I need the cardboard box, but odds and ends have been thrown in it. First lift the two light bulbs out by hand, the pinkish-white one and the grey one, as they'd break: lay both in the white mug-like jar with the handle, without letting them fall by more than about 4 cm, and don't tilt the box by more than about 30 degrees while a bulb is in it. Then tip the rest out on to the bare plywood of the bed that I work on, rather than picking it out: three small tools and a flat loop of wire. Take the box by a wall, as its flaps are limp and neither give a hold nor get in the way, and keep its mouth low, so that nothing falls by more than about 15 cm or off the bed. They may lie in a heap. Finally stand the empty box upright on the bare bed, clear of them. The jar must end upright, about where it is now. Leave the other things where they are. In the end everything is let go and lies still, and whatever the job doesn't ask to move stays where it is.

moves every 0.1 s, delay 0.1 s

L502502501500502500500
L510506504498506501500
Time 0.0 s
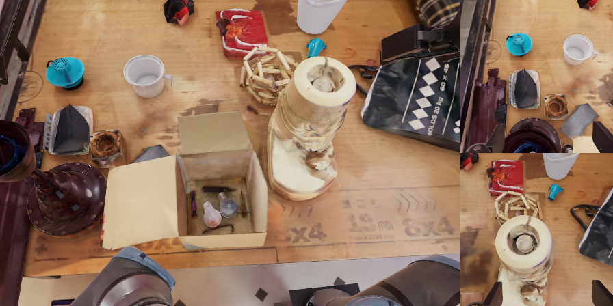C564 R571583332495587549600500509087 L416587319496588548599498511088

L521514508497514503500
L536523513495523504500
L552533516493533506500
L568542517491542508500
L583550516490550510500
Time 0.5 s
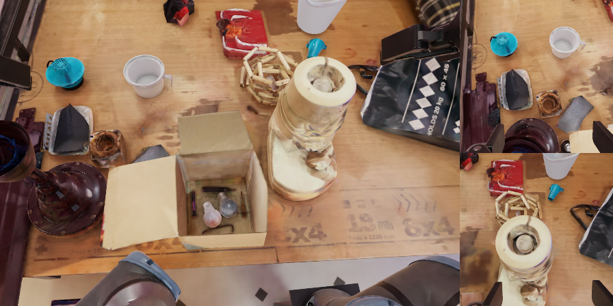C564 R571583332495587549600500509087 L425593322503590544599502490088

L596557511489557511500
L607562504489563513500
L614566495489567514500
L589552492492553511500
L591553484493554511500
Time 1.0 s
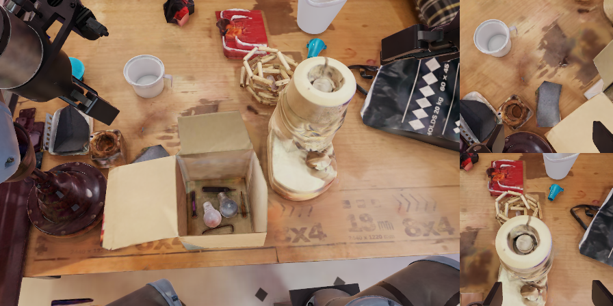C564 R571583332495587549600500509087 L455610324514595528574509433088

L593554475493555511500
L598557465493560512500
L600559456493562512500
L595557450494561512500
L584553447495557511500
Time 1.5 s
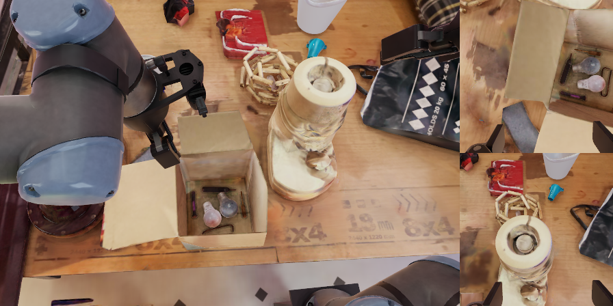C564 R571583332495587549600500509087 L484627315514598512523508403088

L571546449496550510500
L556538455497541508500
L540527466498530506500
L525518477498519504500
L514510487499511502500
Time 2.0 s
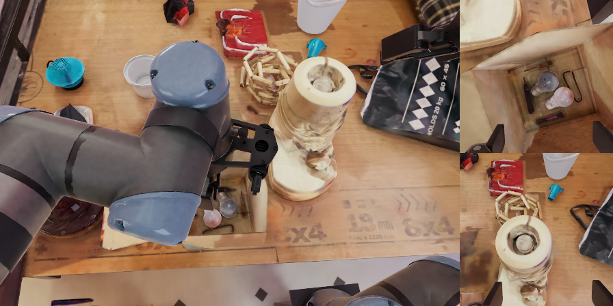C564 R571583332495587549600500509087 L502639302509600503478505403088

L507505493499506501500
L503503497
L501502498
hold
hold
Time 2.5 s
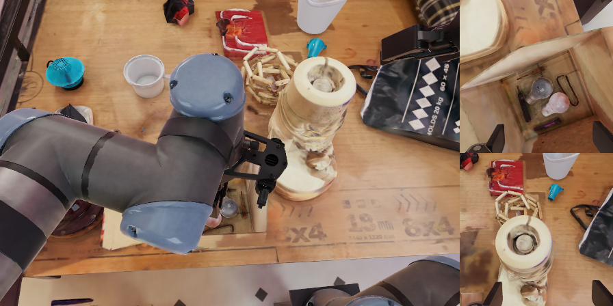C564 R571583332495587549600500509087 L504640300508600502473504404088

hold
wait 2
L502506500500500498468
L503511500500501496468
L505517501500501494468
L505520501500501493490
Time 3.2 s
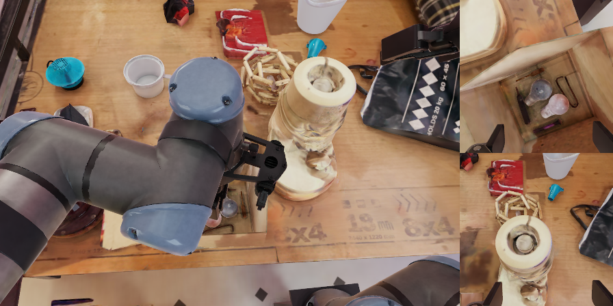C564 R571583332495587549600500509087 L504642300510600502472504404081

L506522501500501492475
L506523501500501492492
L506523501500501492500
L506523501500501492500
L505523501500502492500
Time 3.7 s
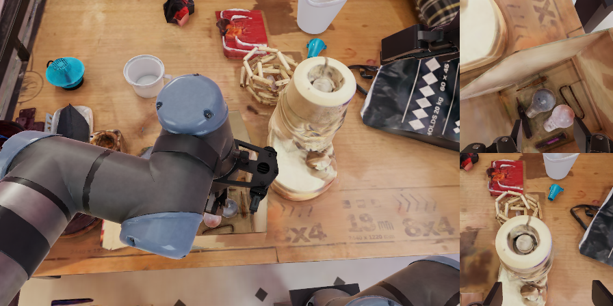C564 R571583332495587549600500509087 L506649300518598501471507404056

L505524501500502491500
L505524501500502491500
L505524501500501491500
L506524501500501492500
L506524501500501492500
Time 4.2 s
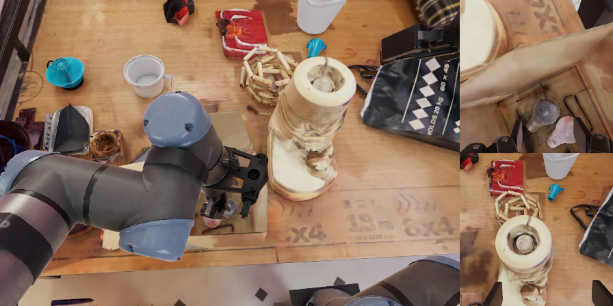C564 R571583332495587549600500509087 L508656300527596501470509405056

L504518501500501494500
L503518501500501495500
L502519501500501496500
L502521501
L501522501
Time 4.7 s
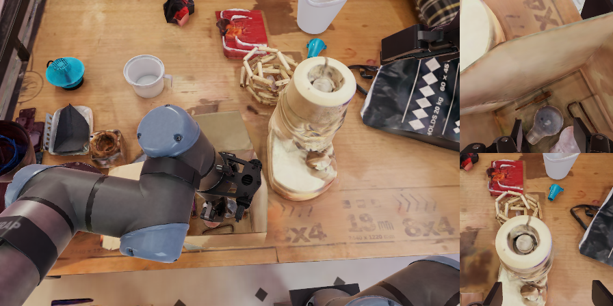C564 R571583332495587549600500509087 L509662300532595500470511405056

L501523501500500498500
L501524501
L501523501500500498500
L501520501
L501519501
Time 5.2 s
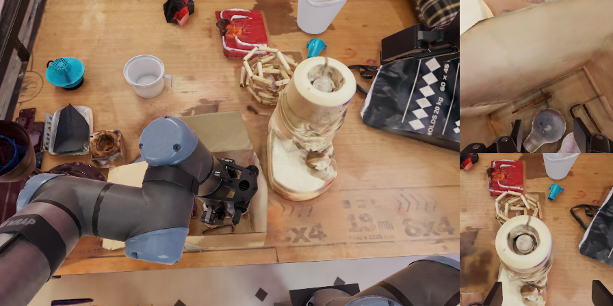C564 R571583332495587549600500509087 L509669300534594500470511405056

L500517501
L500516501
L500515501
L500514501
L500513501
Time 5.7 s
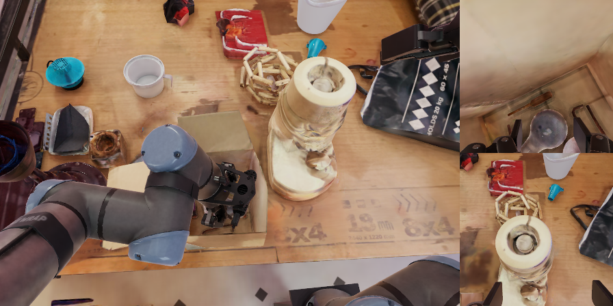C564 R571583332495587549600500509087 L509674300535594500470511405056

L500512501
L500510501
L500509500
L500508500
L500508500
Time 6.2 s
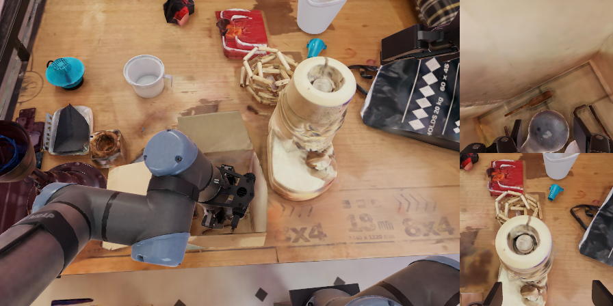C564 R571583332495587549600500509087 L510677300535594500470511405056

L500507501
L500506501
L500506501
L500505501
L500505501
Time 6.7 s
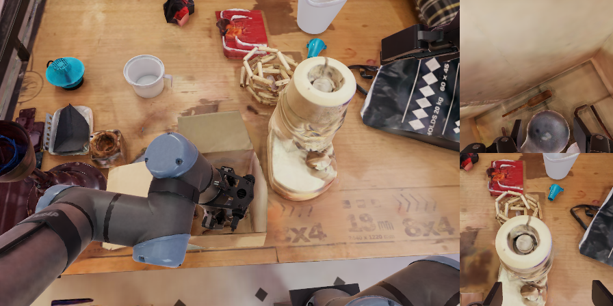C564 R571583332495587549600500509087 L510679300535594500470511405056

L500504501
L500504500
L500504500
L500504500
L500504501
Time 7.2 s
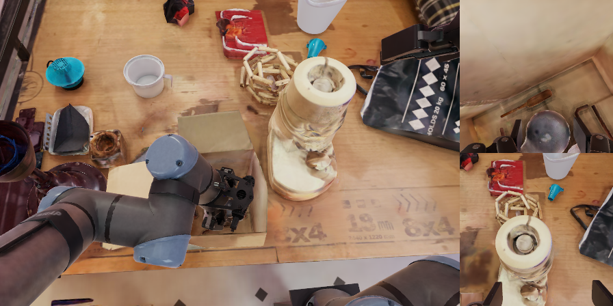C564 R571583332495587549600500509087 L509681300535594500470511405056

L500504501
L500504501
L500504501
L500503501
L500502501
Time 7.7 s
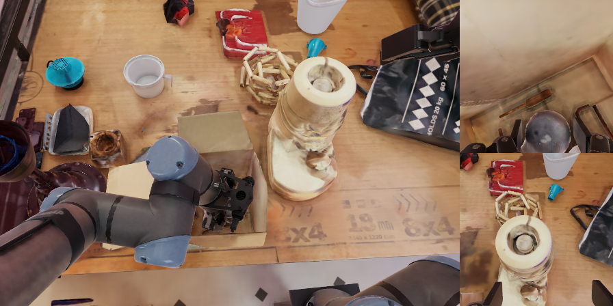C564 R571583332495587549600500509087 L510682300535594500470511405056

hold
hold
hold
hold
L500500500500500499469
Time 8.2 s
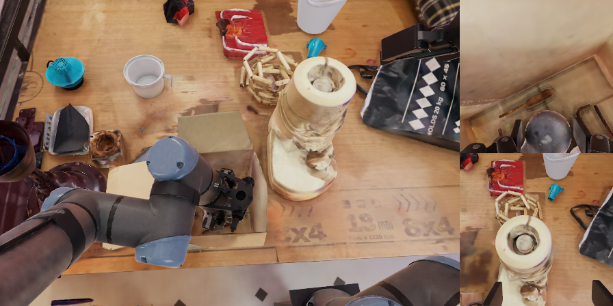C564 R571583332495587549600500509087 L510682300535594500470511405056

L500500500500500499469
L499500500500500500469
hold
L499500499500500500477
L499500499500500500477
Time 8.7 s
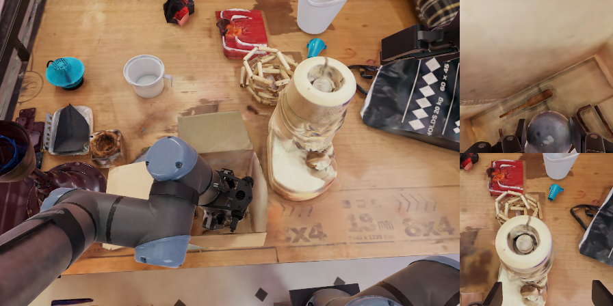C564 R571583332495587549600500509087 L510682300535594500470511405049

L499500499500500500477
L500500499
L500500500
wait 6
L500494500
L500488500
L500482500
L500477500
L500475500
L500474500
L500474500
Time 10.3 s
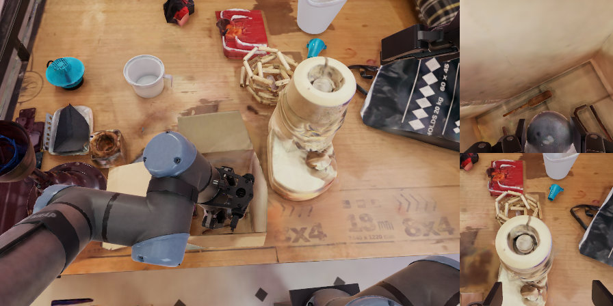C564 R571583332495587549600500509087 L509677300535594500470511405049

L500475501
L500475501
L500475501
L500474500
L500474500
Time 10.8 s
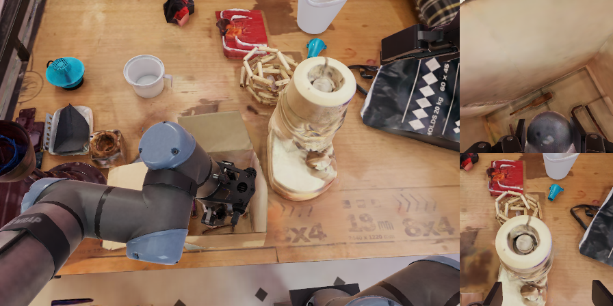C564 R571583332495587549600500509087 L509669300535594500470511405049

L500474500
L500474500
L500474501
L500475501
L500474501
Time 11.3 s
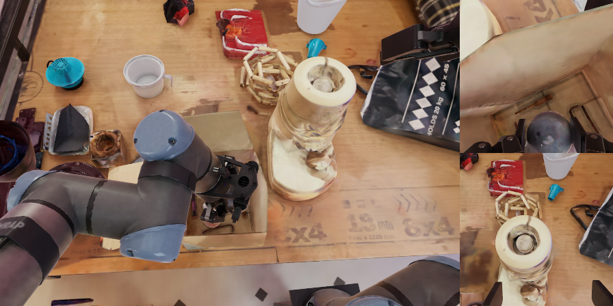C564 R571583332495587549600500509087 L509662300535594500470511405049

L500474500
L500474500
L500474500
L500474500
L500474500
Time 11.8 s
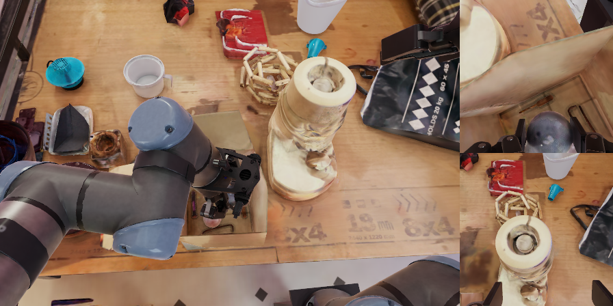C564 R571583332495587549600500509087 L509655300535594500470511405049

L500473500
L500474500
L500474500
L500475500
L500474500
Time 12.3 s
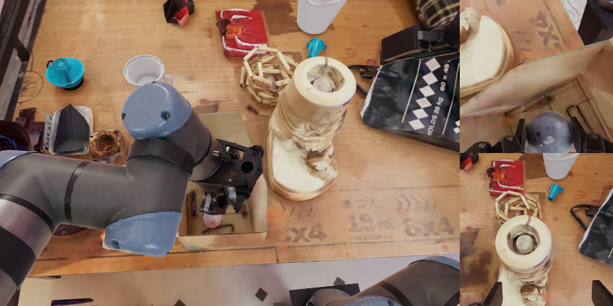C564 R571583332495587549600500509087 L509647300535594500470511405049

L500474500
L500474500
L500474500
L500474500
L500475500
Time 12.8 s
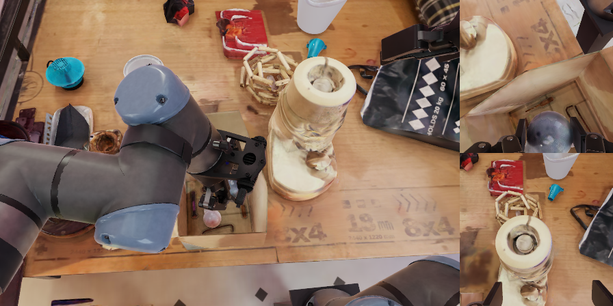C564 R571583332495587549600500509087 L509640300535594500470511405049

L500480500
L500486500
L500492500
L500495500
L500497500
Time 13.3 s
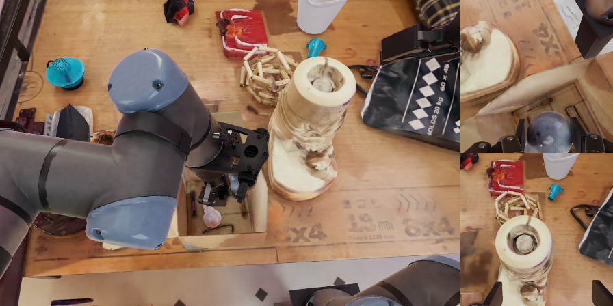C564 R571583332495587549600500509087 L509636300535594500470511405049

L500498500
L500498500
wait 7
L499500502
L497498508501503501490
L493496518501506502490
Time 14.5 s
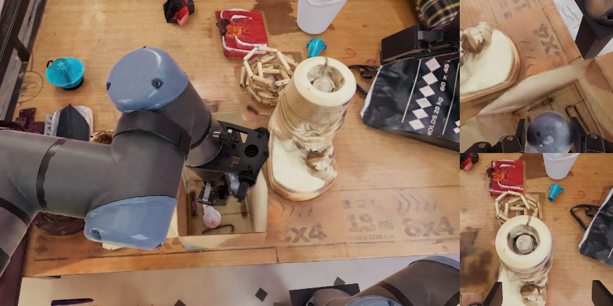C564 R571583332495587549600500509087 L509635300535594500469512405049

L488494530502510504490
L483493543502514505490
L478492556503518507490
L472492568503522508490
L466493578502526509490
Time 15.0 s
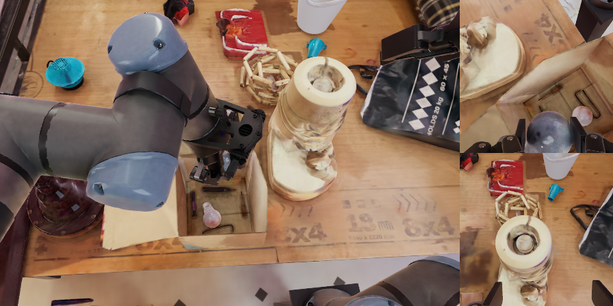C564 R571583332495587549600500509087 L505633312530595498456512411049

L460496586502529509490
L455500593501532509490
L449505598500534508490
L444511600498536508490
L439517601497538507490
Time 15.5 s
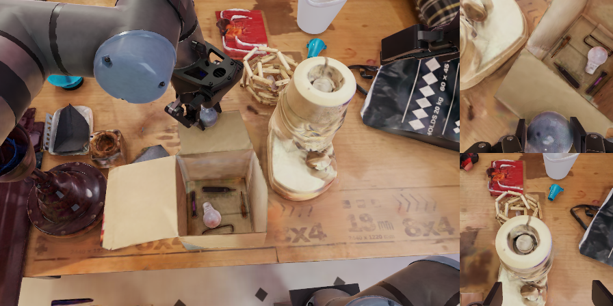C564 R571583332495587549600500509087 L493632339520598492429508430049

L435524599496538506490
L432529596495539505490
L430535591494538504490
L429539585493537503490
L430542577492535502490
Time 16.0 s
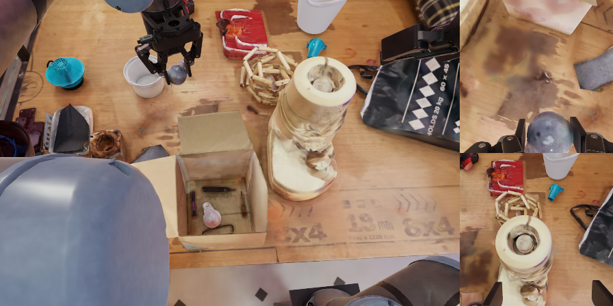C564 R571583332495587549600500509087 L473639368508598482407501463049

L433543569492533501490
L438543560492530500490
L444541550492527499490
L451537541493523499490
L460531531494518499490
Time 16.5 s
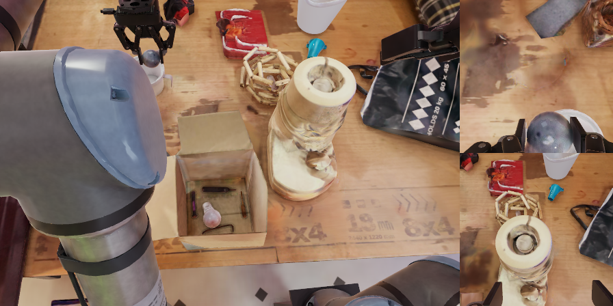C564 R571583332495587549600500509087 L454651387500596473400499495049

L471523522495513499490
L481516513497508499490
L489510507498505499490
L494506503
L497504502
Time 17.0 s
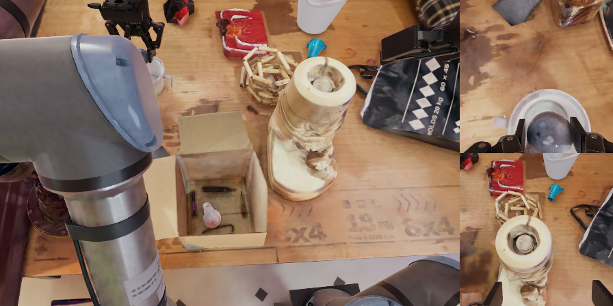C564 R571583332495587549600500509087 L448656393498595470400500506048

L498503501
L498502500
L499502500
L499502500
L499502500
L499502500
L499502500
L499502500
hold
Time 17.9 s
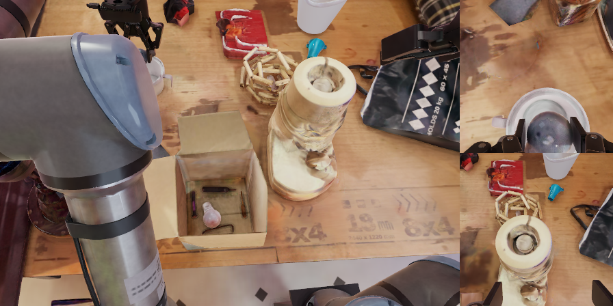C564 R571583332495587549600500509087 L447657393498595469400500507048

hold
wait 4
L499519501
L498556500
L498575499
L498567498
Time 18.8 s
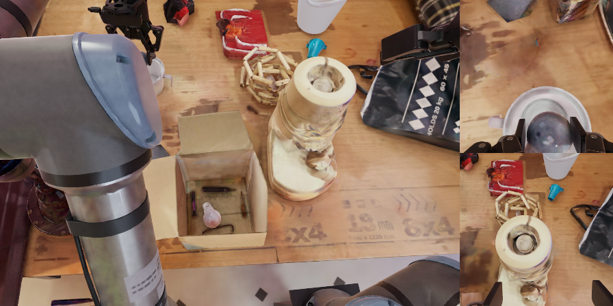C564 R571583332495587549600500509087 L447664393498595469400500507048

L499548497
L500528498
L500514498
L500507499
L500504499
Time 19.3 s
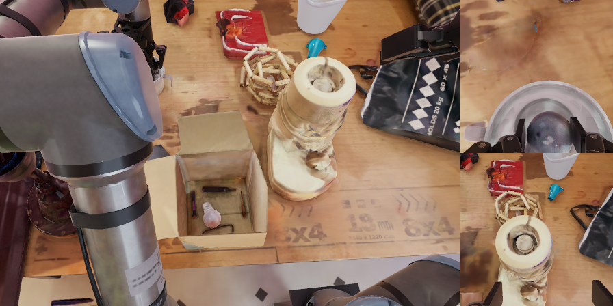C564 R571583332495587549600500509087 L446675393498595469400500507048

L500502499
hold
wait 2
L500501499500500500514
L500501499500500500507
L500500500500500500507
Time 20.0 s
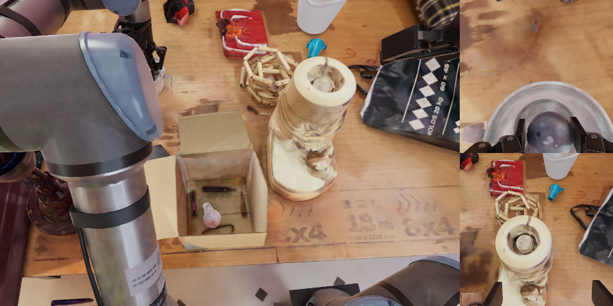C564 R571583332495587549600500509087 L446676393498595469400500507048

L500500500500500500507
L500499500500500500507
hold
hold
hold
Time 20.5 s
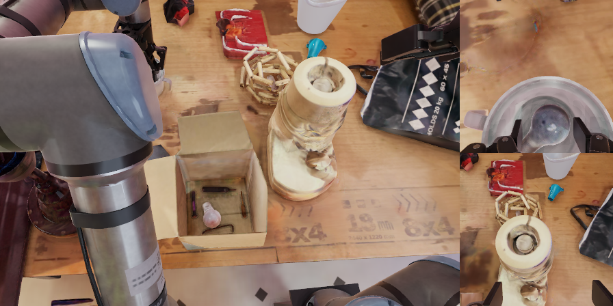C564 R571583332495587549600500509087 L446676392498595469400500507055

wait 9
L500488501
L500465501
L500454500
L500459500
L500471499
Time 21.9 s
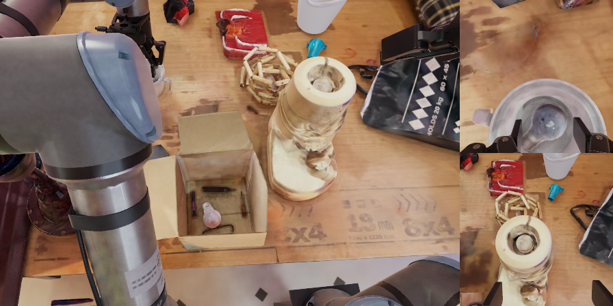C564 R571583332495587549600500509087 L446668393498595469400500507055

L500483499
L500492500
L500496500
hold
hold
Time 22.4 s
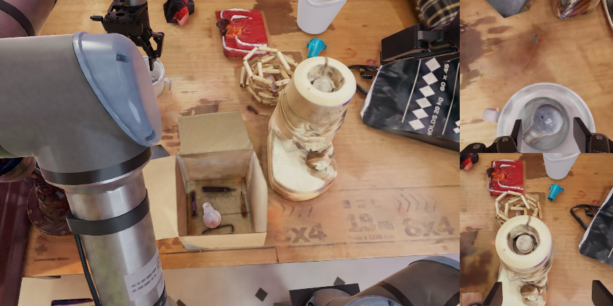C564 R571583332495587549600500509087 L446664393498595469400500507055

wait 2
L505497496
L517487487501499501500
L536474472503498502500
L558460452505497503500
L577447429507496504500
L565456439506497504500
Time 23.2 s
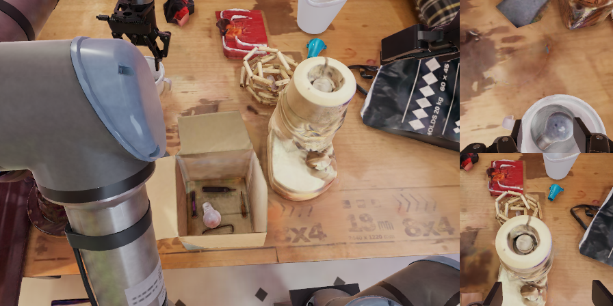C564 R571583332495587549600500509087 L456657385497596472400498505055

L573452420507496504500
L578452401508496504500
L563463416506497503500
L567463397507496503500
L565468381508495502500
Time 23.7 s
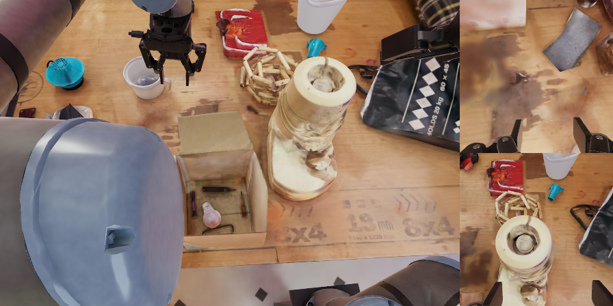C564 R571583332495587549600500509087 L477642360494598479400494501055

L551477402507496501500
L549481388508496501500
L543488381508495500500
L532493405506496500500
L527499401506496500500
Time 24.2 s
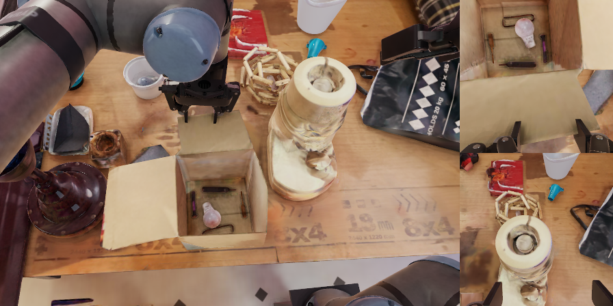C564 R571583332495587549600500509087 L493635327493599487400493495055

L521504406506496500500
L517507413505497500500
L512508429504497499500
L507507452503498499500
L504505471
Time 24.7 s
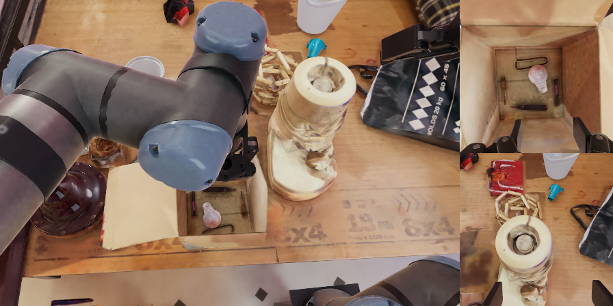C564 R571583332495587549600500509087 L498635302494599492401493492055

L502504485
L501503492
L501502496
L501502498
L500501499
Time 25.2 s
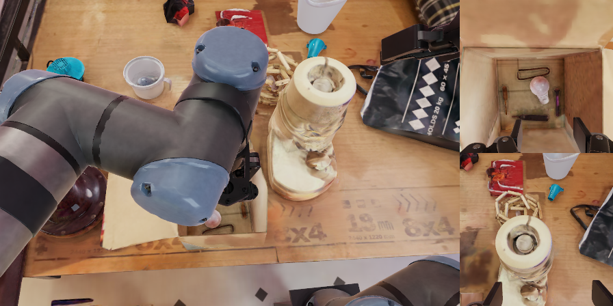C564 R571583332495587549600500509087 L499636298495600493401494491055

L500501499
hold
hold
L500502499
L500502499
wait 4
L500506499498500501500
L500512498497501501500
L499518497495501502500
L499521496494501502500
L499523496494501502500
L499524496494501502500
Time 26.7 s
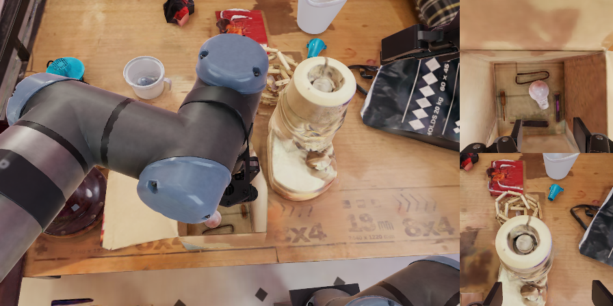C564 R571583332495587549600500509087 L499641297493599489401492492055

L499524496493500503500
L499523496494500502500
L498523496494500503500
L498523496494500502500
L498524496494501502500
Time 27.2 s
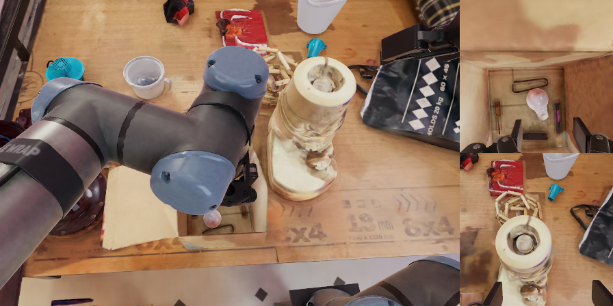C564 R571583332495587549600500509087 L498648296491598482401489493055

L498524496493501502500
L499524496493501502500
L499524496493501502500
L499525496493501503500
L499523496494500502500
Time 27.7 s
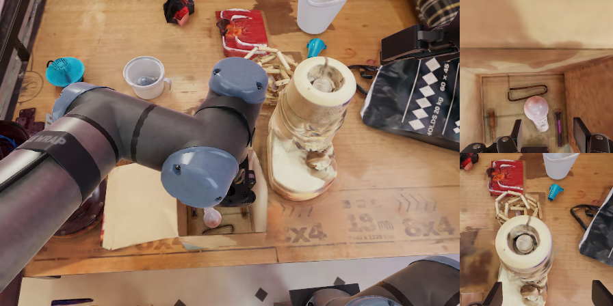C564 R571583332495587549600500509087 L498655295489596476401487494055

L499523496495500502500
L499523497496500502500
L499524497497500501500
L499524498
L499525498498500501500
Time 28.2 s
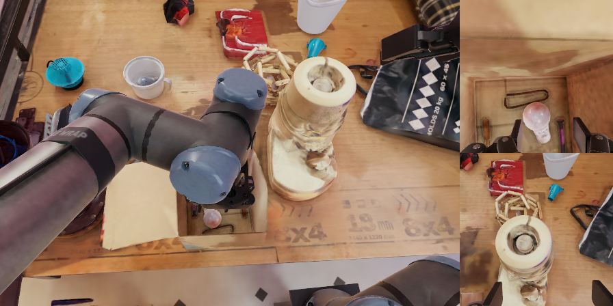C564 R571583332495587549600500509087 L498662294487595472401485495055

L499525499
L499525499498501501500
L499523499
L499522499
L500520499
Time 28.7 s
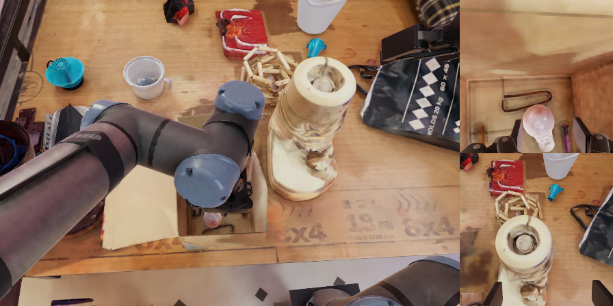C564 R571583332495587549600500509087 L497669293486594470401484496055

L500519499
L500517500
L500516500
L500514500
L500513500
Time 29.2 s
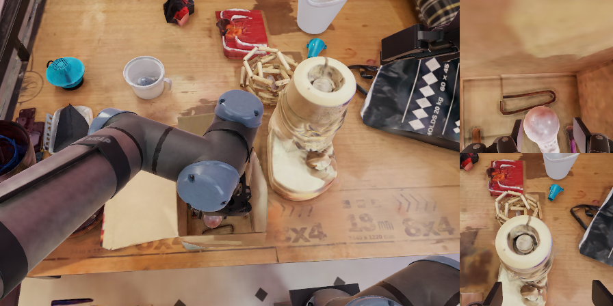C564 R571583332495587549600500509087 L497674293486594470401484496055

L500511500
L500510500
L500509500
L500509500
L499508500
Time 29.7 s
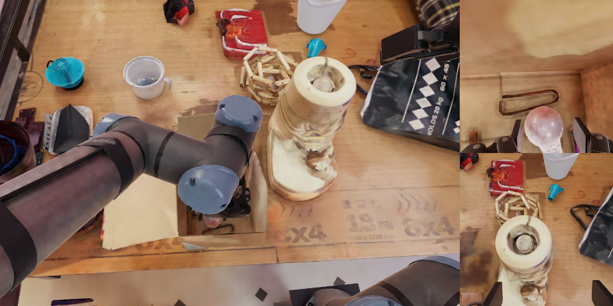C564 R571583332495587549600500509087 L497677293486594470401484496055

L499507500
L499506500
L500506500
L500505500
L500505500
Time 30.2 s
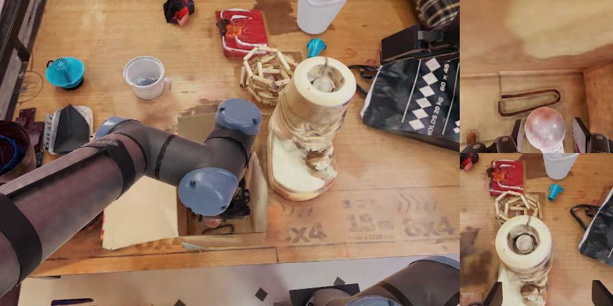C564 R571583332495587549600500509087 L497679293486594470401484496055

L500505500
L500505500
L500505500
L500504500
L500504500
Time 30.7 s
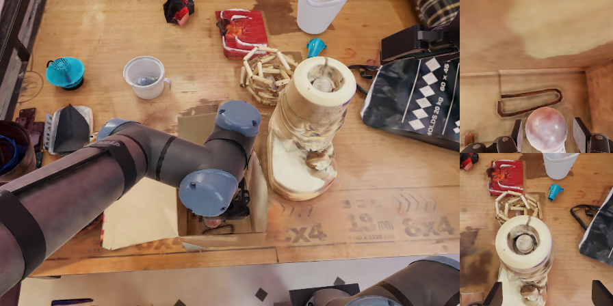C564 R571583332495587549600500509087 L497681293486594470401484496055

L500504500
L500504500
L500504500
L500503500
L500502500
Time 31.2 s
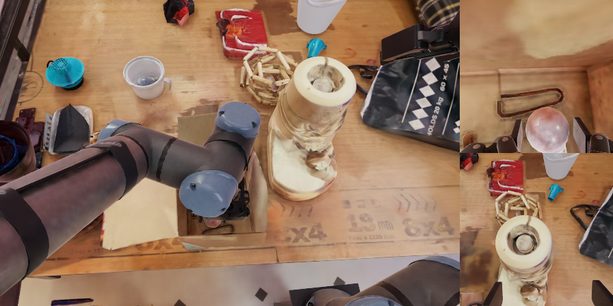C564 R571583332495587549600500509087 L497682293486594470401484496055

hold
hold
hold
L499501500499500500470
L499500500499500500470
L499500500499500500470
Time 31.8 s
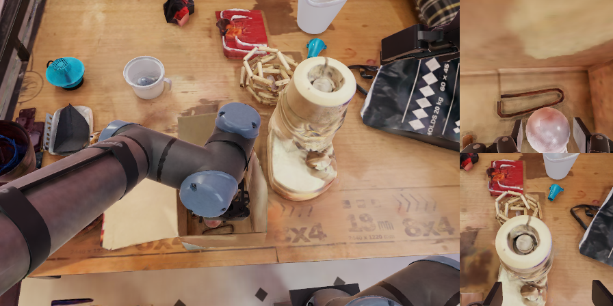C564 R571583332495587549600500509087 L497682293486594469401484496055

hold
L500499501500500500477
L500499501500500500483
L500499501500500500483
L500499501500500500483
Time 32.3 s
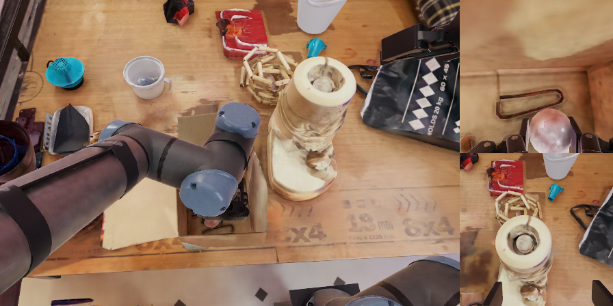C564 R571583332495587549600500509087 L497682293486594469401484496042

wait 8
L500494500
L500488500
L500483500
L501479500
L501477500
L500475500
L500476500
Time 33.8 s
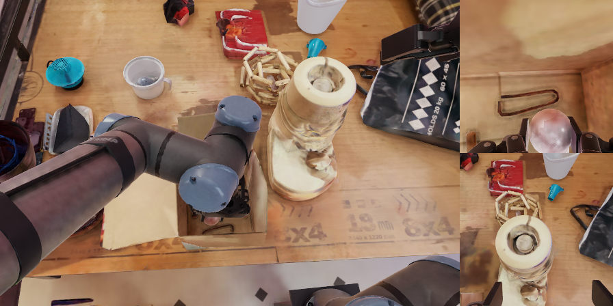C564 R571583332495587549600500509087 L497677293486594469401484496042

L500476500
L500476500
L500476500
L500475500
L500475500
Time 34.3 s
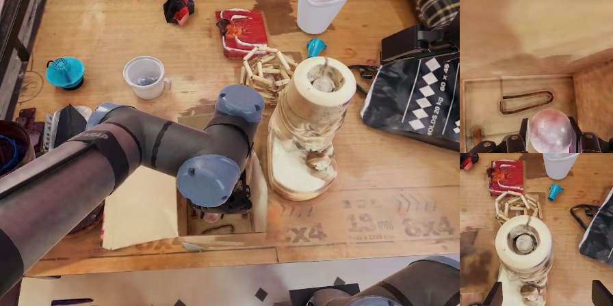C564 R571583332495587549600500509087 L497669293486594469401484496042

L500475500
L500477500
L500476500
L500476500
L500475500
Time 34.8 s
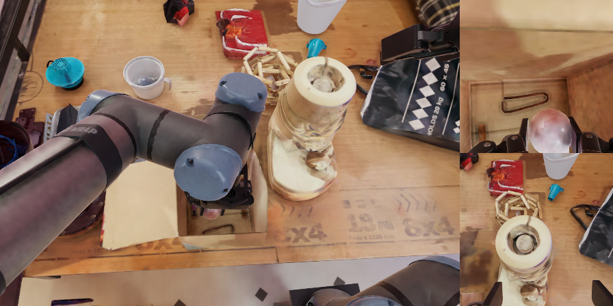C564 R571583332495587549600500509087 L497662293486594469401484496042

L500475500
L500475500
L500475500
L500477500
L500476500
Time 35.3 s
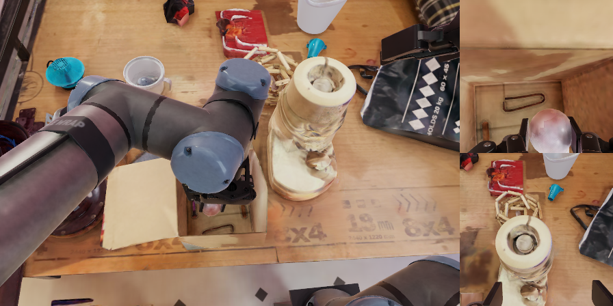C564 R571583332495587549600500509087 L497655293486594469401484496042

L500476500
L500475500
L500475500
L500475500
L500475500
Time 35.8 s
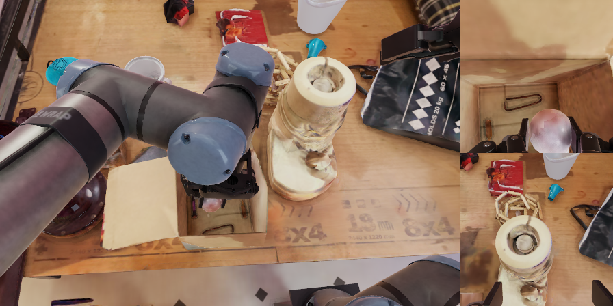C564 R571583332495587549600500509087 L497648293486594469401484496042

L500477500
L500476499
L500476499
L500476499
L500475500
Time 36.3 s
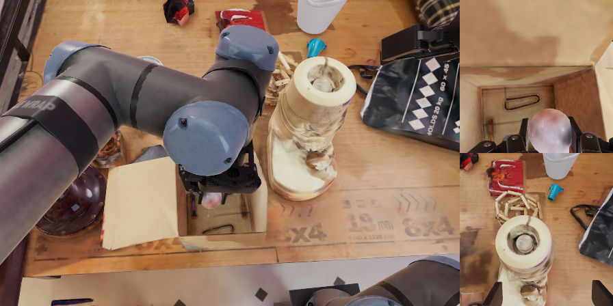C564 R571583332495587549600500509087 L497641293486594469401484496042

L501475500
L501475500
L501476500
L500482500
L500488499
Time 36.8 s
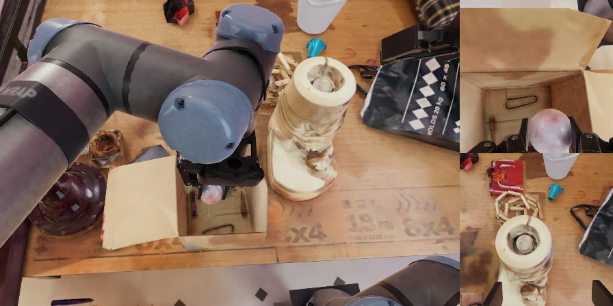C564 R571583332495587549600500509087 L497634293486594469401484496042

L500493499
L500497499
L500498500
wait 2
L500500512501497500490
L499504545503490499490
L492510594505479498490
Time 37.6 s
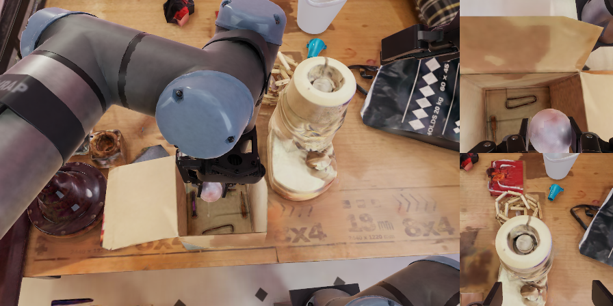C564 R571583332495587549600500509087 L497632295486594469401484495042

L478521648508468496490
L478520631507472497490
L480517599505479497490
L462527623507474497490
L468522594505480498490
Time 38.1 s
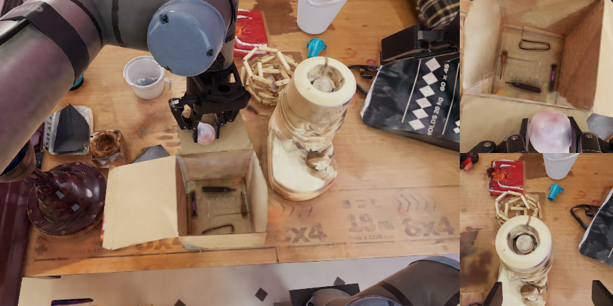C564 R571583332495587549600500509087 L492637330496596473406488469042

L440538635508470497490
L449532606506476498490
L421546633508469497490
L436537600506476498490
L415548613507472498490
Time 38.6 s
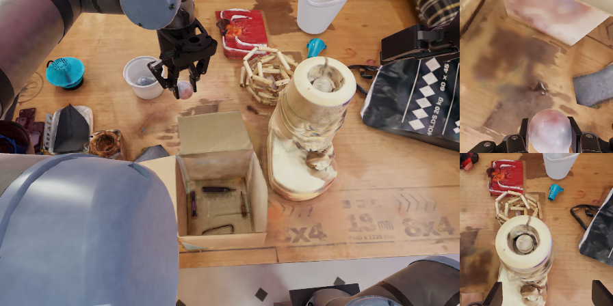C564 R571583332495587549600500509087 L476647366506598480418493443042

L433538583505479498490
L423543584506478498490
L433538568505482498490
L449529549503486499490
L467520531502491499490
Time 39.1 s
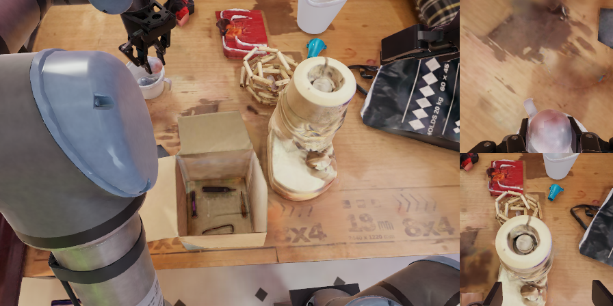C564 R571583332495587549600500509087 L455659391511599488432499426042

L482511516501495500490
L491506508
L496503504
L498502502
L499502501
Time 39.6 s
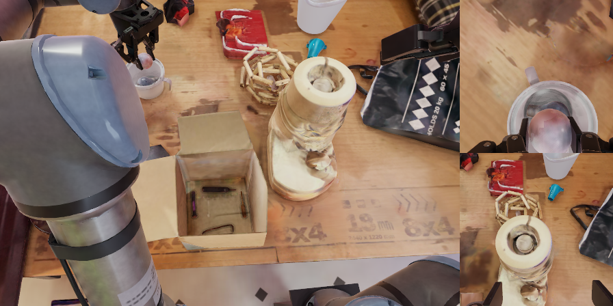C564 R571583332495587549600500509087 L450661395512599489435499424042

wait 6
L500504499
L500507499
L500510499
L500511500
L500512500
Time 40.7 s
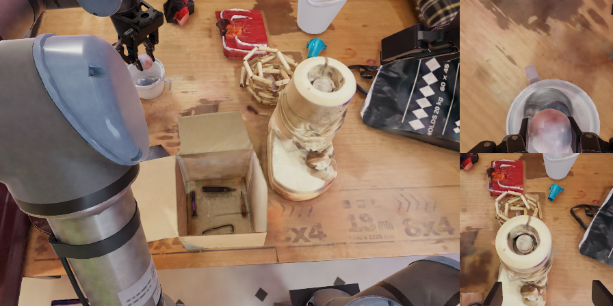C564 R571583332495587549600500509087 L450663395512599489436499423042

L500511500500500499490
L500511500
L500510500
L500509500
L500508500
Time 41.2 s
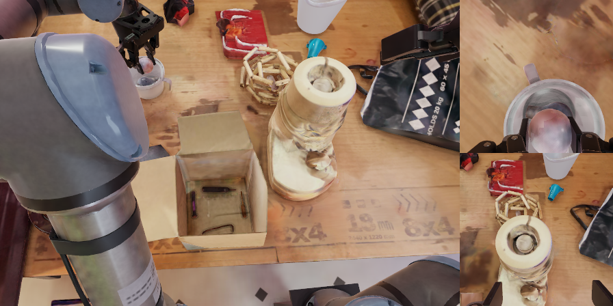C564 R571583332495587549600500509087 L450666395512599489436500423042

L500507499
L500506499
L500505499
L500505500
L500505500
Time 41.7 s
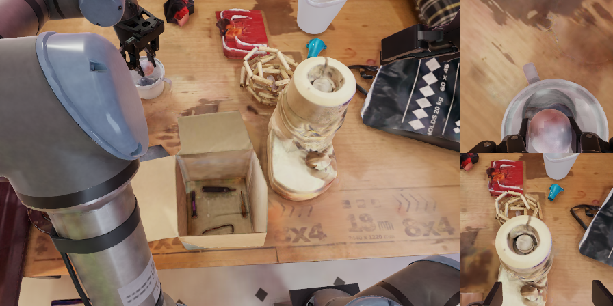C564 R571583332495587549600500509087 L450668395512599489436500423042

L500505500
L500504500
L500504500500499499490
L500504500
L500504500
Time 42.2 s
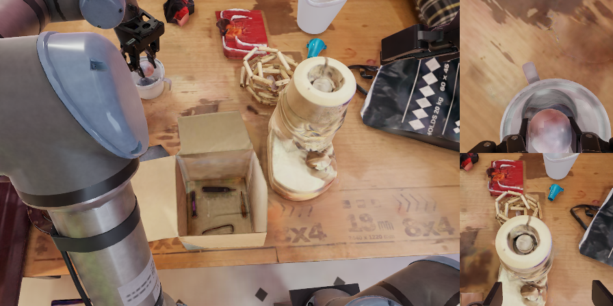C564 R571583332495587549600500509087 L450670395513599490436500423042

L501504500
L501504499
L501504499
L500503499
L500502500
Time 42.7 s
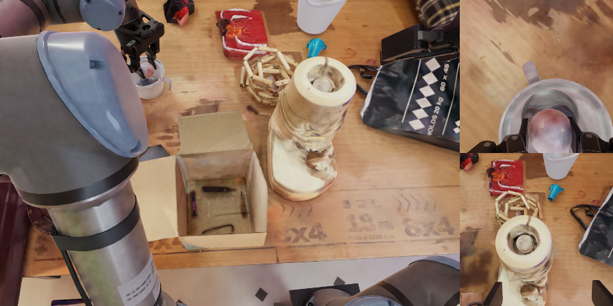C564 R571583332495587549600500509087 L450671395513599490436500423042

hold
hold
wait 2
L500500500500500500514
L500500500500500500507
L500500500500500500507
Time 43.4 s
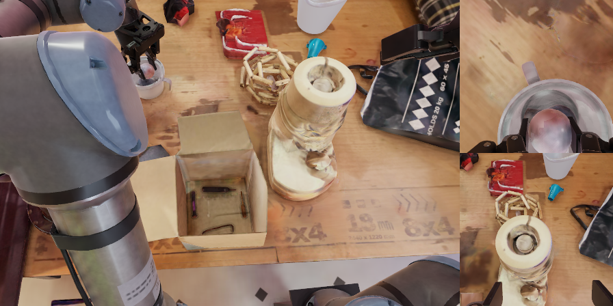C564 R571583332495587549600500509087 L450671395513599490437500423042

L500500500500500500507
L500500500500500500507
hold
hold
hold
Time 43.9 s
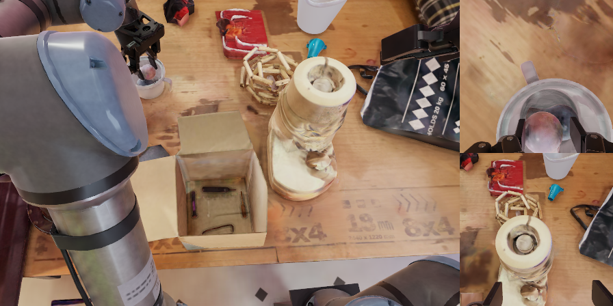C564 R571583332495587549600500509087 L450671395513599490437500423049

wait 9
L500493500
L500479500
L500472500
L500473501
L500480501
L500487501
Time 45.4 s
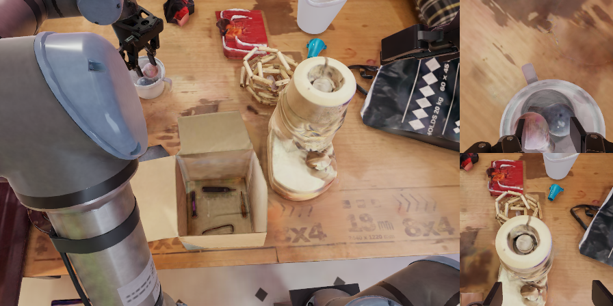C564 R571583332495587549600500509087 L450666395513599489437500423049

L500492500
L500495500
L500496500
L500497500
L500497500
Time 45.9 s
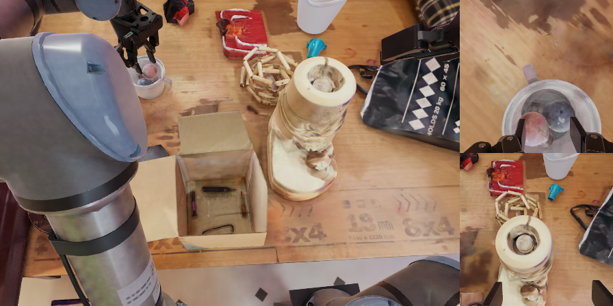C564 R571583332495587549600500509087 L450665395513599489437500423049

L500498500
hold
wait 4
L503499496498501500500
L509496484496505499500
L519490465491510498500
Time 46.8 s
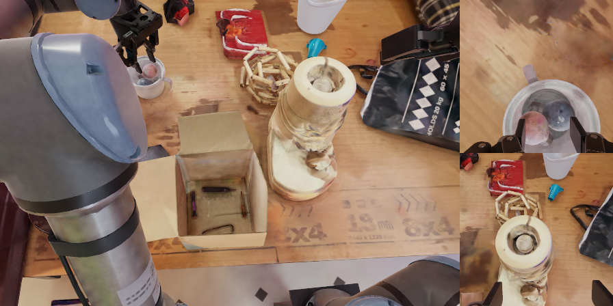C564 R571583332495587549600500509087 L450664394513598489436500423049

L530481443486516496500
L539473418481522494500
L546464396476527491500
L550454378472531489500
L539462401478524490500
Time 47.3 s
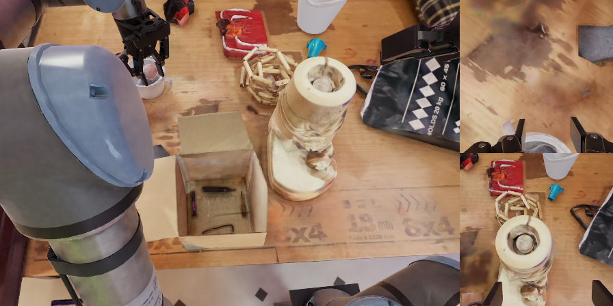C564 R571583332495587549600500509087 L460657373514594468422491439049

L539455392476526489500
L538449385475526487500
L529458408480521490500
L529451399478522488500
L527446396477523486500
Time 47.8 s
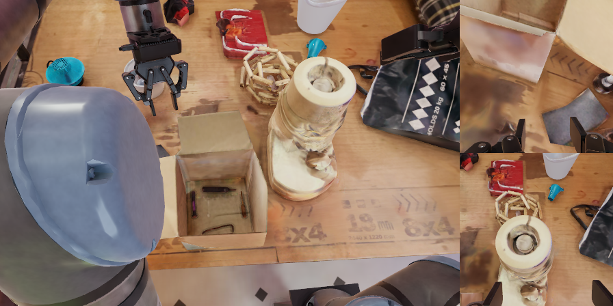C564 R571583332495587549600500509087 L471643341513581443408489463049

L525440391475523485500
L522439395476522485500
L518445408478518487500
L512457431483514490500
L508472455489509493500
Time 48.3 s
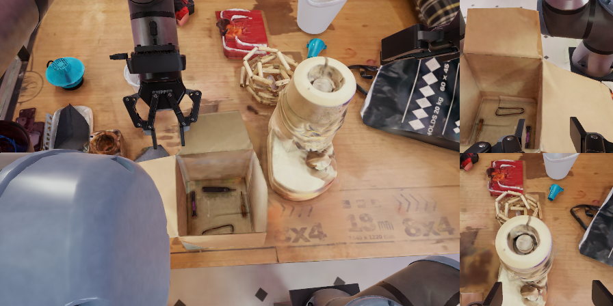C564 R571583332495587549600500509087 L478626311509563423401497486049

L504484474494505496500
L502492486497503498500
L501496493
L501498497
hold
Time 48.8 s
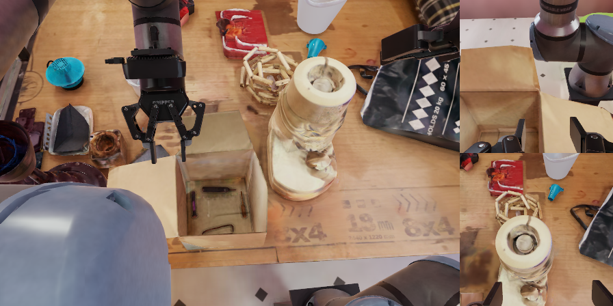C564 R571583332495587549600500509087 L479622304507559420400500491049

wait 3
L501517499
L502554494
L503589485
L504597481
L503578482
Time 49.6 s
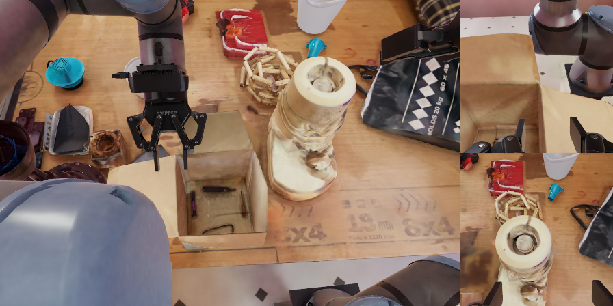C564 R571583332495587549600500509087 L479636302507559420400500491049

L502552486
L501529491
L501515495
L500507498
L500503499
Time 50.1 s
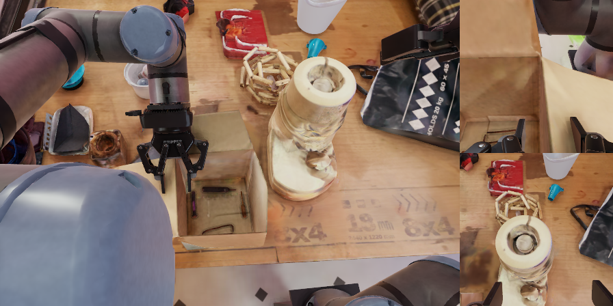C564 R571583332495587549600500509087 L480648299507559420400500491049

hold
hold
L500498501
L500498501
L500498501
L500498501
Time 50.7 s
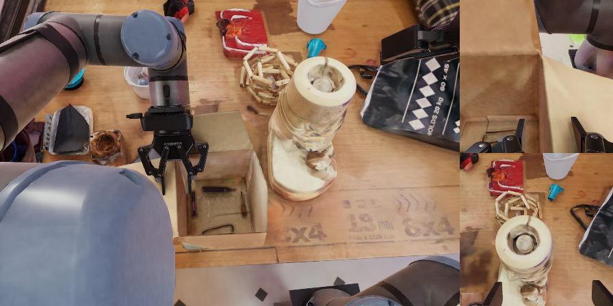C564 R571583332495587549600500509087 L480649299507559419400500491049

L500498501
hold
hold
hold
hold
L500501500500500500460
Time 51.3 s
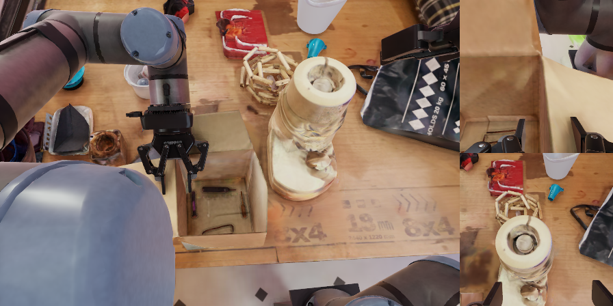C564 R571583332495587549600500509087 L480648299507559419400500491049

L500501500500500500460
L500501500500500500460
hold
L500501500500500500460
L500500500500500500475
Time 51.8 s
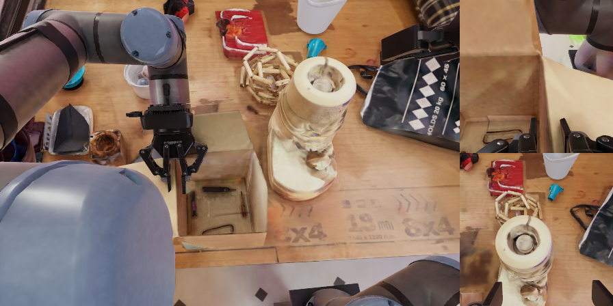C564 R571583332495587549600500509087 L480648299507559420400500491009

L500500500500500500491
L500500500500500500491
L500500500500500500494
hold
hold
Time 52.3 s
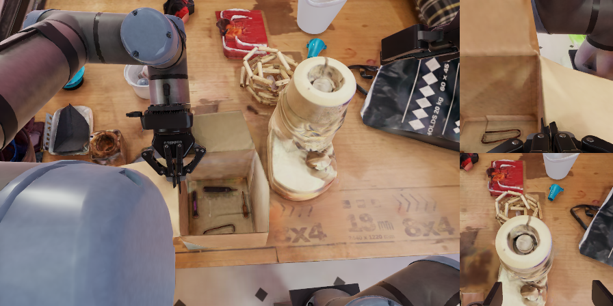C564 R571583332495587549600500509087 L480649299507559420400500491004

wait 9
L500494500501499500497
L500488500502499500497
L500483500504499500497
L500478501505499500497
L501476502510498501497
L502476503514497502497
L502476504518497502497
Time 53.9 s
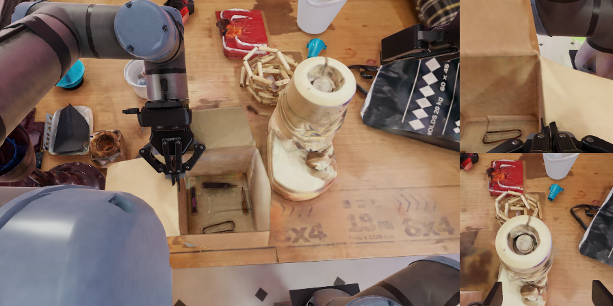C564 R571583332495587549600500509087 L480643299508564423401500490004

L503478505523496503497
L503479505527495503497
L504482506530494504497
L504485506532494505497
L504489507533494505497
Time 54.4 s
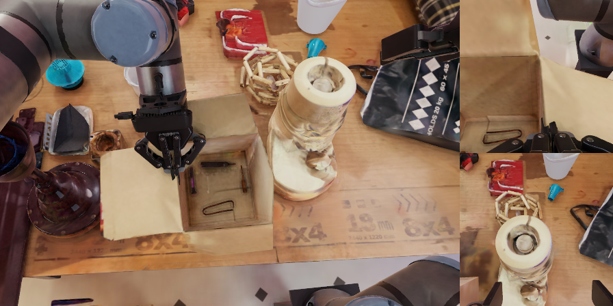C564 R571583332495587549600500509087 L481637301508582443401500485004

L504492507533494506497
L504496507533494506497
L504500507533494507497
L504504507533494507497
L504507507534494508497
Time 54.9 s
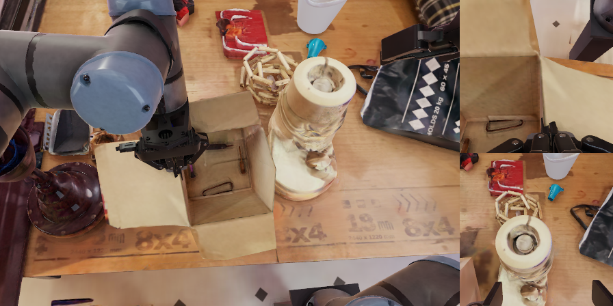C564 R571583332495587549600500509087 L482636303505597474402499479004

L504511507534494508497
L504514507534494508497
L503517507533494508497
L503519507531494509497
L503516505525495507497
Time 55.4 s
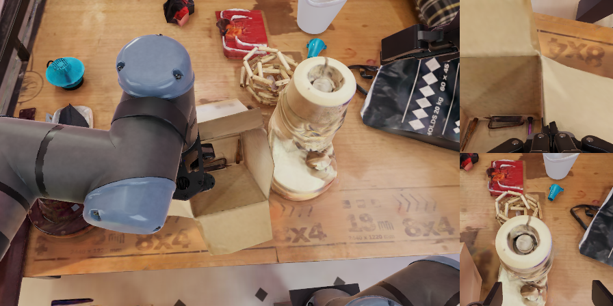C564 R571583332495587549600500509087 L483641306497600509404499472004

L502517505523495507497
L502517504522496506497
L502517504521496506497
L502517504520496506497
L502516504519497506497
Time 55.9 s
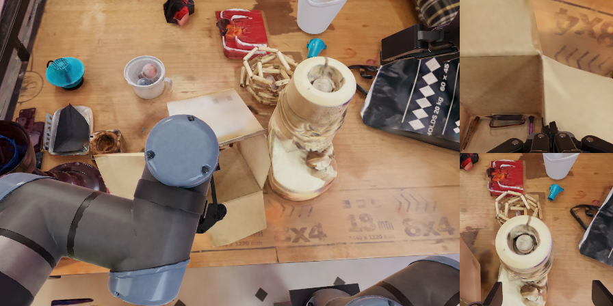C564 R571583332495587549600500509087 L484646307489594532405500468004

L502515503517497506497
L502514503516497506497
L501511502512498504497
L501509502512498505497
L501508502513498505497
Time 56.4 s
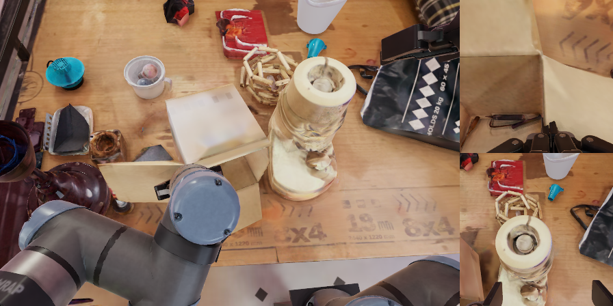C564 R571583332495587549600500509087 L484650308482587546406500465004

L501508502513498505497
L501508502513498505497
L501507502512498504497
L501506502515498505497
L501505502517498507497
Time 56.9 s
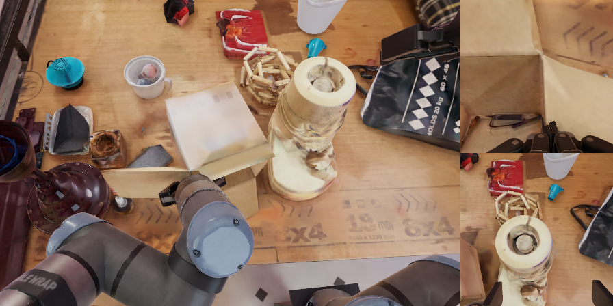C564 R571583332495587549600500509087 L484653309477579557407500463004

L500504502518498507497
L500503501521498509497
L500503501522499509497
L500502500521499508497
L500502500520499508497
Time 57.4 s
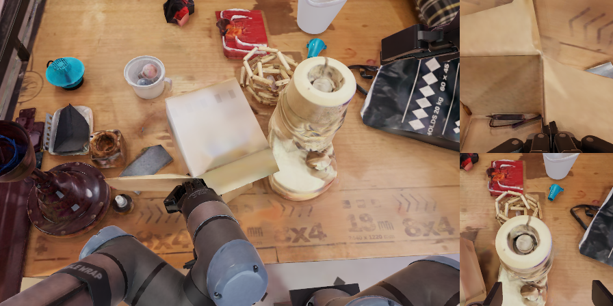C564 R571583332495587549600500509087 L485654310470563571408499461004

L499502499518499507497
L499502499518500507497
L499502499516500507497
L499502499515500507497
L499502499514500506497
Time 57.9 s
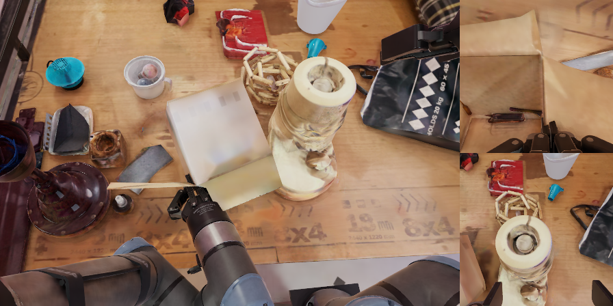C564 R571583332495587549600500509087 L484655310465546581408500461003

L499503499513500506497
L500503500512500505497
L500503500512500505497
L500502500510500504497
L500501500507500503497
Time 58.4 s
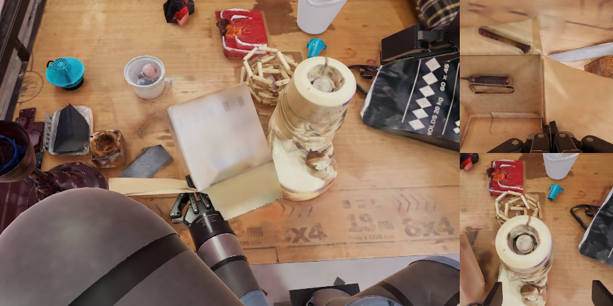C564 R571583332495587549600500509087 L484656310463533587408500461003

L500501500505500502497
hold
hold
hold
hold
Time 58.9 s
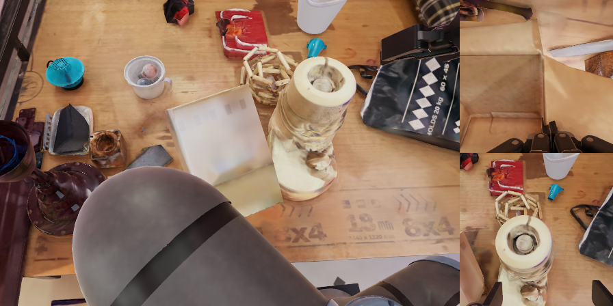C564 R571583332495587549600500509087 L484656310462529588408500461004

hold
hold
hold
hold
L500498501492500496497
L500496502484500493497
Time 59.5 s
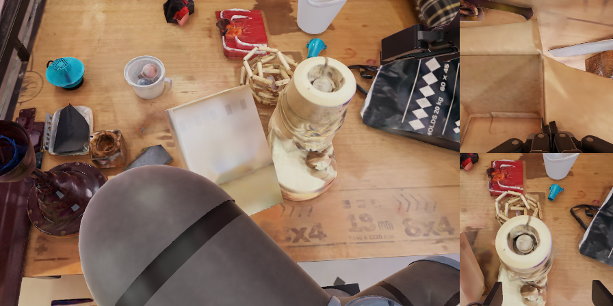C564 R571583332495587549600500509087 L484656310462529588408500461003

L498494505477500490497
L497494507472499488497
L495496511471499487497
L494497513471498487497
L495497512476498489497
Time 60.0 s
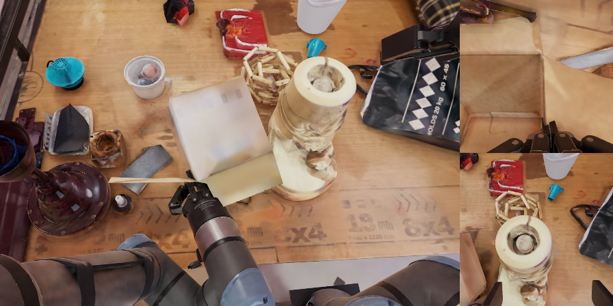C564 R571583332495587549600500509087 L484655313467554577408499461003

L495496514478498490497
L495496516479499490497
L496495517479499490497
L496493518480499490497
L496491518480499491497
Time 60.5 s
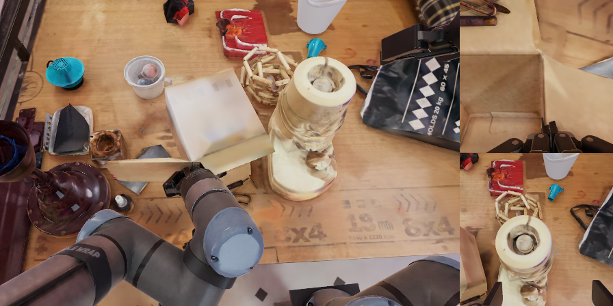C564 R571583332495587549600500509087 L483654318472574561408499460003

L496489518480499491497
L497490515484499493497
L497488515485499493497
L497486514485499493497
L497485515485499492497
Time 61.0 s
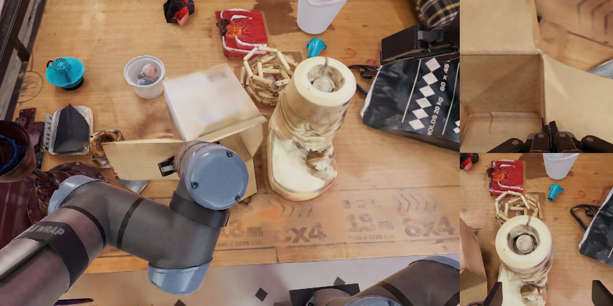C564 R571583332495587549600500509087 L482651323478586546409499459003

L497485514486499493497
L497484514485499493497
L497484515485499493497
L497483515484499492497
L497485514485499493497
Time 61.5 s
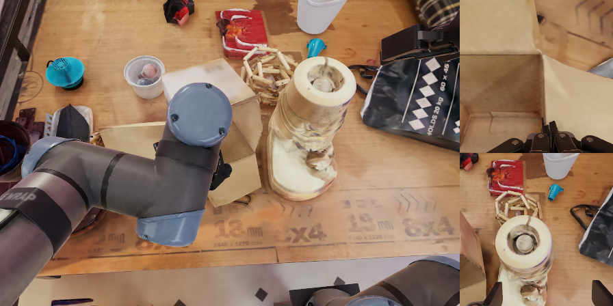C564 R571583332495587549600500509087 L482646328485593532409499458003

L497485515485499492497
L497485515484499492497
L497485516483499492497
L497487515485499493497
L497487516484499492497
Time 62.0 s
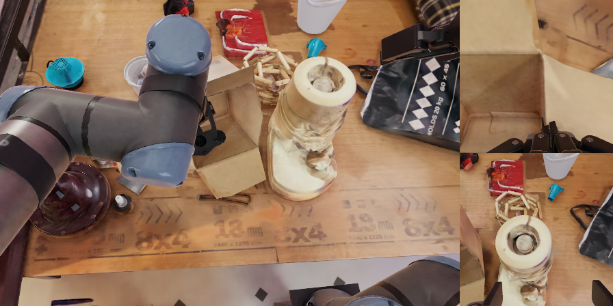C564 R571583332495587549600500509087 L481642332492598516409499458003

L497488516484499492497
L497487517482499491497
L498490514485499493497
L497490515484499492497
L497491516483499492497
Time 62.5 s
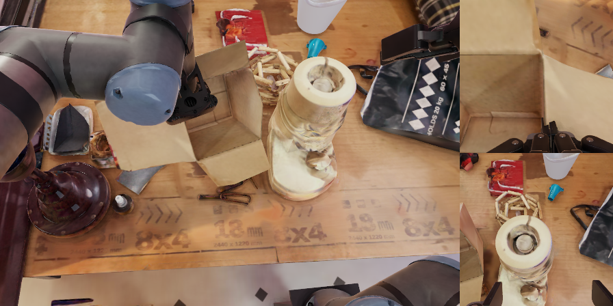C564 R571583332495587549600500509087 L480638337500600499410499457003

L497491518482499491497
L497492520480499490497
L497494521479499489497
L497495520480499489497
L496497521479499489497
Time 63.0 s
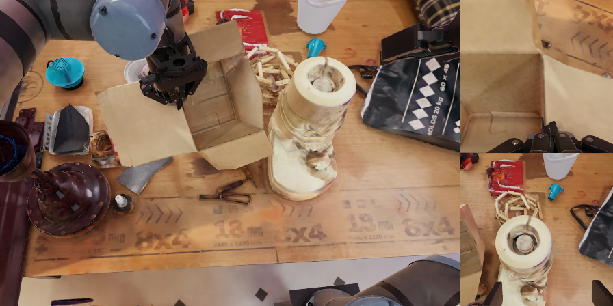C564 R571583332495587549600500509087 L479636343510597479410499456003

L496498521479499489497
L496500520480499490497
L496502521479499490497
L496504521479499490497
L497505521479499489497
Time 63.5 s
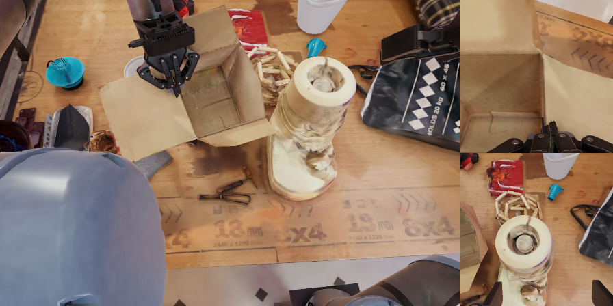C564 R571583332495587549600500509087 L478636349520589459410500456003

L497507520480499489497
L497509519481499490497
L497510518482499490497
L497509516484499492497
L497510514486499493497
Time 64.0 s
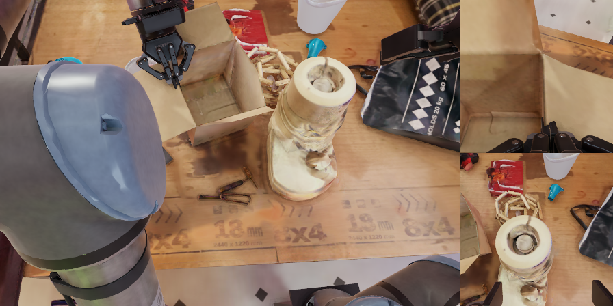C564 R571583332495587549600500509087 L478638355529576442411500455003

L497510513488499494497
L498510511489499494497
L498510510490499495497
L498510509491499495497
L498509508492499496497
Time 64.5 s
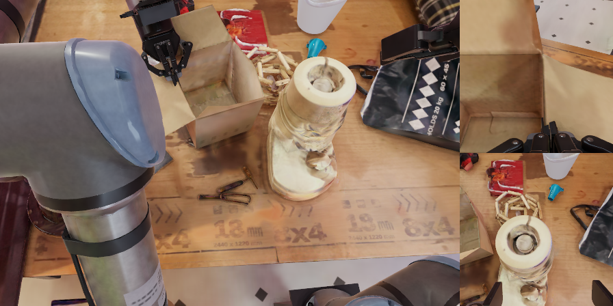C564 R571583332495587549600500509087 L477641358534567434411500455003

L499508507493499496497
L499507505495499497497
L499507504496499498497
L499507503497500499497
L499507502
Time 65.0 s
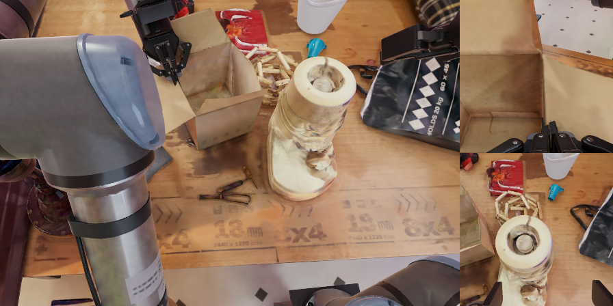C564 R571583332495587549600500509087 L477643360536562430411500454003

L499507502
L499507501498500499497
L500506501
L500505501
L500505501
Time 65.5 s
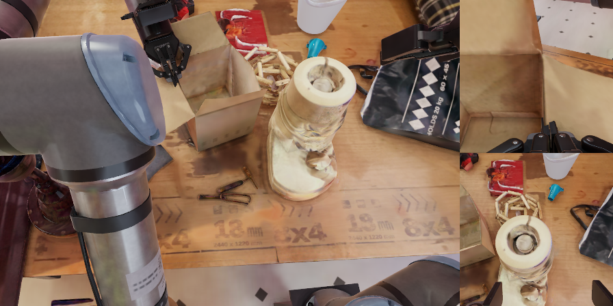C564 R571583332495587549600500509087 L477645360536561429411500454003

L500504501
L499504501
L499504501
L499505501499499499497
L499505501
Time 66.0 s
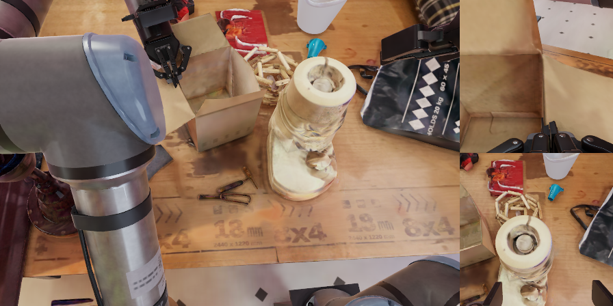C564 R571583332495587549600500509087 L477646361536560429411500454003

L500505501
L500505501
L500505501498500499497
L500504501
L499503501
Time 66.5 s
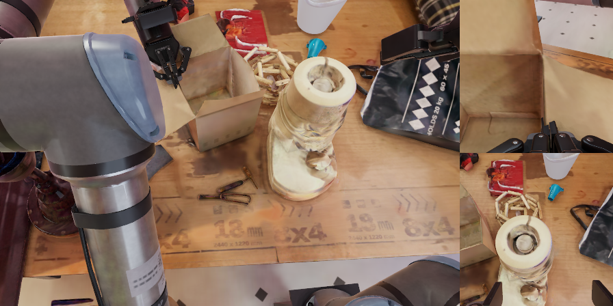C564 R571583332495587549600500509087 L477648361537559428411500454003

hold
hold
hold
hold
hold
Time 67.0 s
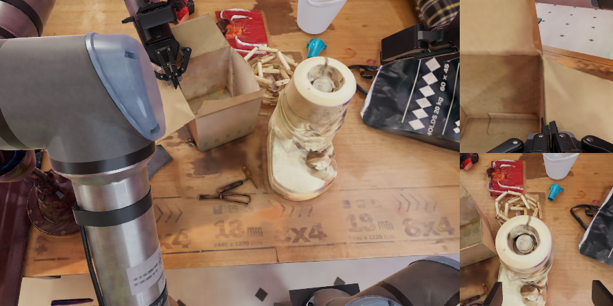C564 R571583332495587549600500509087 L477648361537558428411500454003

hold
L500501500501500500529
L500501500501500500529
L500501500501500500529
L500501500501500500529
L500500499500500500523
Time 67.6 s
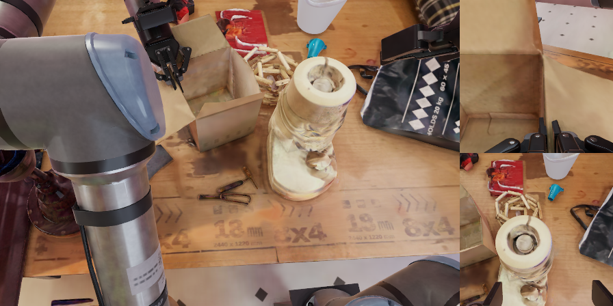C564 R571583332495587549600500509087 L477648361537559428411500454025

L500499499500500500506
hold
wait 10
L498491506
L493471515
L488452523
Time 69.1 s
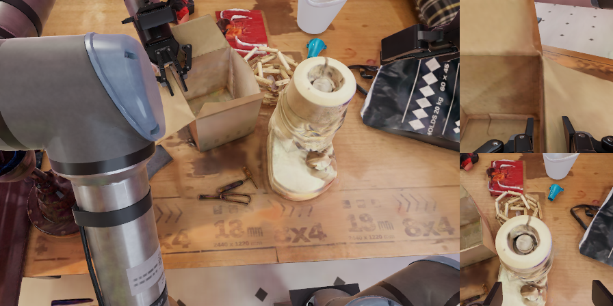C564 R571583332495587549600500509087 L476647362537559428411500454032

L487448523
L490458518
L494473511
L497486506
L498494503
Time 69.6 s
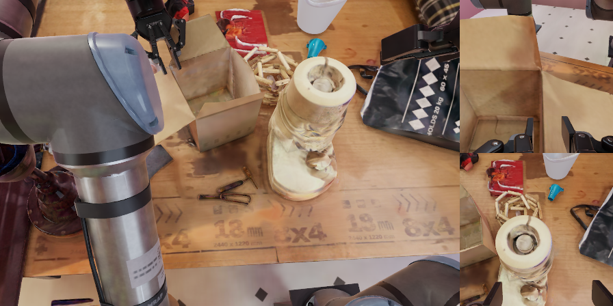C564 R571583332495587549600500509087 L473634367537559428411500454032

L499498502
hold
hold
hold
hold
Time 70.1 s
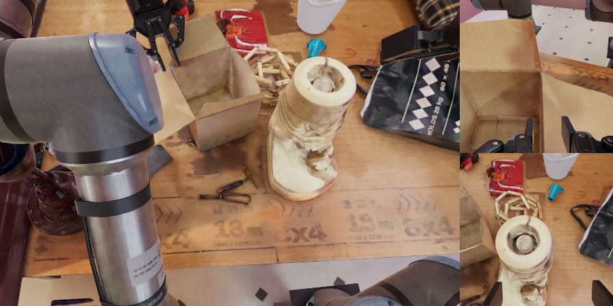C564 R571583332495587549600500509087 L473633367537559428411500454032

hold
hold
hold
hold
hold
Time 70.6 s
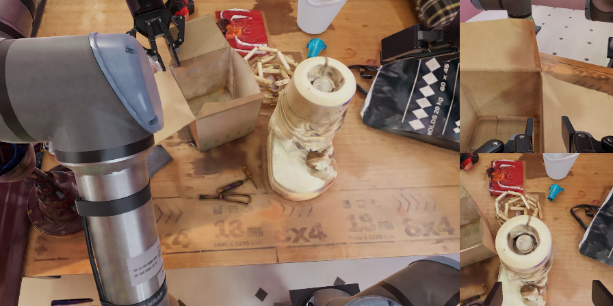C564 R571583332495587549600500509087 L473634368537559428411500454032

hold
hold
hold
hold
hold
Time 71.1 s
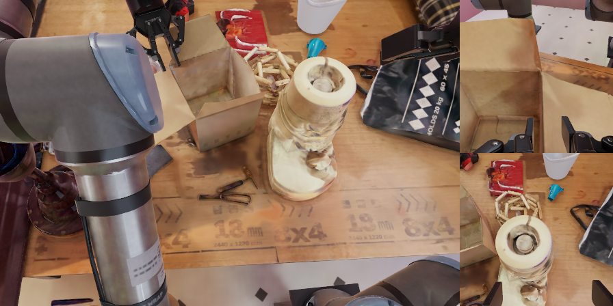C564 R571583332495587549600500509087 L473634368537559428411500454032

done
